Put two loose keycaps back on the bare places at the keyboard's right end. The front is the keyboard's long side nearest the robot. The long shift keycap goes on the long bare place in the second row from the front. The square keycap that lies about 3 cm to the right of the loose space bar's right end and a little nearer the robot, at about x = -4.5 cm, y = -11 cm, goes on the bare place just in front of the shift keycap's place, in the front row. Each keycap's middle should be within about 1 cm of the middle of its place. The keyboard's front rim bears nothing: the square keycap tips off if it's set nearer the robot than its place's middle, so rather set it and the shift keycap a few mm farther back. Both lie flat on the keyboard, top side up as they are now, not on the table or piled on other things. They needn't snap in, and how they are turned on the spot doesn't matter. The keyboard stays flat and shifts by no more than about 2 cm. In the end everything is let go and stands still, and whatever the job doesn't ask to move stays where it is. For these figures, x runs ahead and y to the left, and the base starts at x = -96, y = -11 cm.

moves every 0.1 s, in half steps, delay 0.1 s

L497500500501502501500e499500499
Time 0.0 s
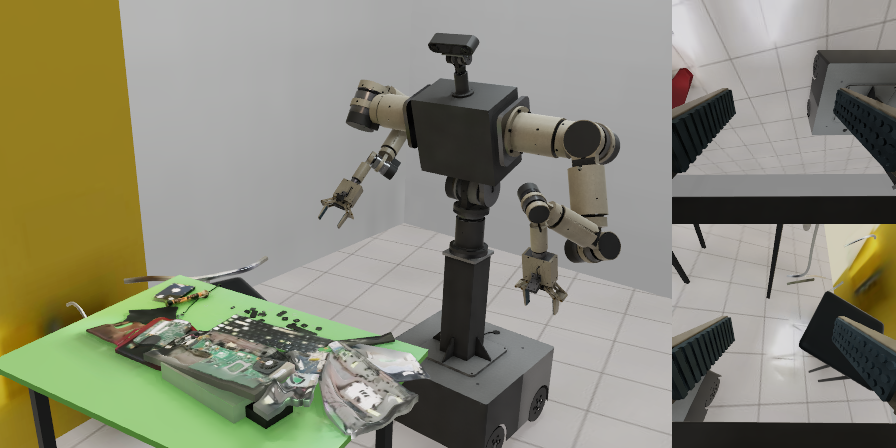C520 R493720840448565444417477551076e577639924 L642720670518596520426500567075e679674675 E500540

L489500502503508503500e496498498
L477498504504514507500e492494494
L467496505507522510500e488492492
L457496506506528513500e482488489
L449494509509534516500e481486488
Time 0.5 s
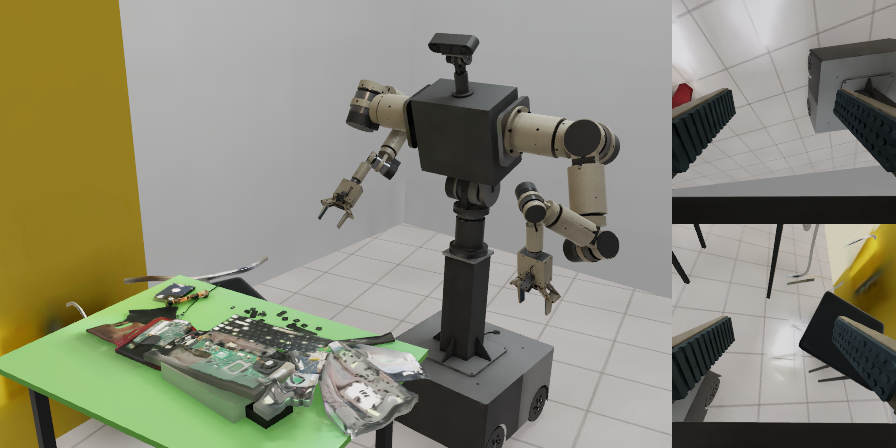C520 R493720840448565444417477551076e577639924 L638720671515596522434494575075e678673674 E500540

L444490513510540518500e477482486
L437488514509542522500e475480485
L431486516510546523500e474478483
L430484520510548523500e471474483
L430480520510550526500e471472483
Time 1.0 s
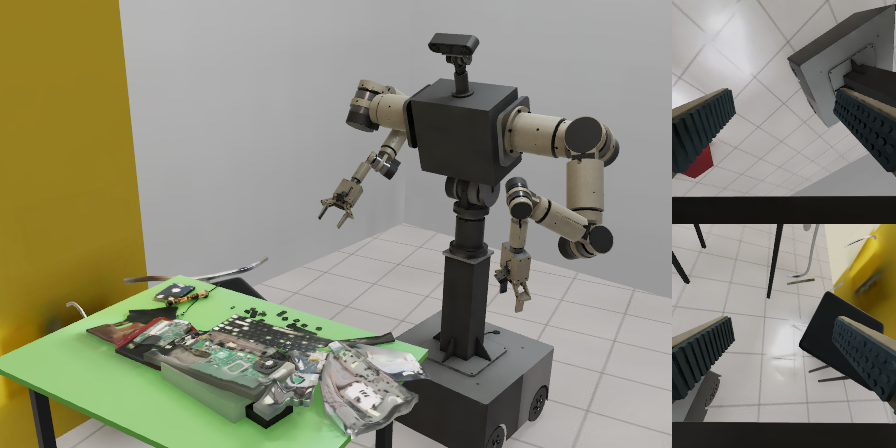C520 R493720840448565444417477550076e576639924 L620717675505596527474475593075e671667669 E500540

L428478522508552527500e471470483
L428476522507552529500e471468483
L429474523506550530500e470466484
L432472523504550529500e471466486
L434470522503548527500e468464486
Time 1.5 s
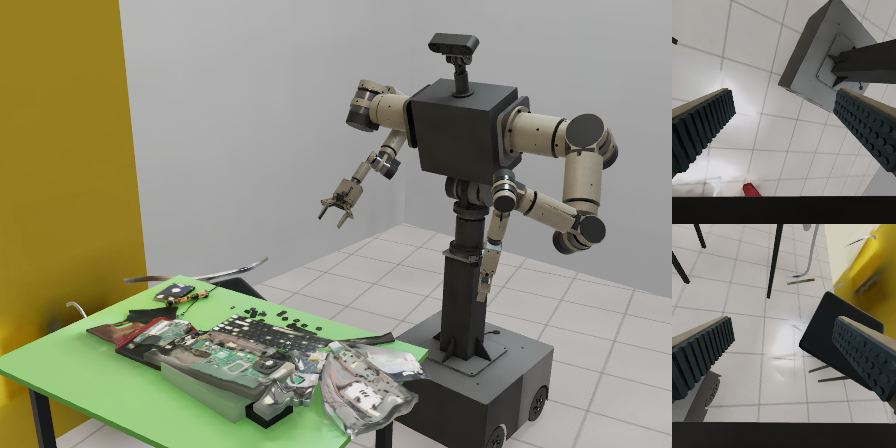C520 R493720840448565444417477551076e577639924 L602712681495594533523469592075e664660665 E500540

L435470521503546527500e472462487
L442470520501544528500e475464487
L445472517500540527500e479466489
L450474516499538525500e478466490
L454474515497534524500e481468493
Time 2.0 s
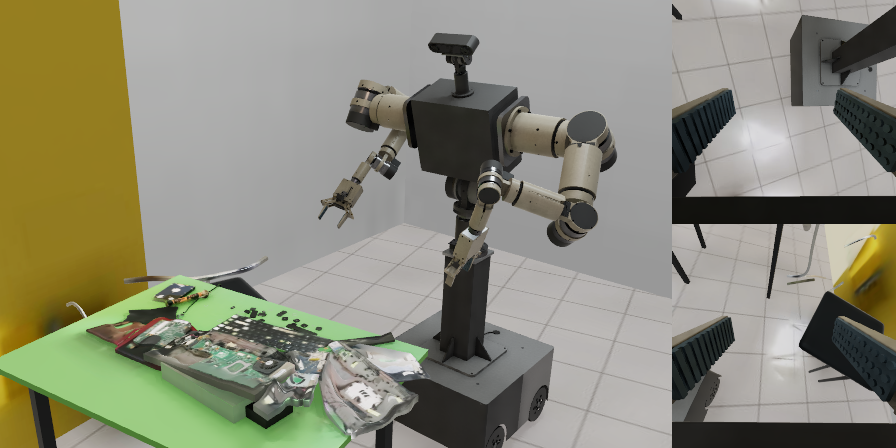C520 R493720840448565444417477551076e576639924 L584703687486591540570481569075e656649662 E500540

L458476511497530521500e483470493
L463478509498526518500e485474495
L470480508498522515500e489478497
L476484506498516513500e492482497
L483490502498512510500e496488498
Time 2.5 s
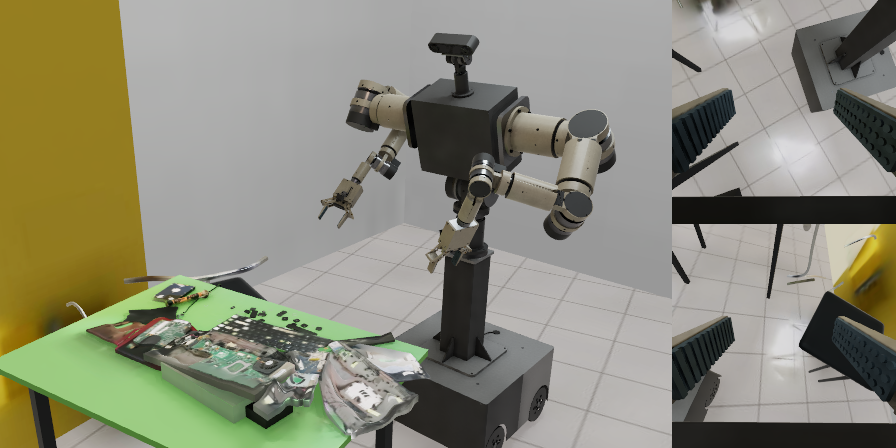C520 R493720840448565444417477550076e577639924 L574697690480588542587496549075e652642660 E500540

L491494502500508506500e499494499
L497498503e500498500
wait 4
B505500497
B510499495
B515499494
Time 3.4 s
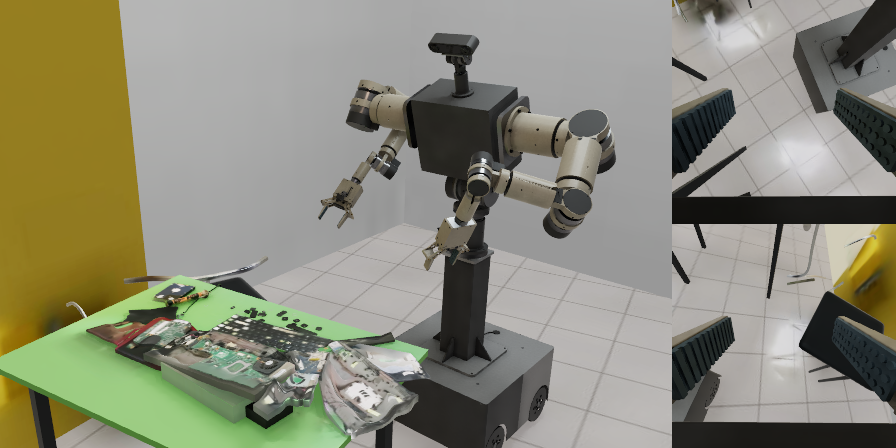C520 R493720840448565444417477550076e577639924 L572696691479588543589500545075e651641660 E500540

B518499493
B519499492
B519498492
B520498492
B520498492
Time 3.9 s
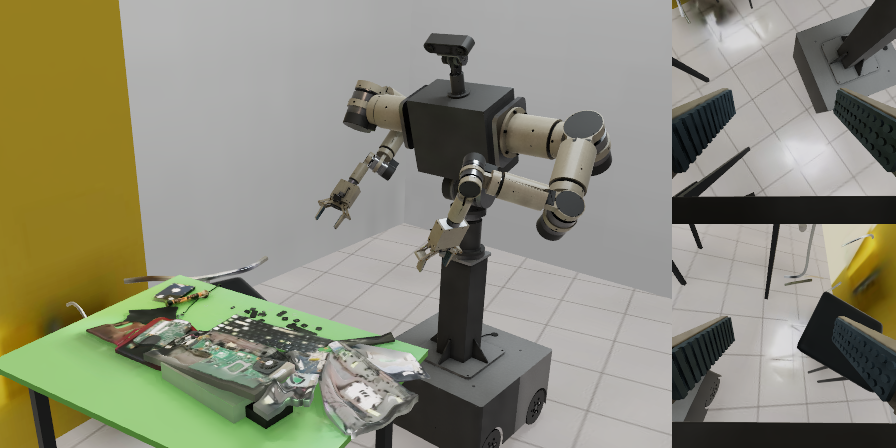C520 R490720839447565445418477552076e575639921 L567696688479588543590500543075e645641656 E500540

B520498493
B520499492
B519499492
B519499492
B519498492
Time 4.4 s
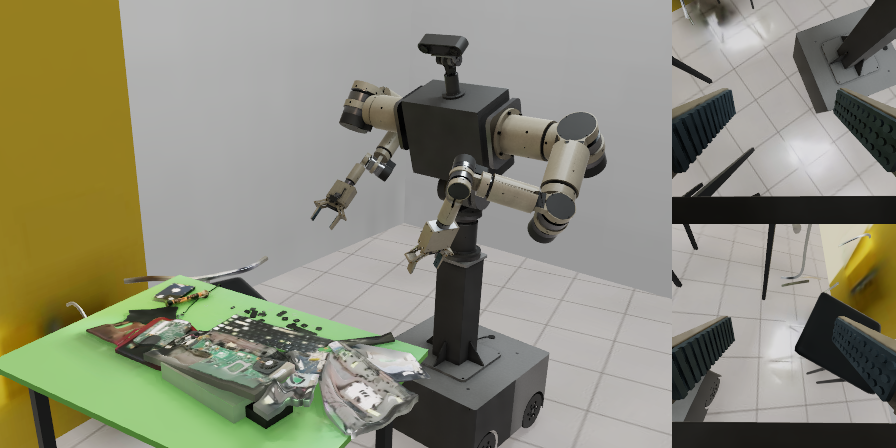C520 R486720837446565446419477553076e572639917 L560696684480588544591500542075e637641651 E500540

B520498493
B520498493
B520498492
B520498492
B519498492
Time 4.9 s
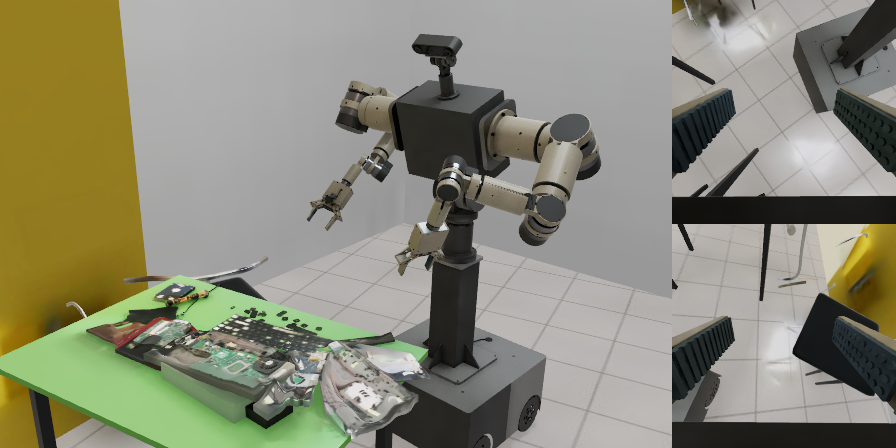C520 R482720835445565447420477555076e570639914 L553696681481588544592500540075e630641646 E500540

B519498492
B519498492
B520499492
B520499492
B520499492
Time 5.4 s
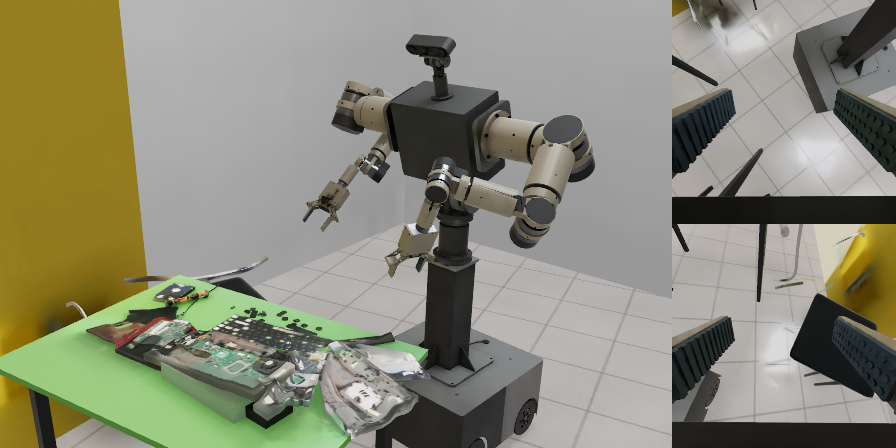C520 R478720833444565448421477556076e568639911 L546696678482588545592500538075e623641642 E500540

B520498492
B520498492
B520498493
B520498493
B519498492
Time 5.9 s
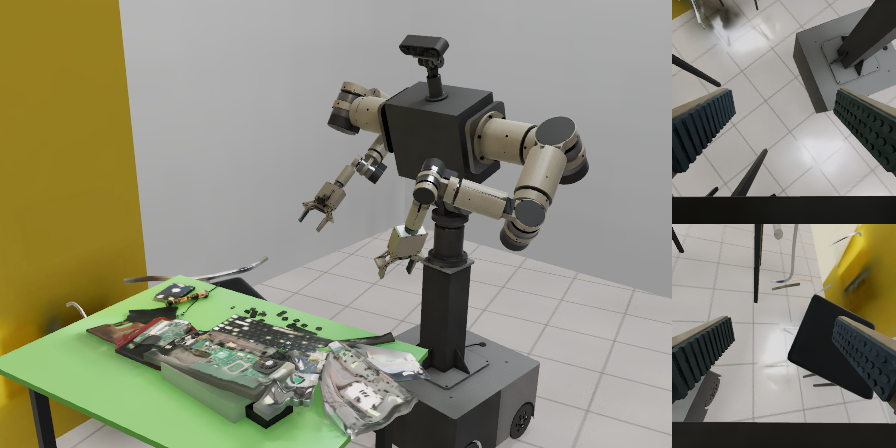C520 R474720832443565449422477558076e565639907 L540696675483588545593500537075e615641638 E500540

B519498492
B519499492
B520499492
B520499492
B520498492
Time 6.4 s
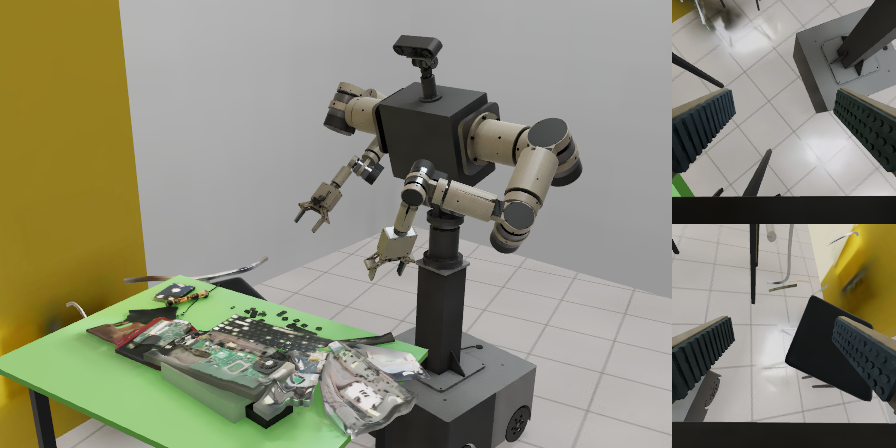C520 R470720830442565450423477559076e562639904 L533696673484588545594500535075e608641633 E500540

B520498492
B519498492
B520498492
B520499493
B520499492
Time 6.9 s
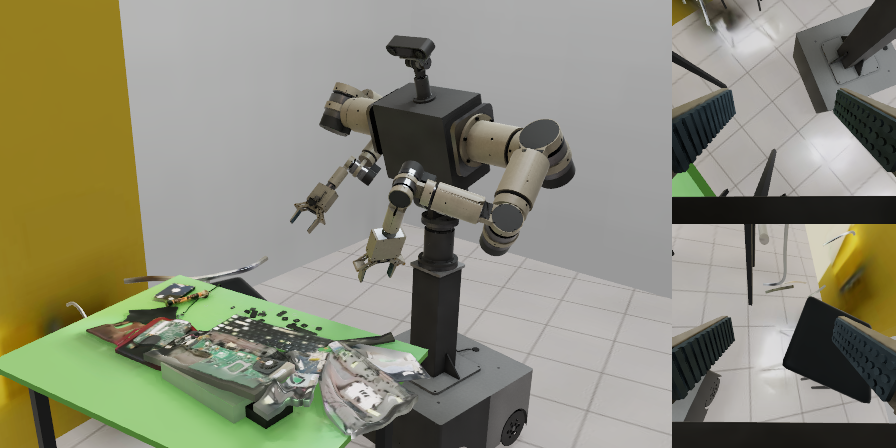C520 R466720829441565451424477561076e560639901 L526696670484588546594500533075e600641629 E500540

B520499492
B519498492
B519498492
B519498493
B520498492
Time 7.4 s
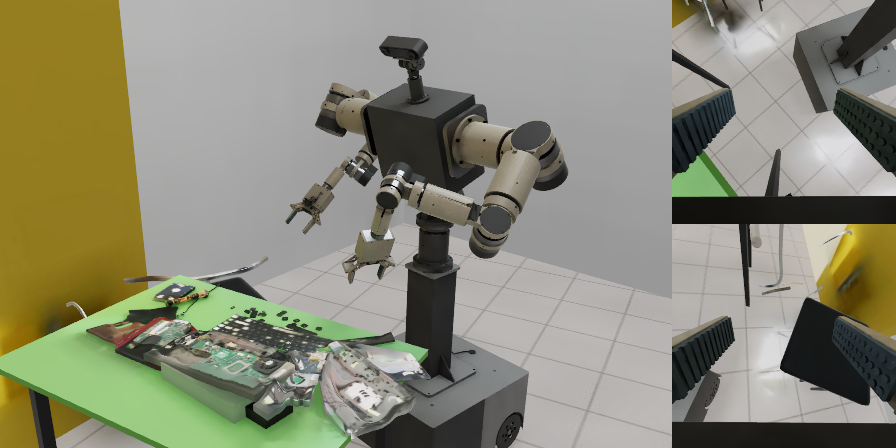C520 R462720827440565452425477562076e557639898 L519696667485588546595500531075e592641626 E500540

B520498492
B520498492
B520499492
B520499493
B520499492
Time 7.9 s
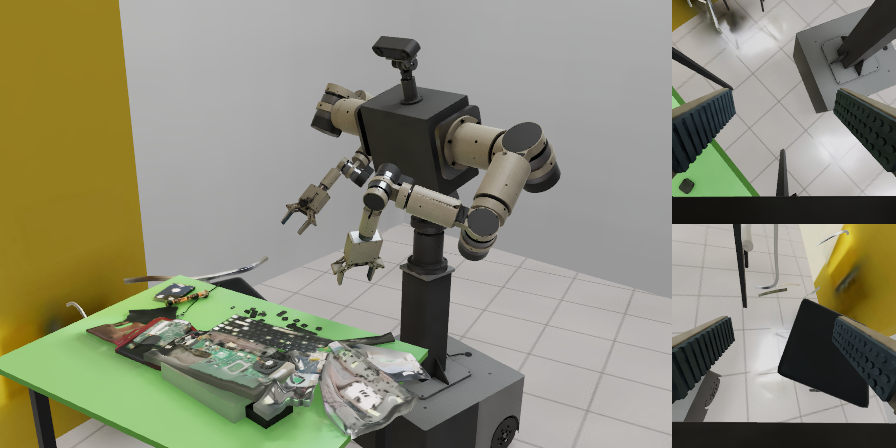C520 R458720826440565453426477564076e554639895 L512696665486588546596500530075e585641622 E500540

B520498492
B519498492
B519498492
B519498492
B520499492
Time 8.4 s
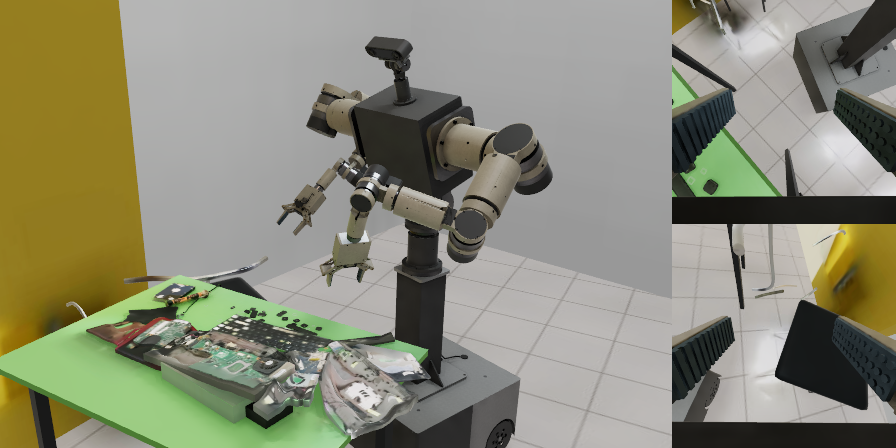C520 R454720824439565454427477565076e552639892 L505696663487588546596500528075e577641618 E500540

B520499492
B520499492
B520499493
B520498493
B520498492
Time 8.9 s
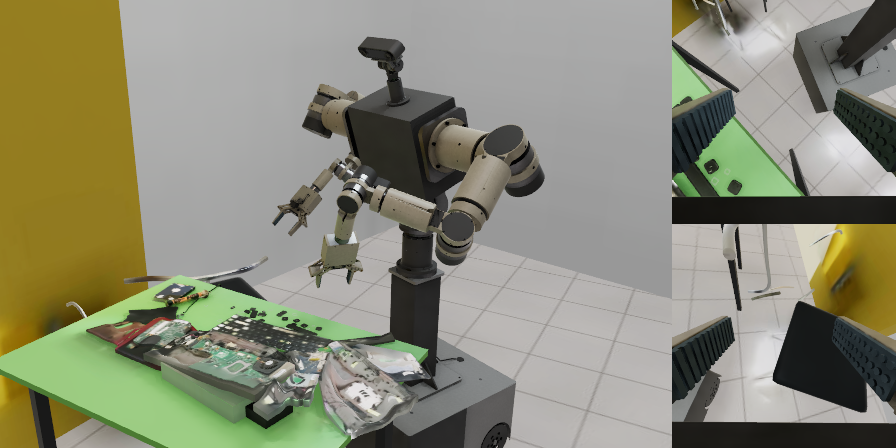C520 R450720823438565456429477566076e549639889 L498696661488588547597500526075e569641615 E500540

B520498492
B520498492
B519499492
B519499492
B519499492
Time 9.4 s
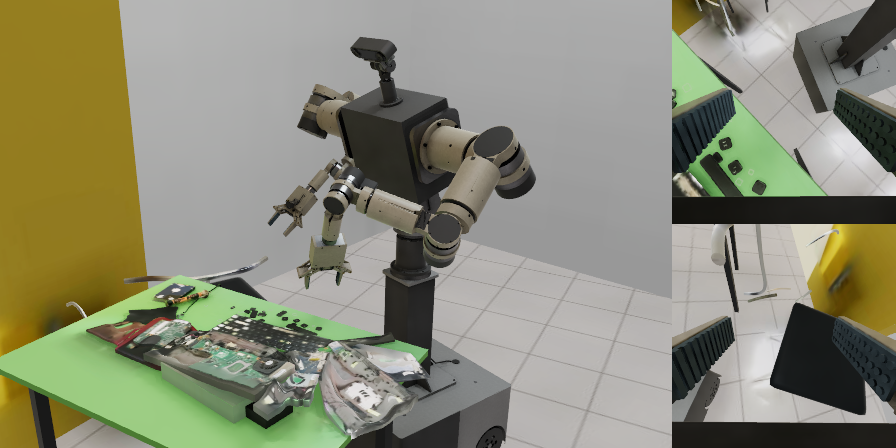C520 R446720822437565457430477567076e546639886 L491696659489588547597500524075e561641611 E500540

B520498492
B520498492
B520498492
B520498492
B520499493
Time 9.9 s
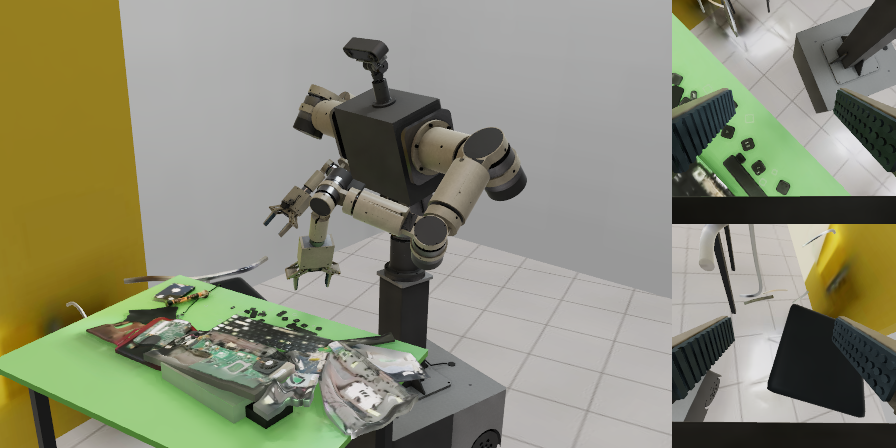C520 R442720821436565458431477569076e543639883 L484696657490588547597500522075e553641608 E500540

B520499493
B520499492
B520499492
B519498492
B519498492
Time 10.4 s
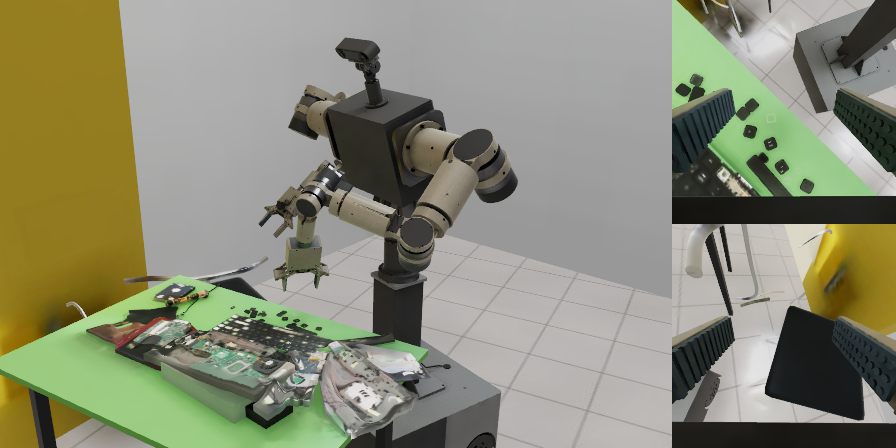C520 R438720820436565459432477570076e540639880 L476696655490588547598500521075e545641605 E500540

B519498492
B520498492
B520499492
B520499492
B520499492
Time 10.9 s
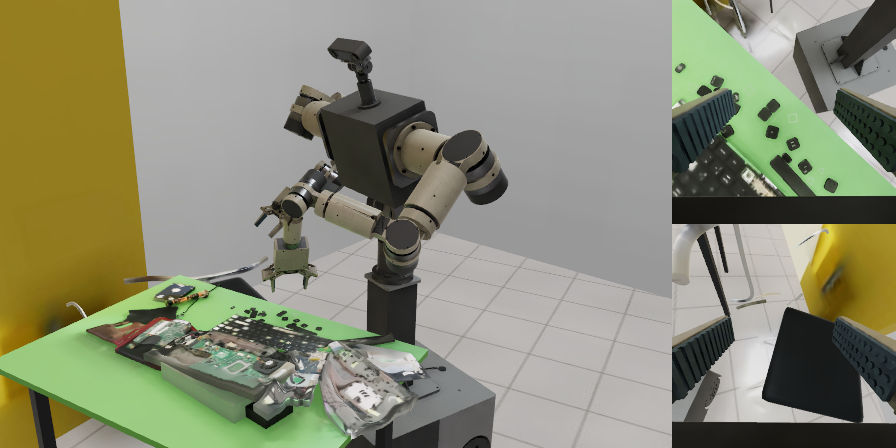C520 R433720819435565460434477571076e537639877 L469696654491588547598500519075e537641603 E500540

B520499493
B520498493
B520498492
B520498492
B515499494
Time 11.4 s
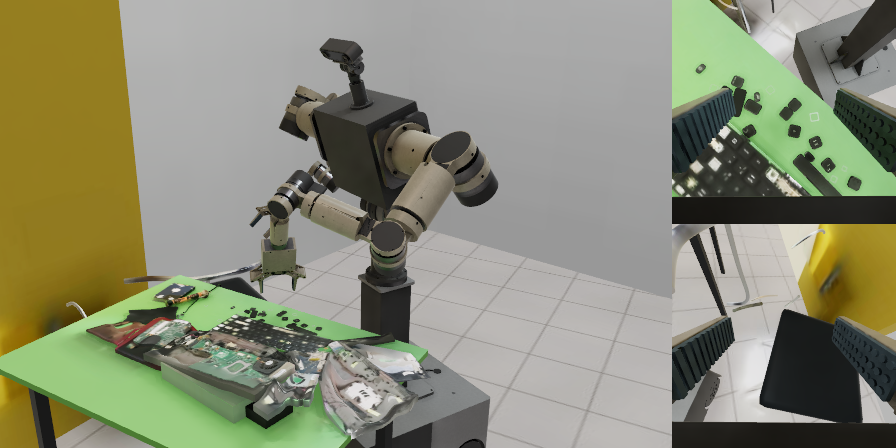C520 R429720818434565461435477572076e534639874 L462696652492588547599500517075e529641600 E500540

B510499496
hold
hold
hold
hold
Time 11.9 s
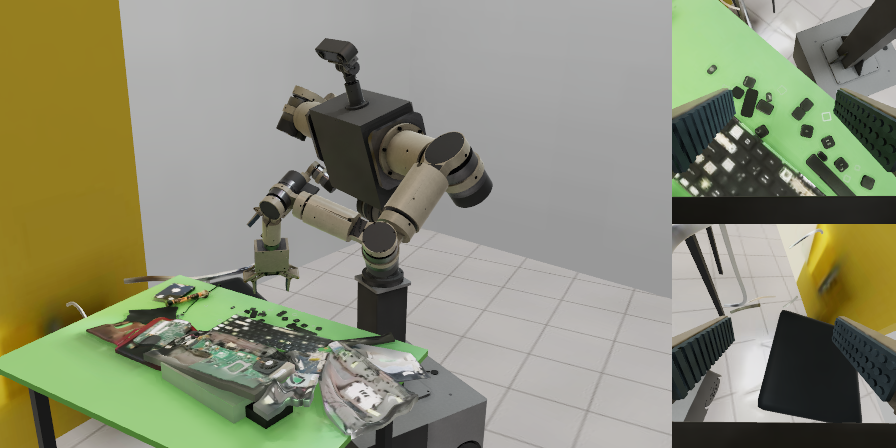C520 R427720818434565462436477573076e532639873 L459696651492588548599500516075e525641599 E500540

hold
L489506498500504500465
L480512495500508500465
L477512496499510502472
L479510497499510502490e471516541
L479510497500510500500e472518544
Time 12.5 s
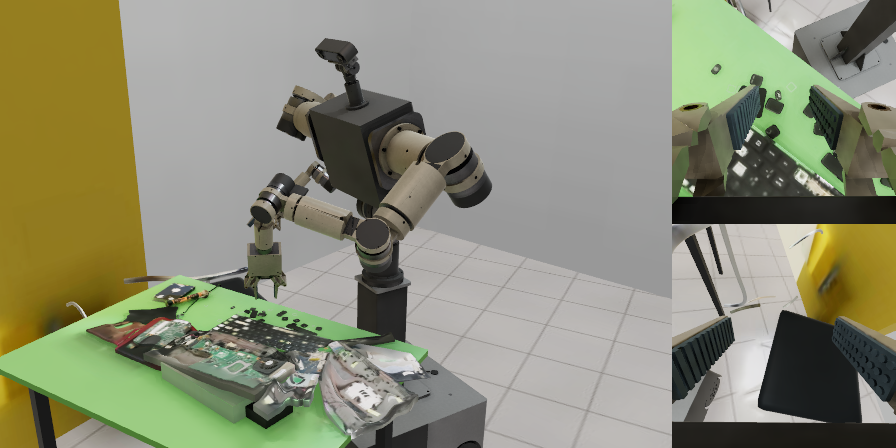C520 R427720818434565462436477573076e532639873 L455699650495588547599500510041e521640602 E500540

L482510503503508499500
L484506500500506500500
L488508497500506500480
L492510498500506500480e484504528
L491510499500506500486e485508529
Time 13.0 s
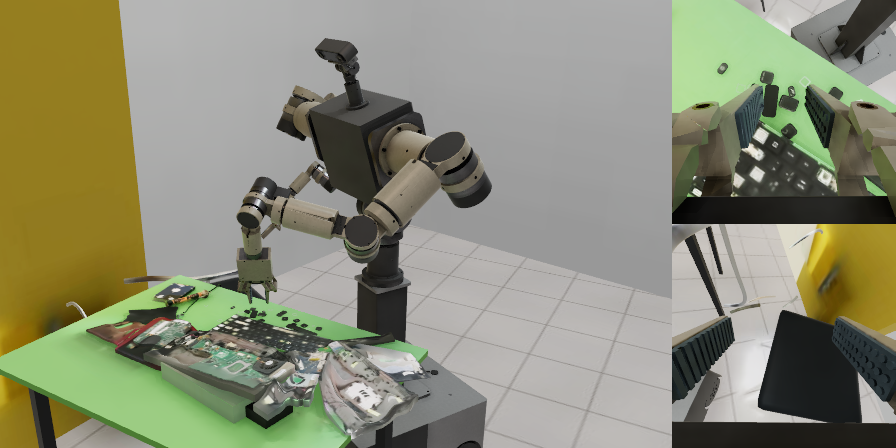C520 R427720818434565462436477573076e532639873 L451702649499588548600500503029e515640610 E500540

L492510502502506501500
L493506500
L496506500500504500500
L496506500
L494506499500504500500e489502522
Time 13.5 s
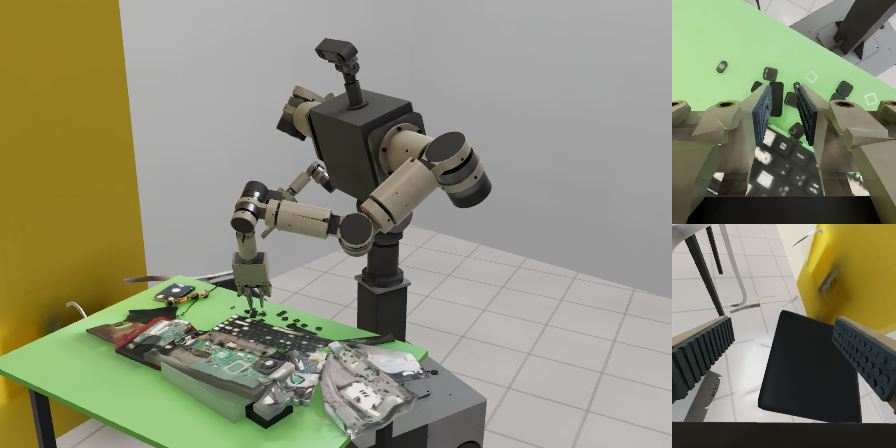C520 R427720818434565462436477573076e532639873 L449704650501588548600500499021e512640615 E500540

L496504500e488502523
L495502504
L497504498500502500500
L497504498500504500500
L497502501
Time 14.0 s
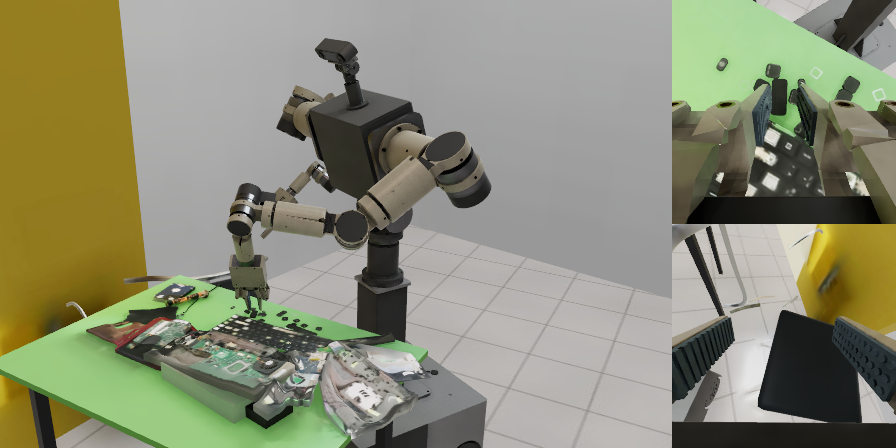C520 R427720818434565462436477573076e532639873 L448706649502588548600500496021e510640618 E500540

L497502501e495502513
L497504498499502502500e494502515
L496502502
L497502501500502500500
L498502499
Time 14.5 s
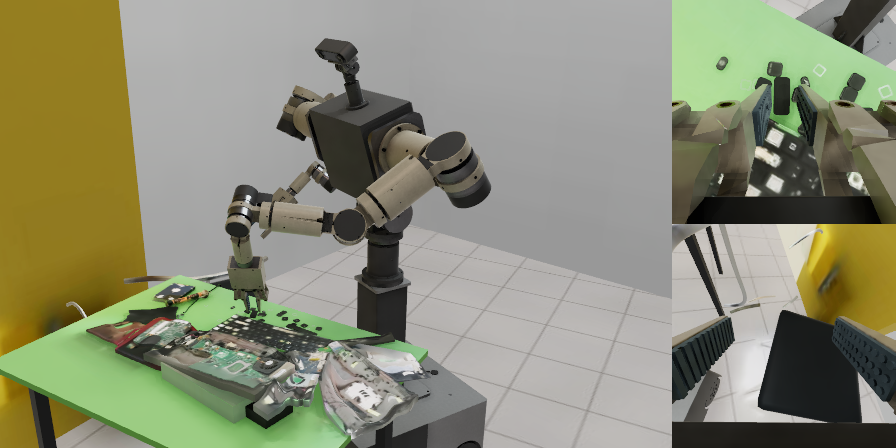C520 R427720818434565462436477573076e532639873 L447707649503588548600500494021e508639621 E500540

L497502498500502500500
L496502500e489486514
L497502501500502500500
hold
hold
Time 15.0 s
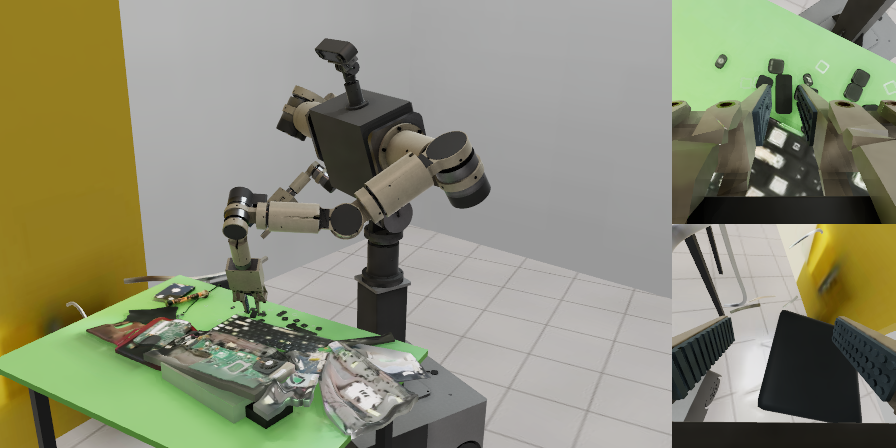C520 R427720818434565462436477573076e532639873 L447708649504588548600500493021e507637623 E500540

hold
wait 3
L498502499
hold
L499502502
L499504502
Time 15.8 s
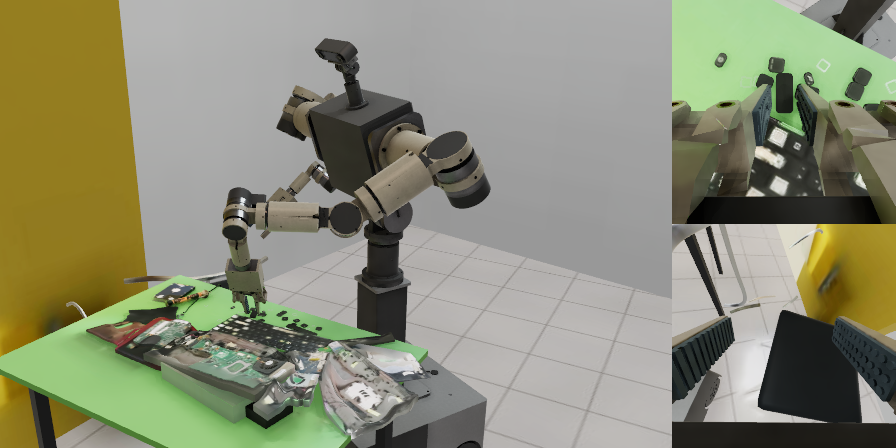C520 R427720818434565462436477573076e532639873 L447708649504588548600500493021e506636623 E500540

L500504500
L500504500
L500504500
hold
L500502500
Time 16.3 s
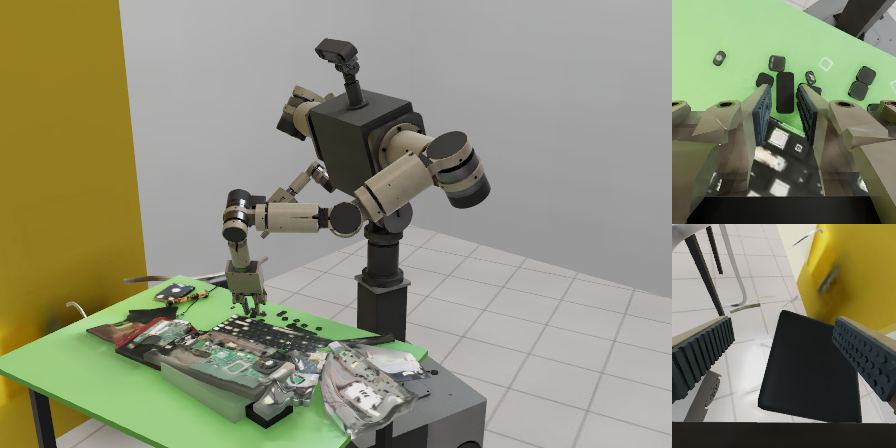C520 R427720818434565462436477573076e532639873 L447709649503588548600500493021e506636623 E500540

L500504500
hold
hold
L500500500
L500502500
hold
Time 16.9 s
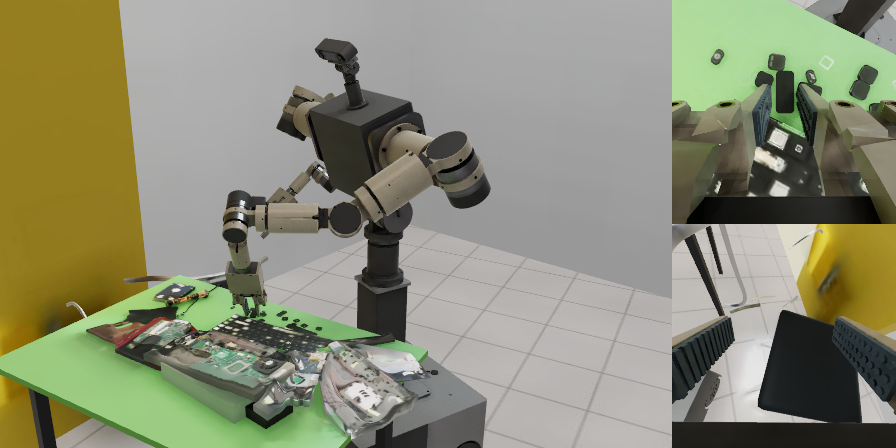C520 R427720818434565462436477573076e532639873 L447710649503588548600500493021e506636624 E500540

hold
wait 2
L500498500
L500498500500502500500
L500498500500502500485
L500498500500500500485
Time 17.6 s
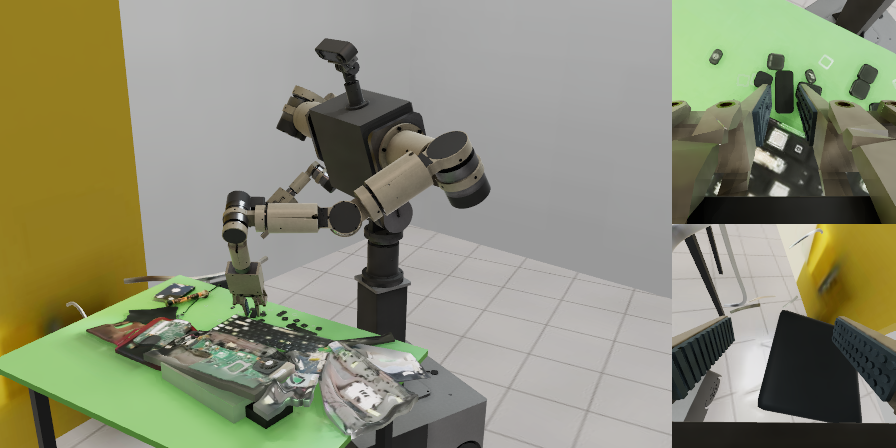C520 R427720818434565462436477573076e532639873 L447710649504588548600500492021e506636624 E500540

L500498500500500500491
hold
hold
hold
hold
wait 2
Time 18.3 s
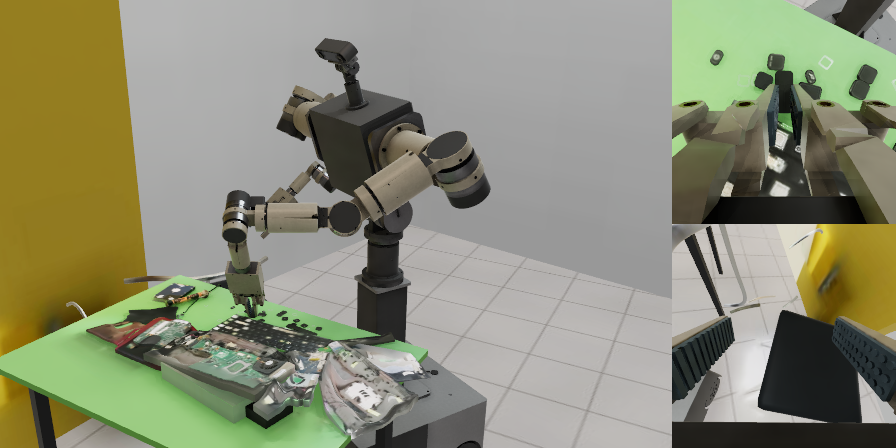C520 R427720818434565462436477573076e532639873 L447710649504588548600500492009e506635624 E500540

hold
hold
L500500500
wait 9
L500496500
L500492500
L498488499
L498486499
L497486498500490500500
L496490495500480500500
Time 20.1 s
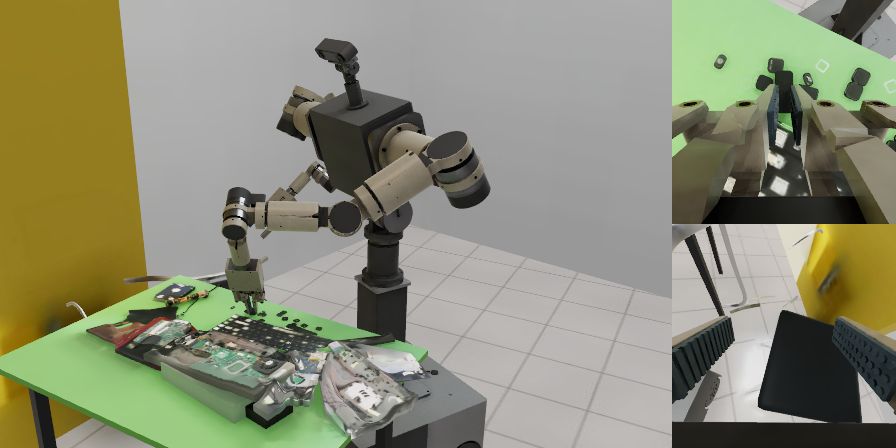C520 R427720818434565462436477573076e532639873 L447708649503588548600500493009e507637623 E500540

L496496491500476500500
L495496488500474500500
L495496488500472500500
L496496486500470500500
L496496486500468500500
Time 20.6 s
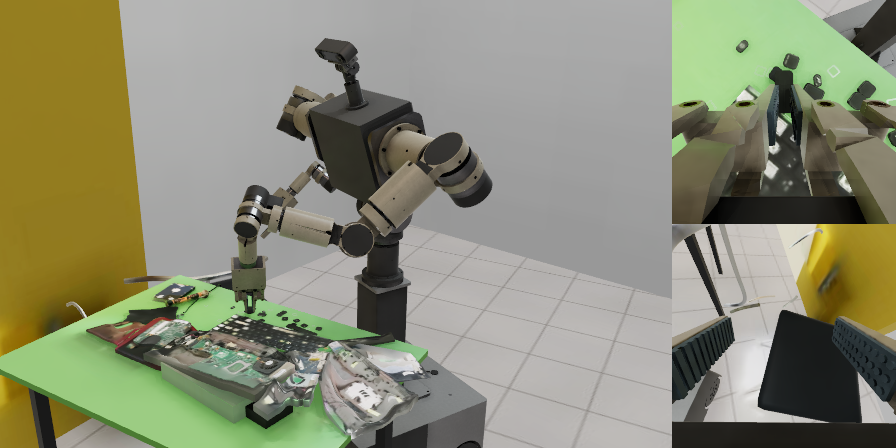C520 R427720818434565462436477573076e532639873 L445706646492588547598500518009e513648619 E500540

L495498485500468500500
L495500485500468500500
L495498485500466500500e523540512
L495498485500468500500e521538515
L495500488500470500500
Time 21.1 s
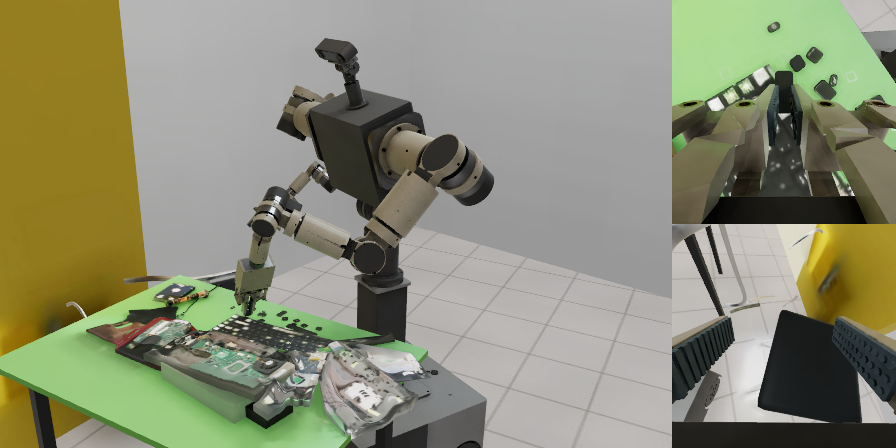C520 R427720818434565462436477573076e532639873 L444705642478588542588500547009e520658619 E500540

L498500492500480500500
L498500492500482500500
L497500489500478500500
L498500492501480503500
L498500492500482500500
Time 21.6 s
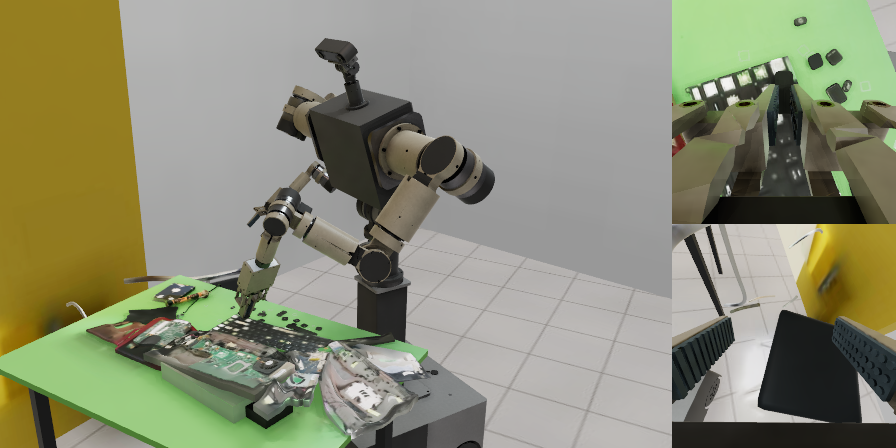C520 R427720818434565462436477573076e532639873 L443705639469588536576500565009e523664621 E500540

L498502492500482500500
L497502494500484500500
L498502496500488500500
L498500496500488500500
L499500495500488500500
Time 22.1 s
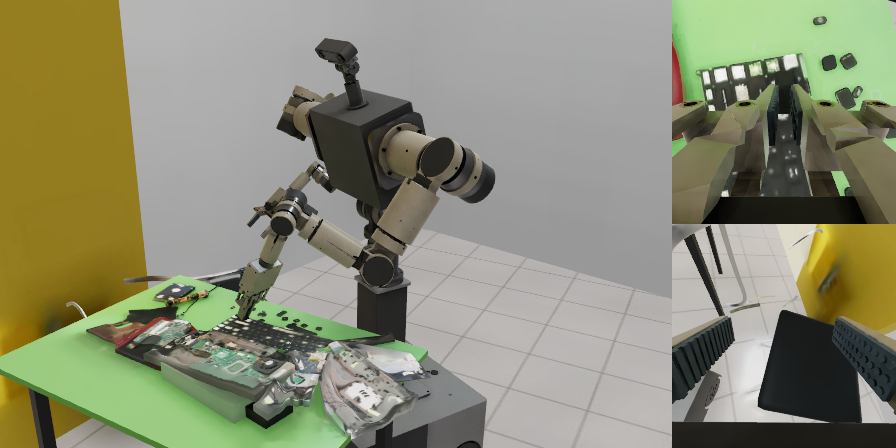C520 R427720818434565462436477573076e532639873 L442706637464588531566500575009e525667623 E500540

L499502495500488500500
L498502496500490500500
L499502497500490500500
L499502497502490501500
L499502497502490501500
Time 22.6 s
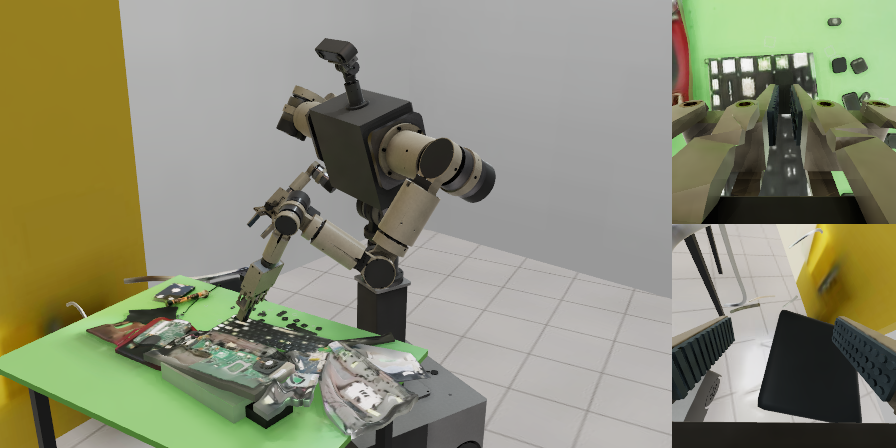C520 R427720818434565462436477573076e532639873 L442706636461588527558500581009e526669625 E500540

L499502497500490500500
L498504499500490500500
L498504499500492500500
hold
L500502500
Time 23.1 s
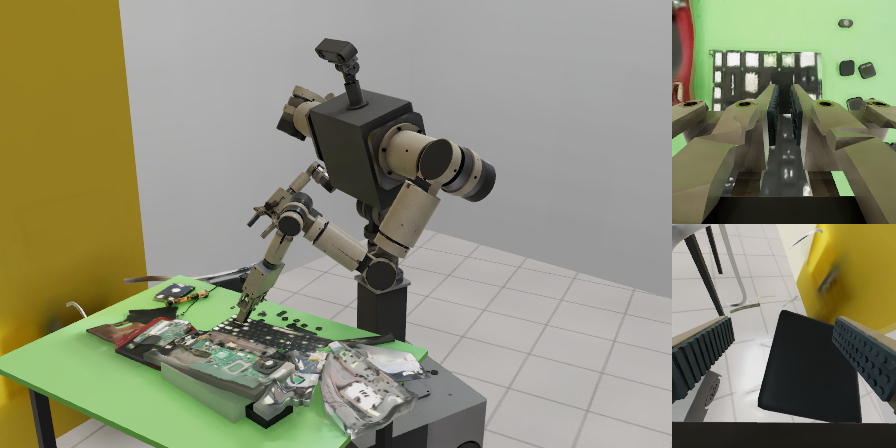C520 R427720818434565462436477573076e532639873 L441707635458588524551500586009e527671627 E500540

L500504500
hold
hold
hold
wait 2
L500500500500500500512
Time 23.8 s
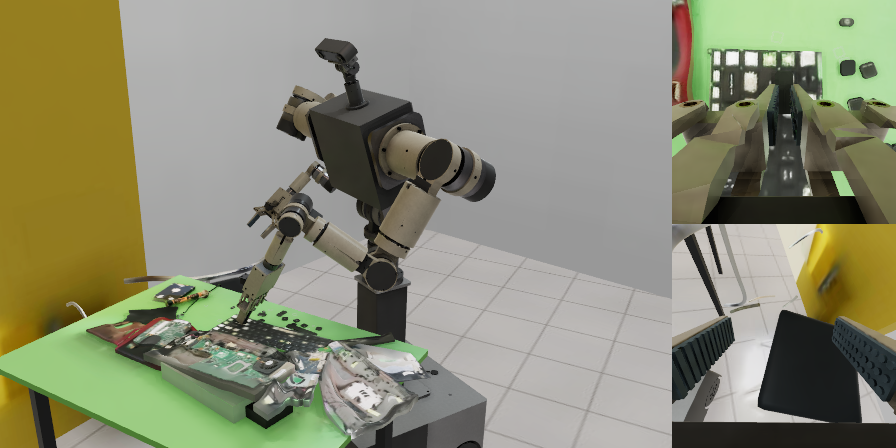C520 R427720818434565462436477573076e532639873 L441708635458588524551500586009e528672627 E500540

L500500500500500500512
L500500500500500500510
hold
hold
hold
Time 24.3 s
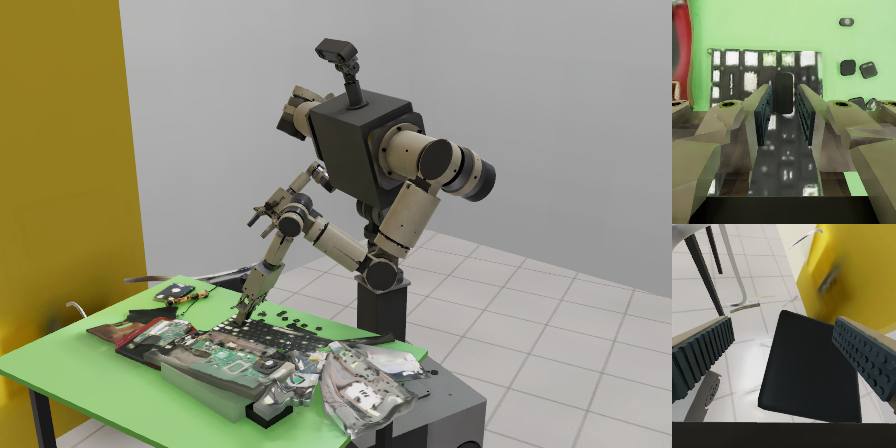C520 R427720818434565462436477573076e532639873 L441708635458588524551500586020e527672627 E500540

hold
L500488500
L500476500
L500484500
L500496500
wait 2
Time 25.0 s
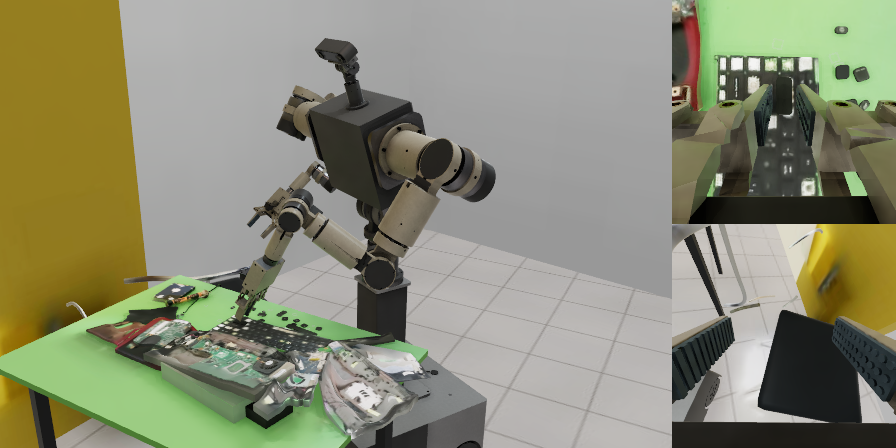C520 R427720818434565462436477573076e532639873 L441705635458588524551500586020e527671627 E500540

L504494500500484500500
L510490503500468500500
L514494508500466500500
L517496507500466500500
L517498507502466501500
L517500507502466501500
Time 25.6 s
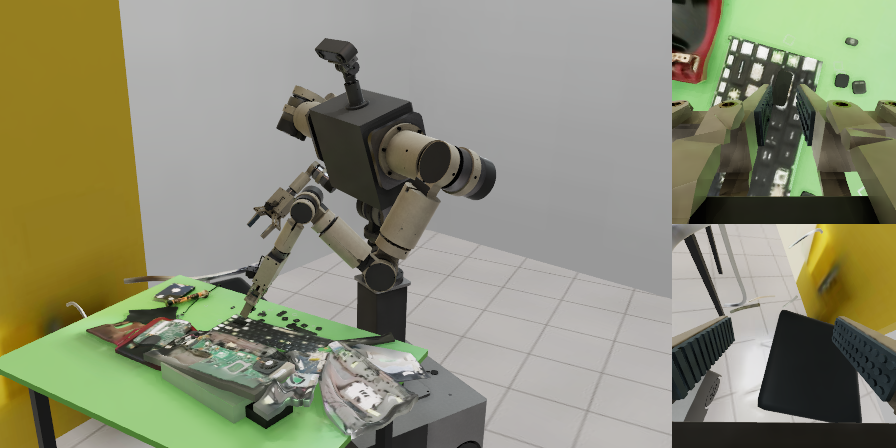C520 R427720818434565462436477573076e532639873 L444703636453588511524501597020e528676635 E500540

L517500507500466500500
L517500510500466500500e507512523
L518500508500466500500e509510517
L518500506500466500500
L517500507500466500500
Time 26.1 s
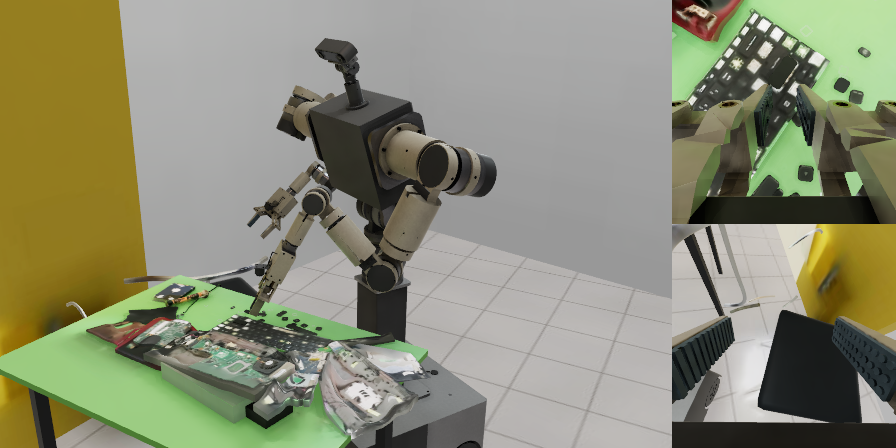C520 R427720818434565462436477573076e532639873 L449703637452588495490501600020e531680643 E500540

L517502507500466500500
L517502507502464501500e500502512
L517502507502464501500e497500505
L517500503498466499500
L518502506501466498500
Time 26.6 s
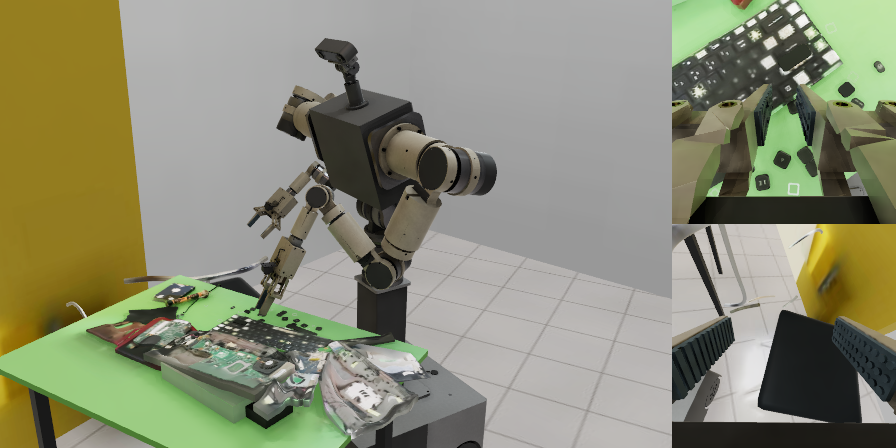C520 R427720818434565462436477573076e532639873 L454703638456587479457500590020e531681650 E500540

L517502507500466500500
L517502507500466500500e493496517
L518504508500466500500e491494511
L516502505500466500500
L517502507500466500500
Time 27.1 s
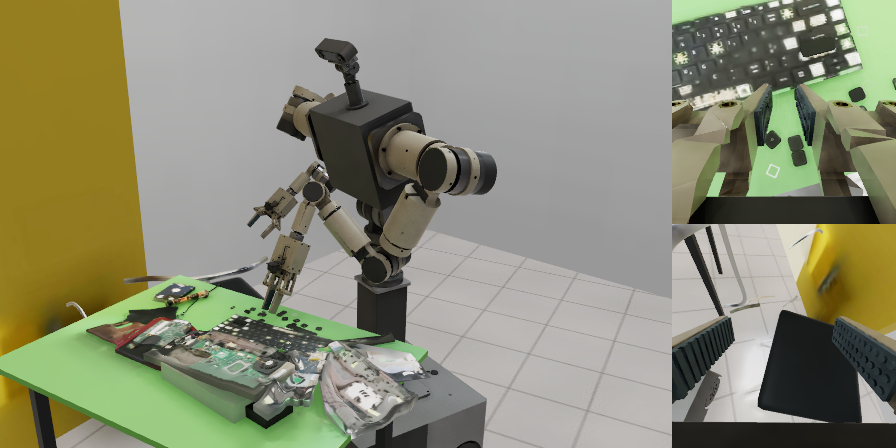C520 R427720818434565462436477573076e532639873 L458704640466588466430500571020e529679656 E500540

L517504507500466500500
L510502503500480500500
L508502502500484500500e491494495
L511504504500476500500e490492497
L510502503500478500500
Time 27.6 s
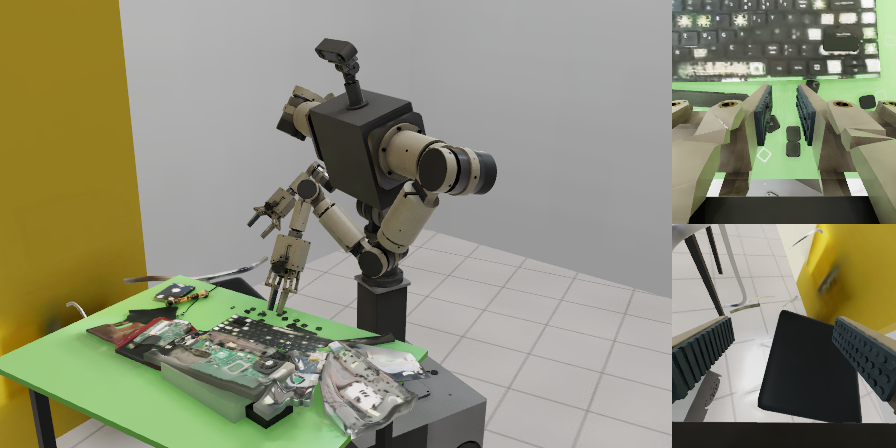C520 R427720818434565462436477573076e532639873 L462704641474588460416500554020e527678661 E500540

L510502503500480500500
L510504503500480500500
L508504502500482500500
L508502502500486500500e491494495
L507502504500486500500e492494490
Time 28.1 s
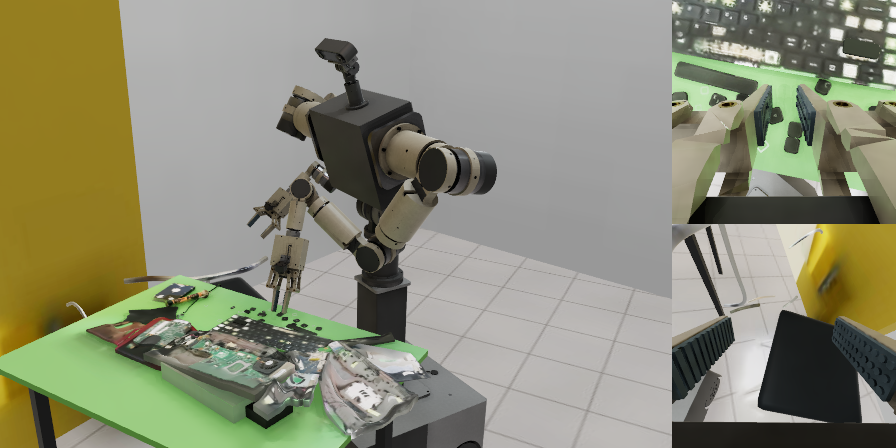C520 R427720818434565462436477573076e532639873 L465705642483588455406500535020e525676664 E500540

L504502500500486500500
L504504500500488500500
L504502500500490500500
L503502502500490500500
L503502502500490500500
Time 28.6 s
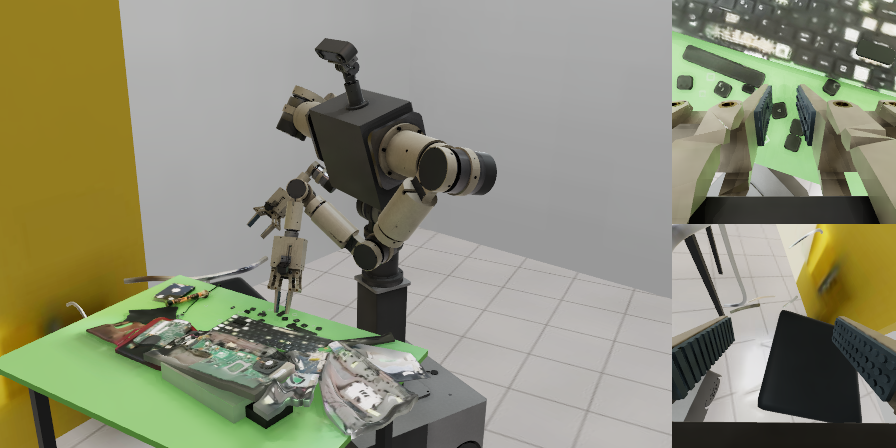C520 R427720818434565462436477573076e532639873 L466706642489588453403500524020e524674664 E500540

L502502501500494500500e493496489
L502502501500494500500
L503502499500490500500
L503504499500490500500
L502504501500492500500
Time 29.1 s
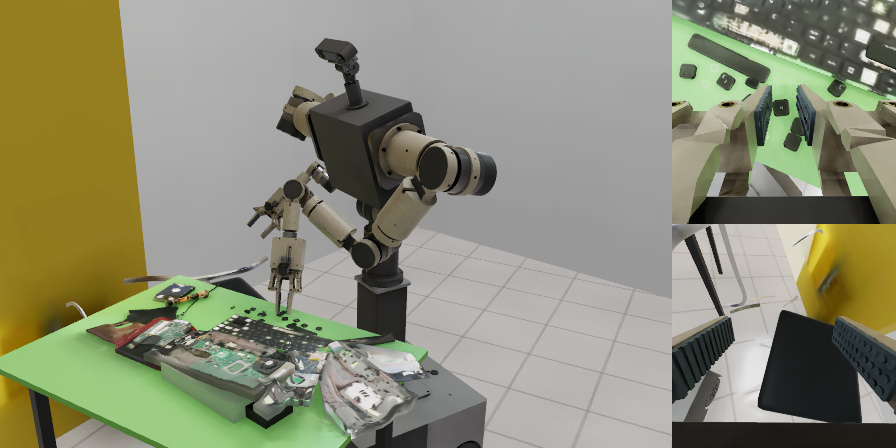C520 R427720818434565462436477573076e532639873 L467707643493588453401500516020e522673664 E500540

L502504501500490500500
L500504500500490500500
L500502500500492500500
L503502499500492500500
hold
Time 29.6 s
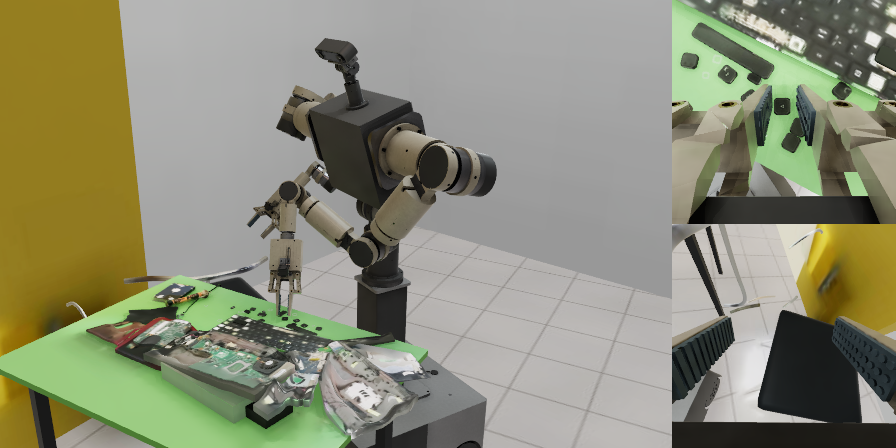C520 R427720818434565462436477573076e532639873 L467708643497588452400500507020e521672663 E500540

hold
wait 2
L500502500
L500504500
L500504500500502500500
L500504500
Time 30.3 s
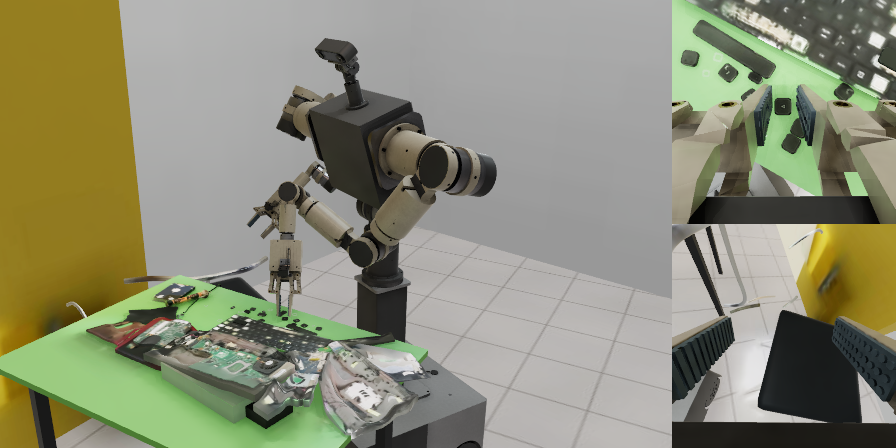C520 R427720818434565462436477573076e532639873 L467709643497588452400500506020e521672663 E500540

L500506500
L500506500e500502484
Le500502481
L499500497
L501502498
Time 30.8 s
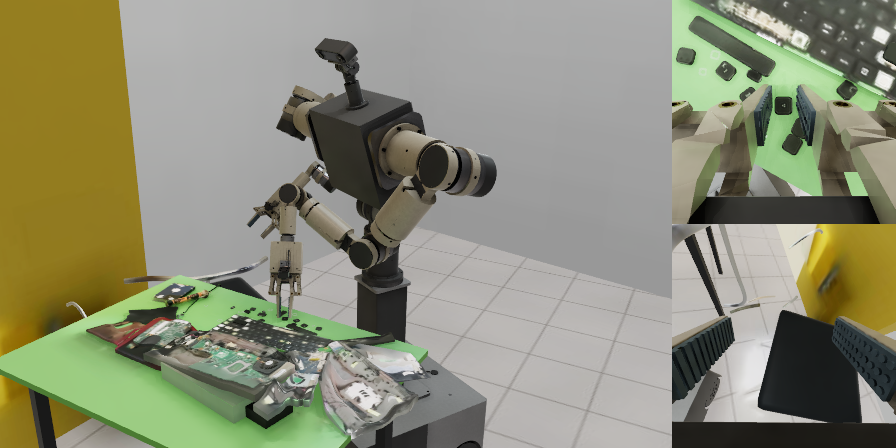C520 R427720818434565462436477573076e532639873 L468710643497588452400500507020e521672661 E500540

L500504500
hold
hold
L500502500
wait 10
L500502500
hold
hold
hold
hold
hold
L500500500
L500498500500502500500
L500498500500502500486
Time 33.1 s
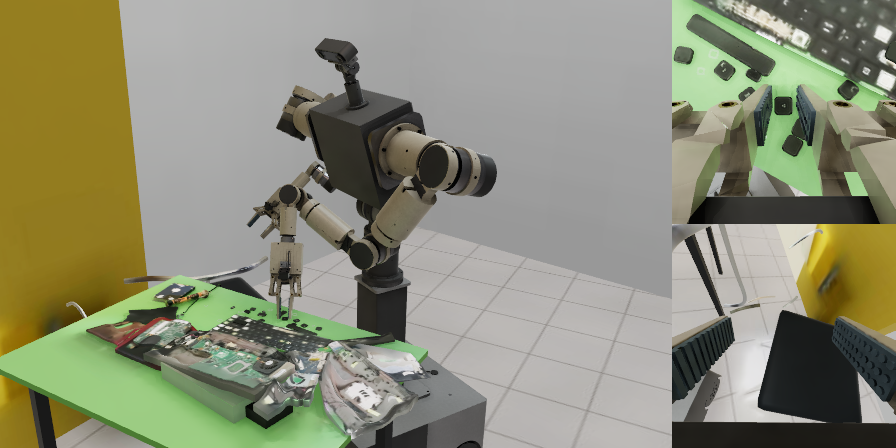C520 R427720818434565462436477573076e532639873 L468710643497588452400500507020e521673661 E500540

L500500500500502500486
L500500500500500500491
hold
hold
hold
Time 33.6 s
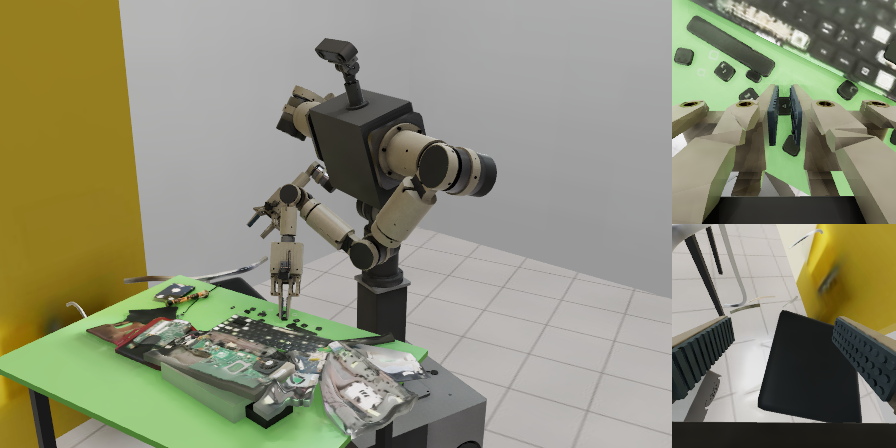C520 R427720818434565462436477573076e532639873 L467710643496588452400500507009e521673661 E500540

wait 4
L500502500500500500504
hold
L500500500500500500496
hold
hold
hold
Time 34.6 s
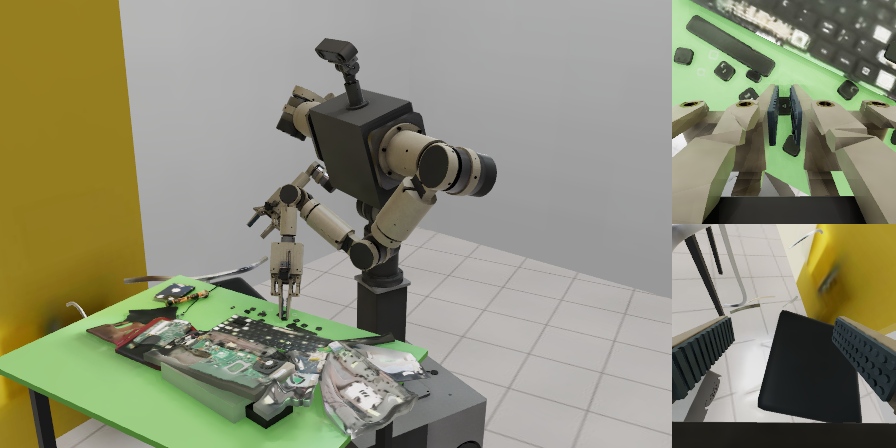C520 R427720818434565462436477573076e532639873 L468710643496588452400500507009e521673660 E500540

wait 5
L500498500
L500496500
L500490500
L500486500
L493490491500506500500
L486496480500512500500
L484496476500512500500
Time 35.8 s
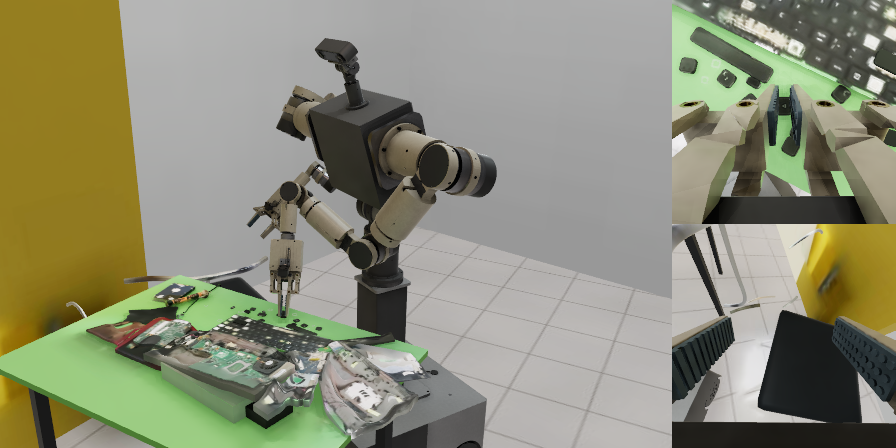C520 R427720818434565462436477573076e532639873 L467708641495588452401500510009e520672659 E500540

L489496484500508500500
L488498486500508500500
L482498483500512500500
L479496481500512500500e493494468
L478496482500512500500e492492467
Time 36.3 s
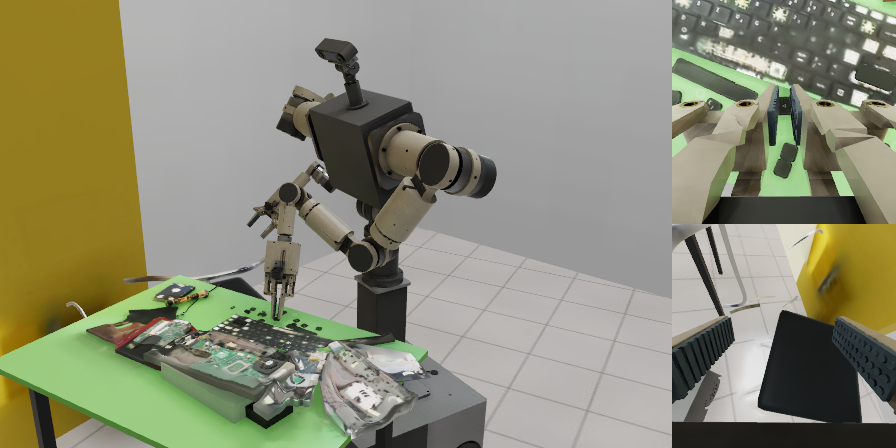C520 R427720818434565462436477573076e532639873 L463707637490588453402500519009e520672655 E500540

L487496487497508501500
L483498493498508499500
L476500493500510500500
L475498492500512500500
L475498492500512500500
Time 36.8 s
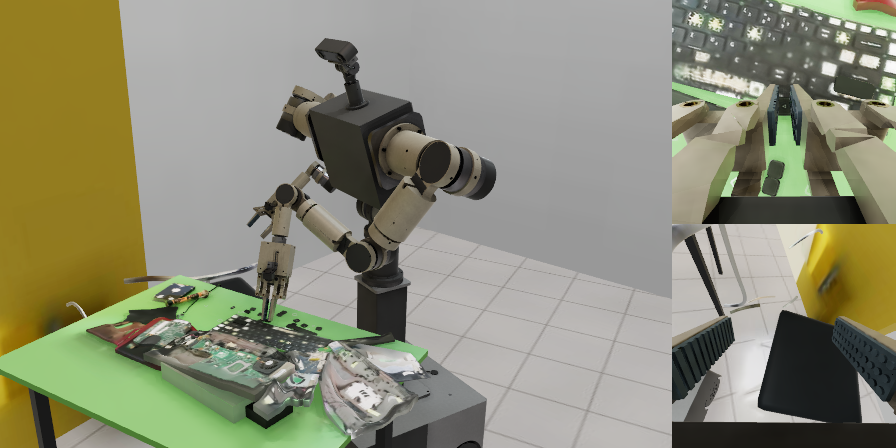C520 R427720818434565462436477573076e532639873 L457707634485588454405500530009e518670649 E500540

L478498494500508500500
L481500500500508500500
L481500505500510500500
L483502506500510500500
L484502504500508500500
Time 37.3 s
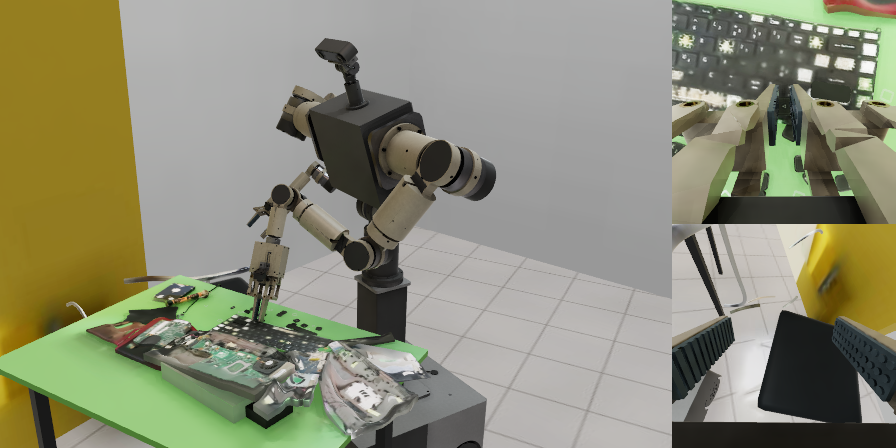C520 R427720818434565462436477573076e532639873 L451707634482588456407500537009e517668647 E500540

L486500504500506500500
L486500504500506500500
L488500505500506500505
L493500503
L495500504498502499500e495492492
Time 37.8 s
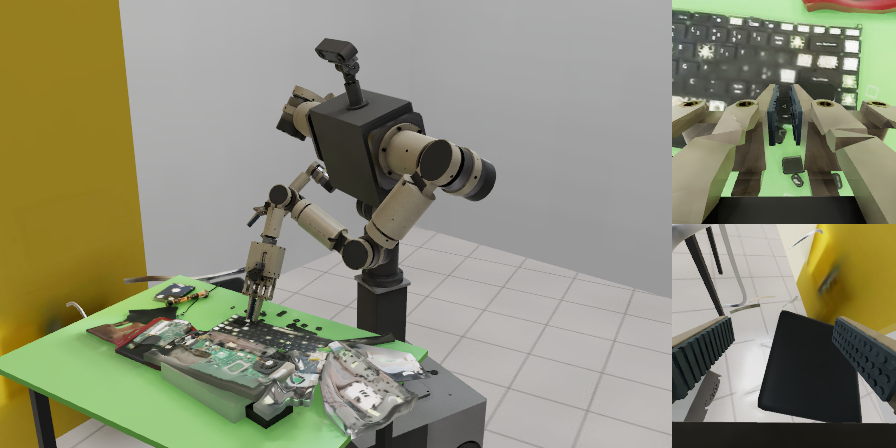C520 R427720818434565462436477573076e532639873 L448707635479588457410499543009e516667647 E500540

L492500505498504499500e493492491
L492500505500504500500
L494500506500504500500
L495500504
L495502504500504500500
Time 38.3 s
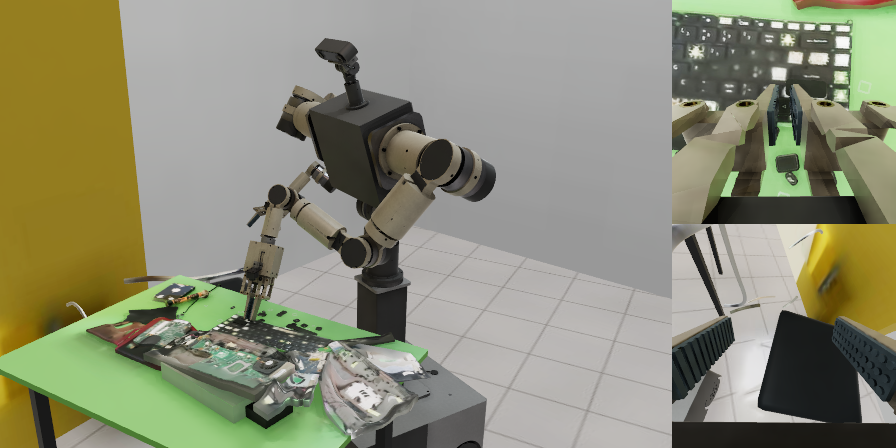C520 R427720818434565462436477573076e532639873 L446707636478587457411500546009e515666646 E500540

L495502504
L495500504
L495500504501502498500
L496500502
L496500502500504500500
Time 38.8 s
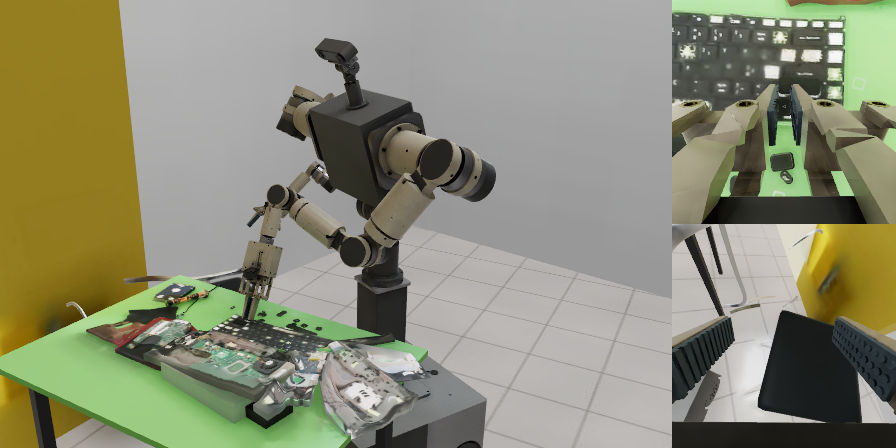C520 R427720818434565462436477573076e532639873 L445707637477588458412500548009e515666646 E500540

L496500502
L498500503
L498500503
L495500504500502500500
L496502502
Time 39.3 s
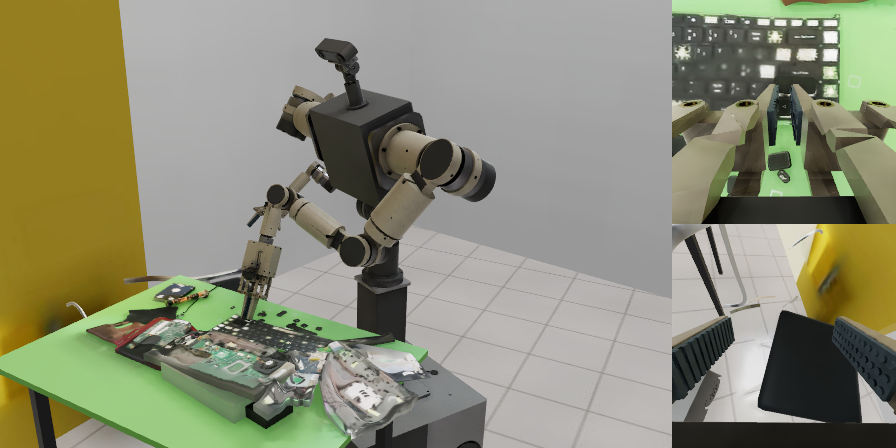C520 R427720818434565462436477573076e532639873 L444707638476588458413500549009e515665646 E500540

L500504500
L500504500
hold
hold
hold
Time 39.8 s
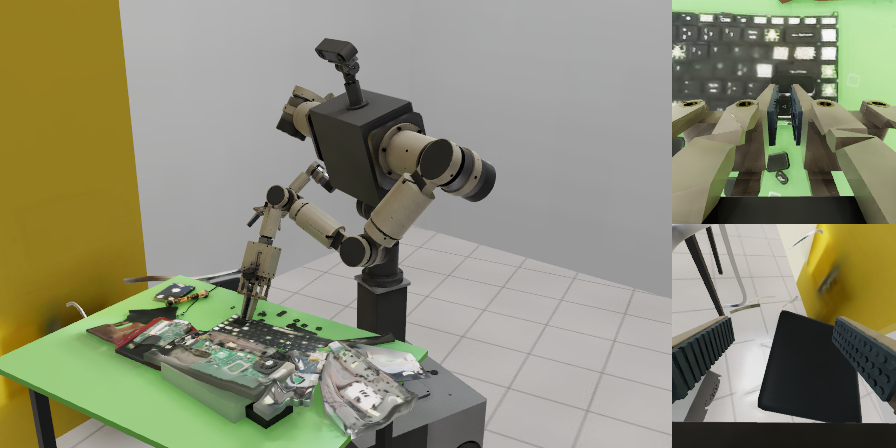C520 R427720818434565462436477573076e532639873 L444708638476588458413500550009e515665646 E500540

hold
L500500500500502500514
L500500500500502500512
L500502500500500500509
hold
hold
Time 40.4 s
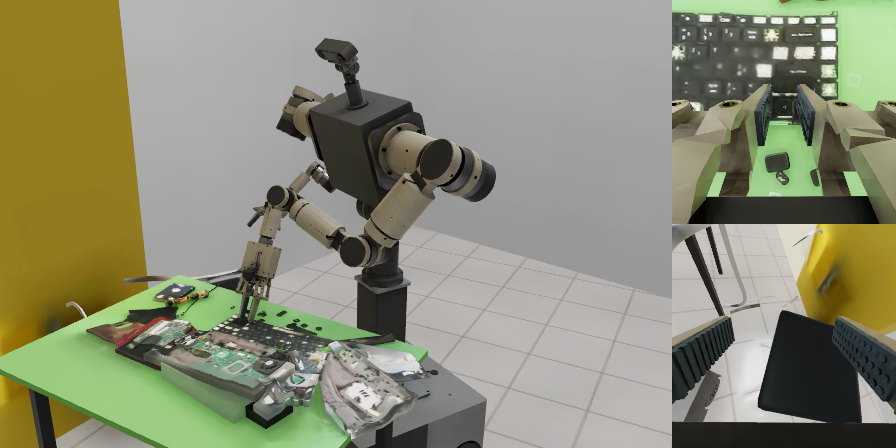C520 R427720818434565462436477573076e532639873 L444708638476588458414500550020e515665646 E500540

hold
L500488500
L500476500
L500472500500500500522
L500472500500500500522
L499472502500500500515
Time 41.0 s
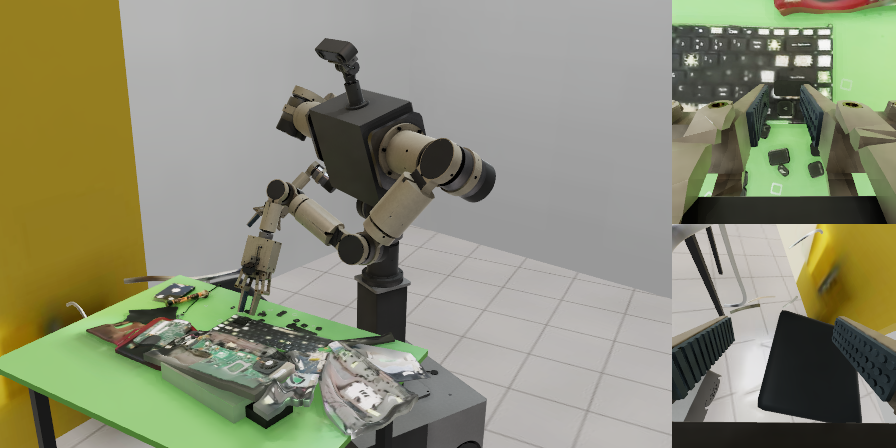C520 R427720818434565462436477573076e532639873 L444704638476588458413500550026e514664646 E500540

L497482501
L498482499500500500512
L500476500500500500512
L499472502500502500509
L499482502
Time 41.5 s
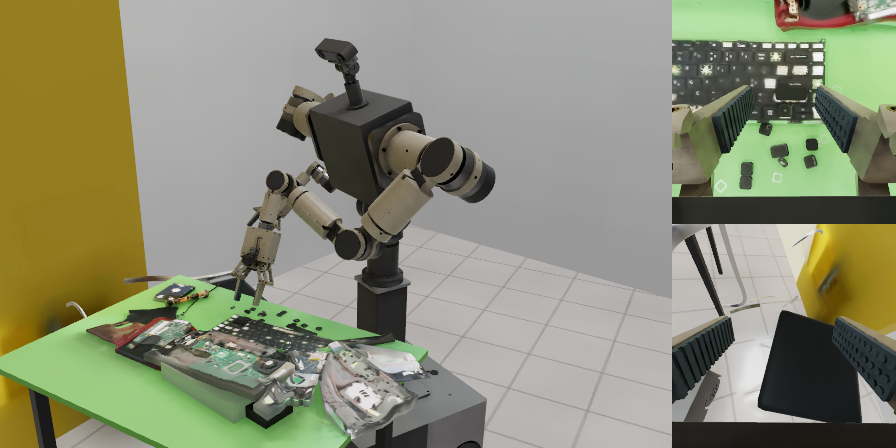C520 R427720818434565462436477573076e532639873 L444697638476588458413500550051e511661647 E500540

L498494499
hold
hold
hold
hold
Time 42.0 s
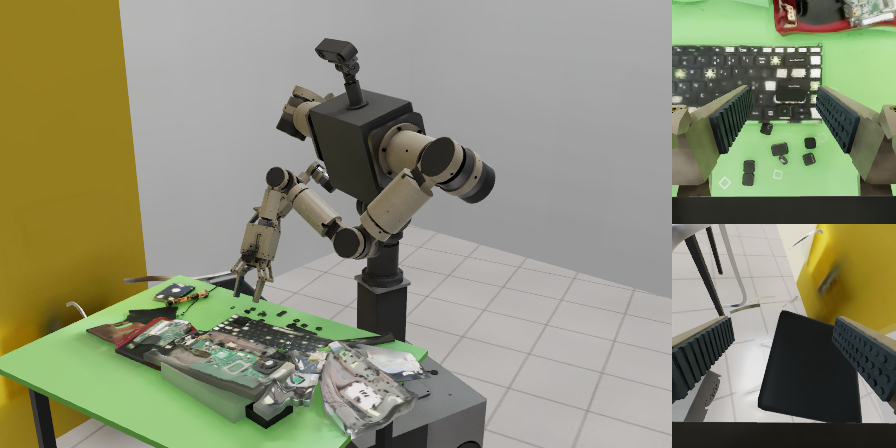C520 R427720818434565462436477573076e532639873 L444696638476588459414500550052e511660647 E500540

hold
hold
hold
hold
hold
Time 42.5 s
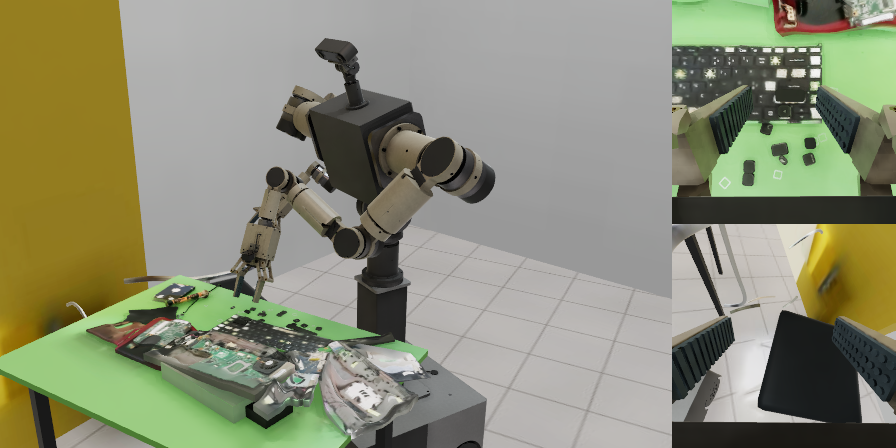C520 R427720818434565462436477573076e532639873 L444696638476588459414500551052e511660647 E500540

hold
hold
hold
hold
hold
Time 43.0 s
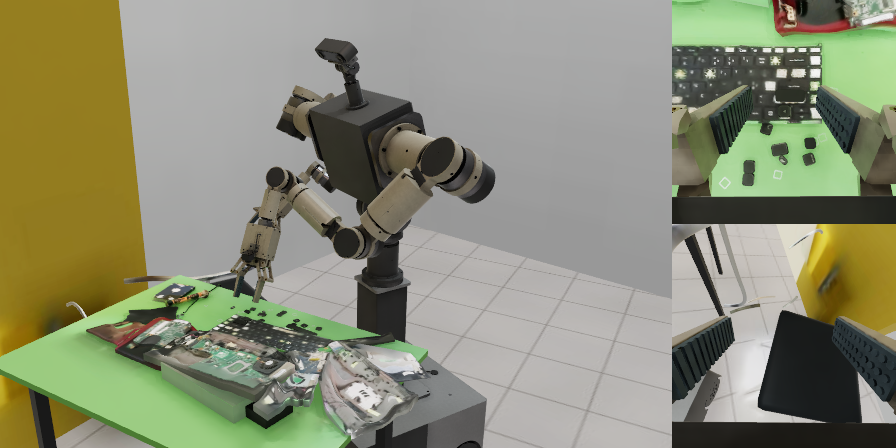C520 R427720818434565462436477573076e532639873 L444696638476588459414500551052e511660647 E500540

done
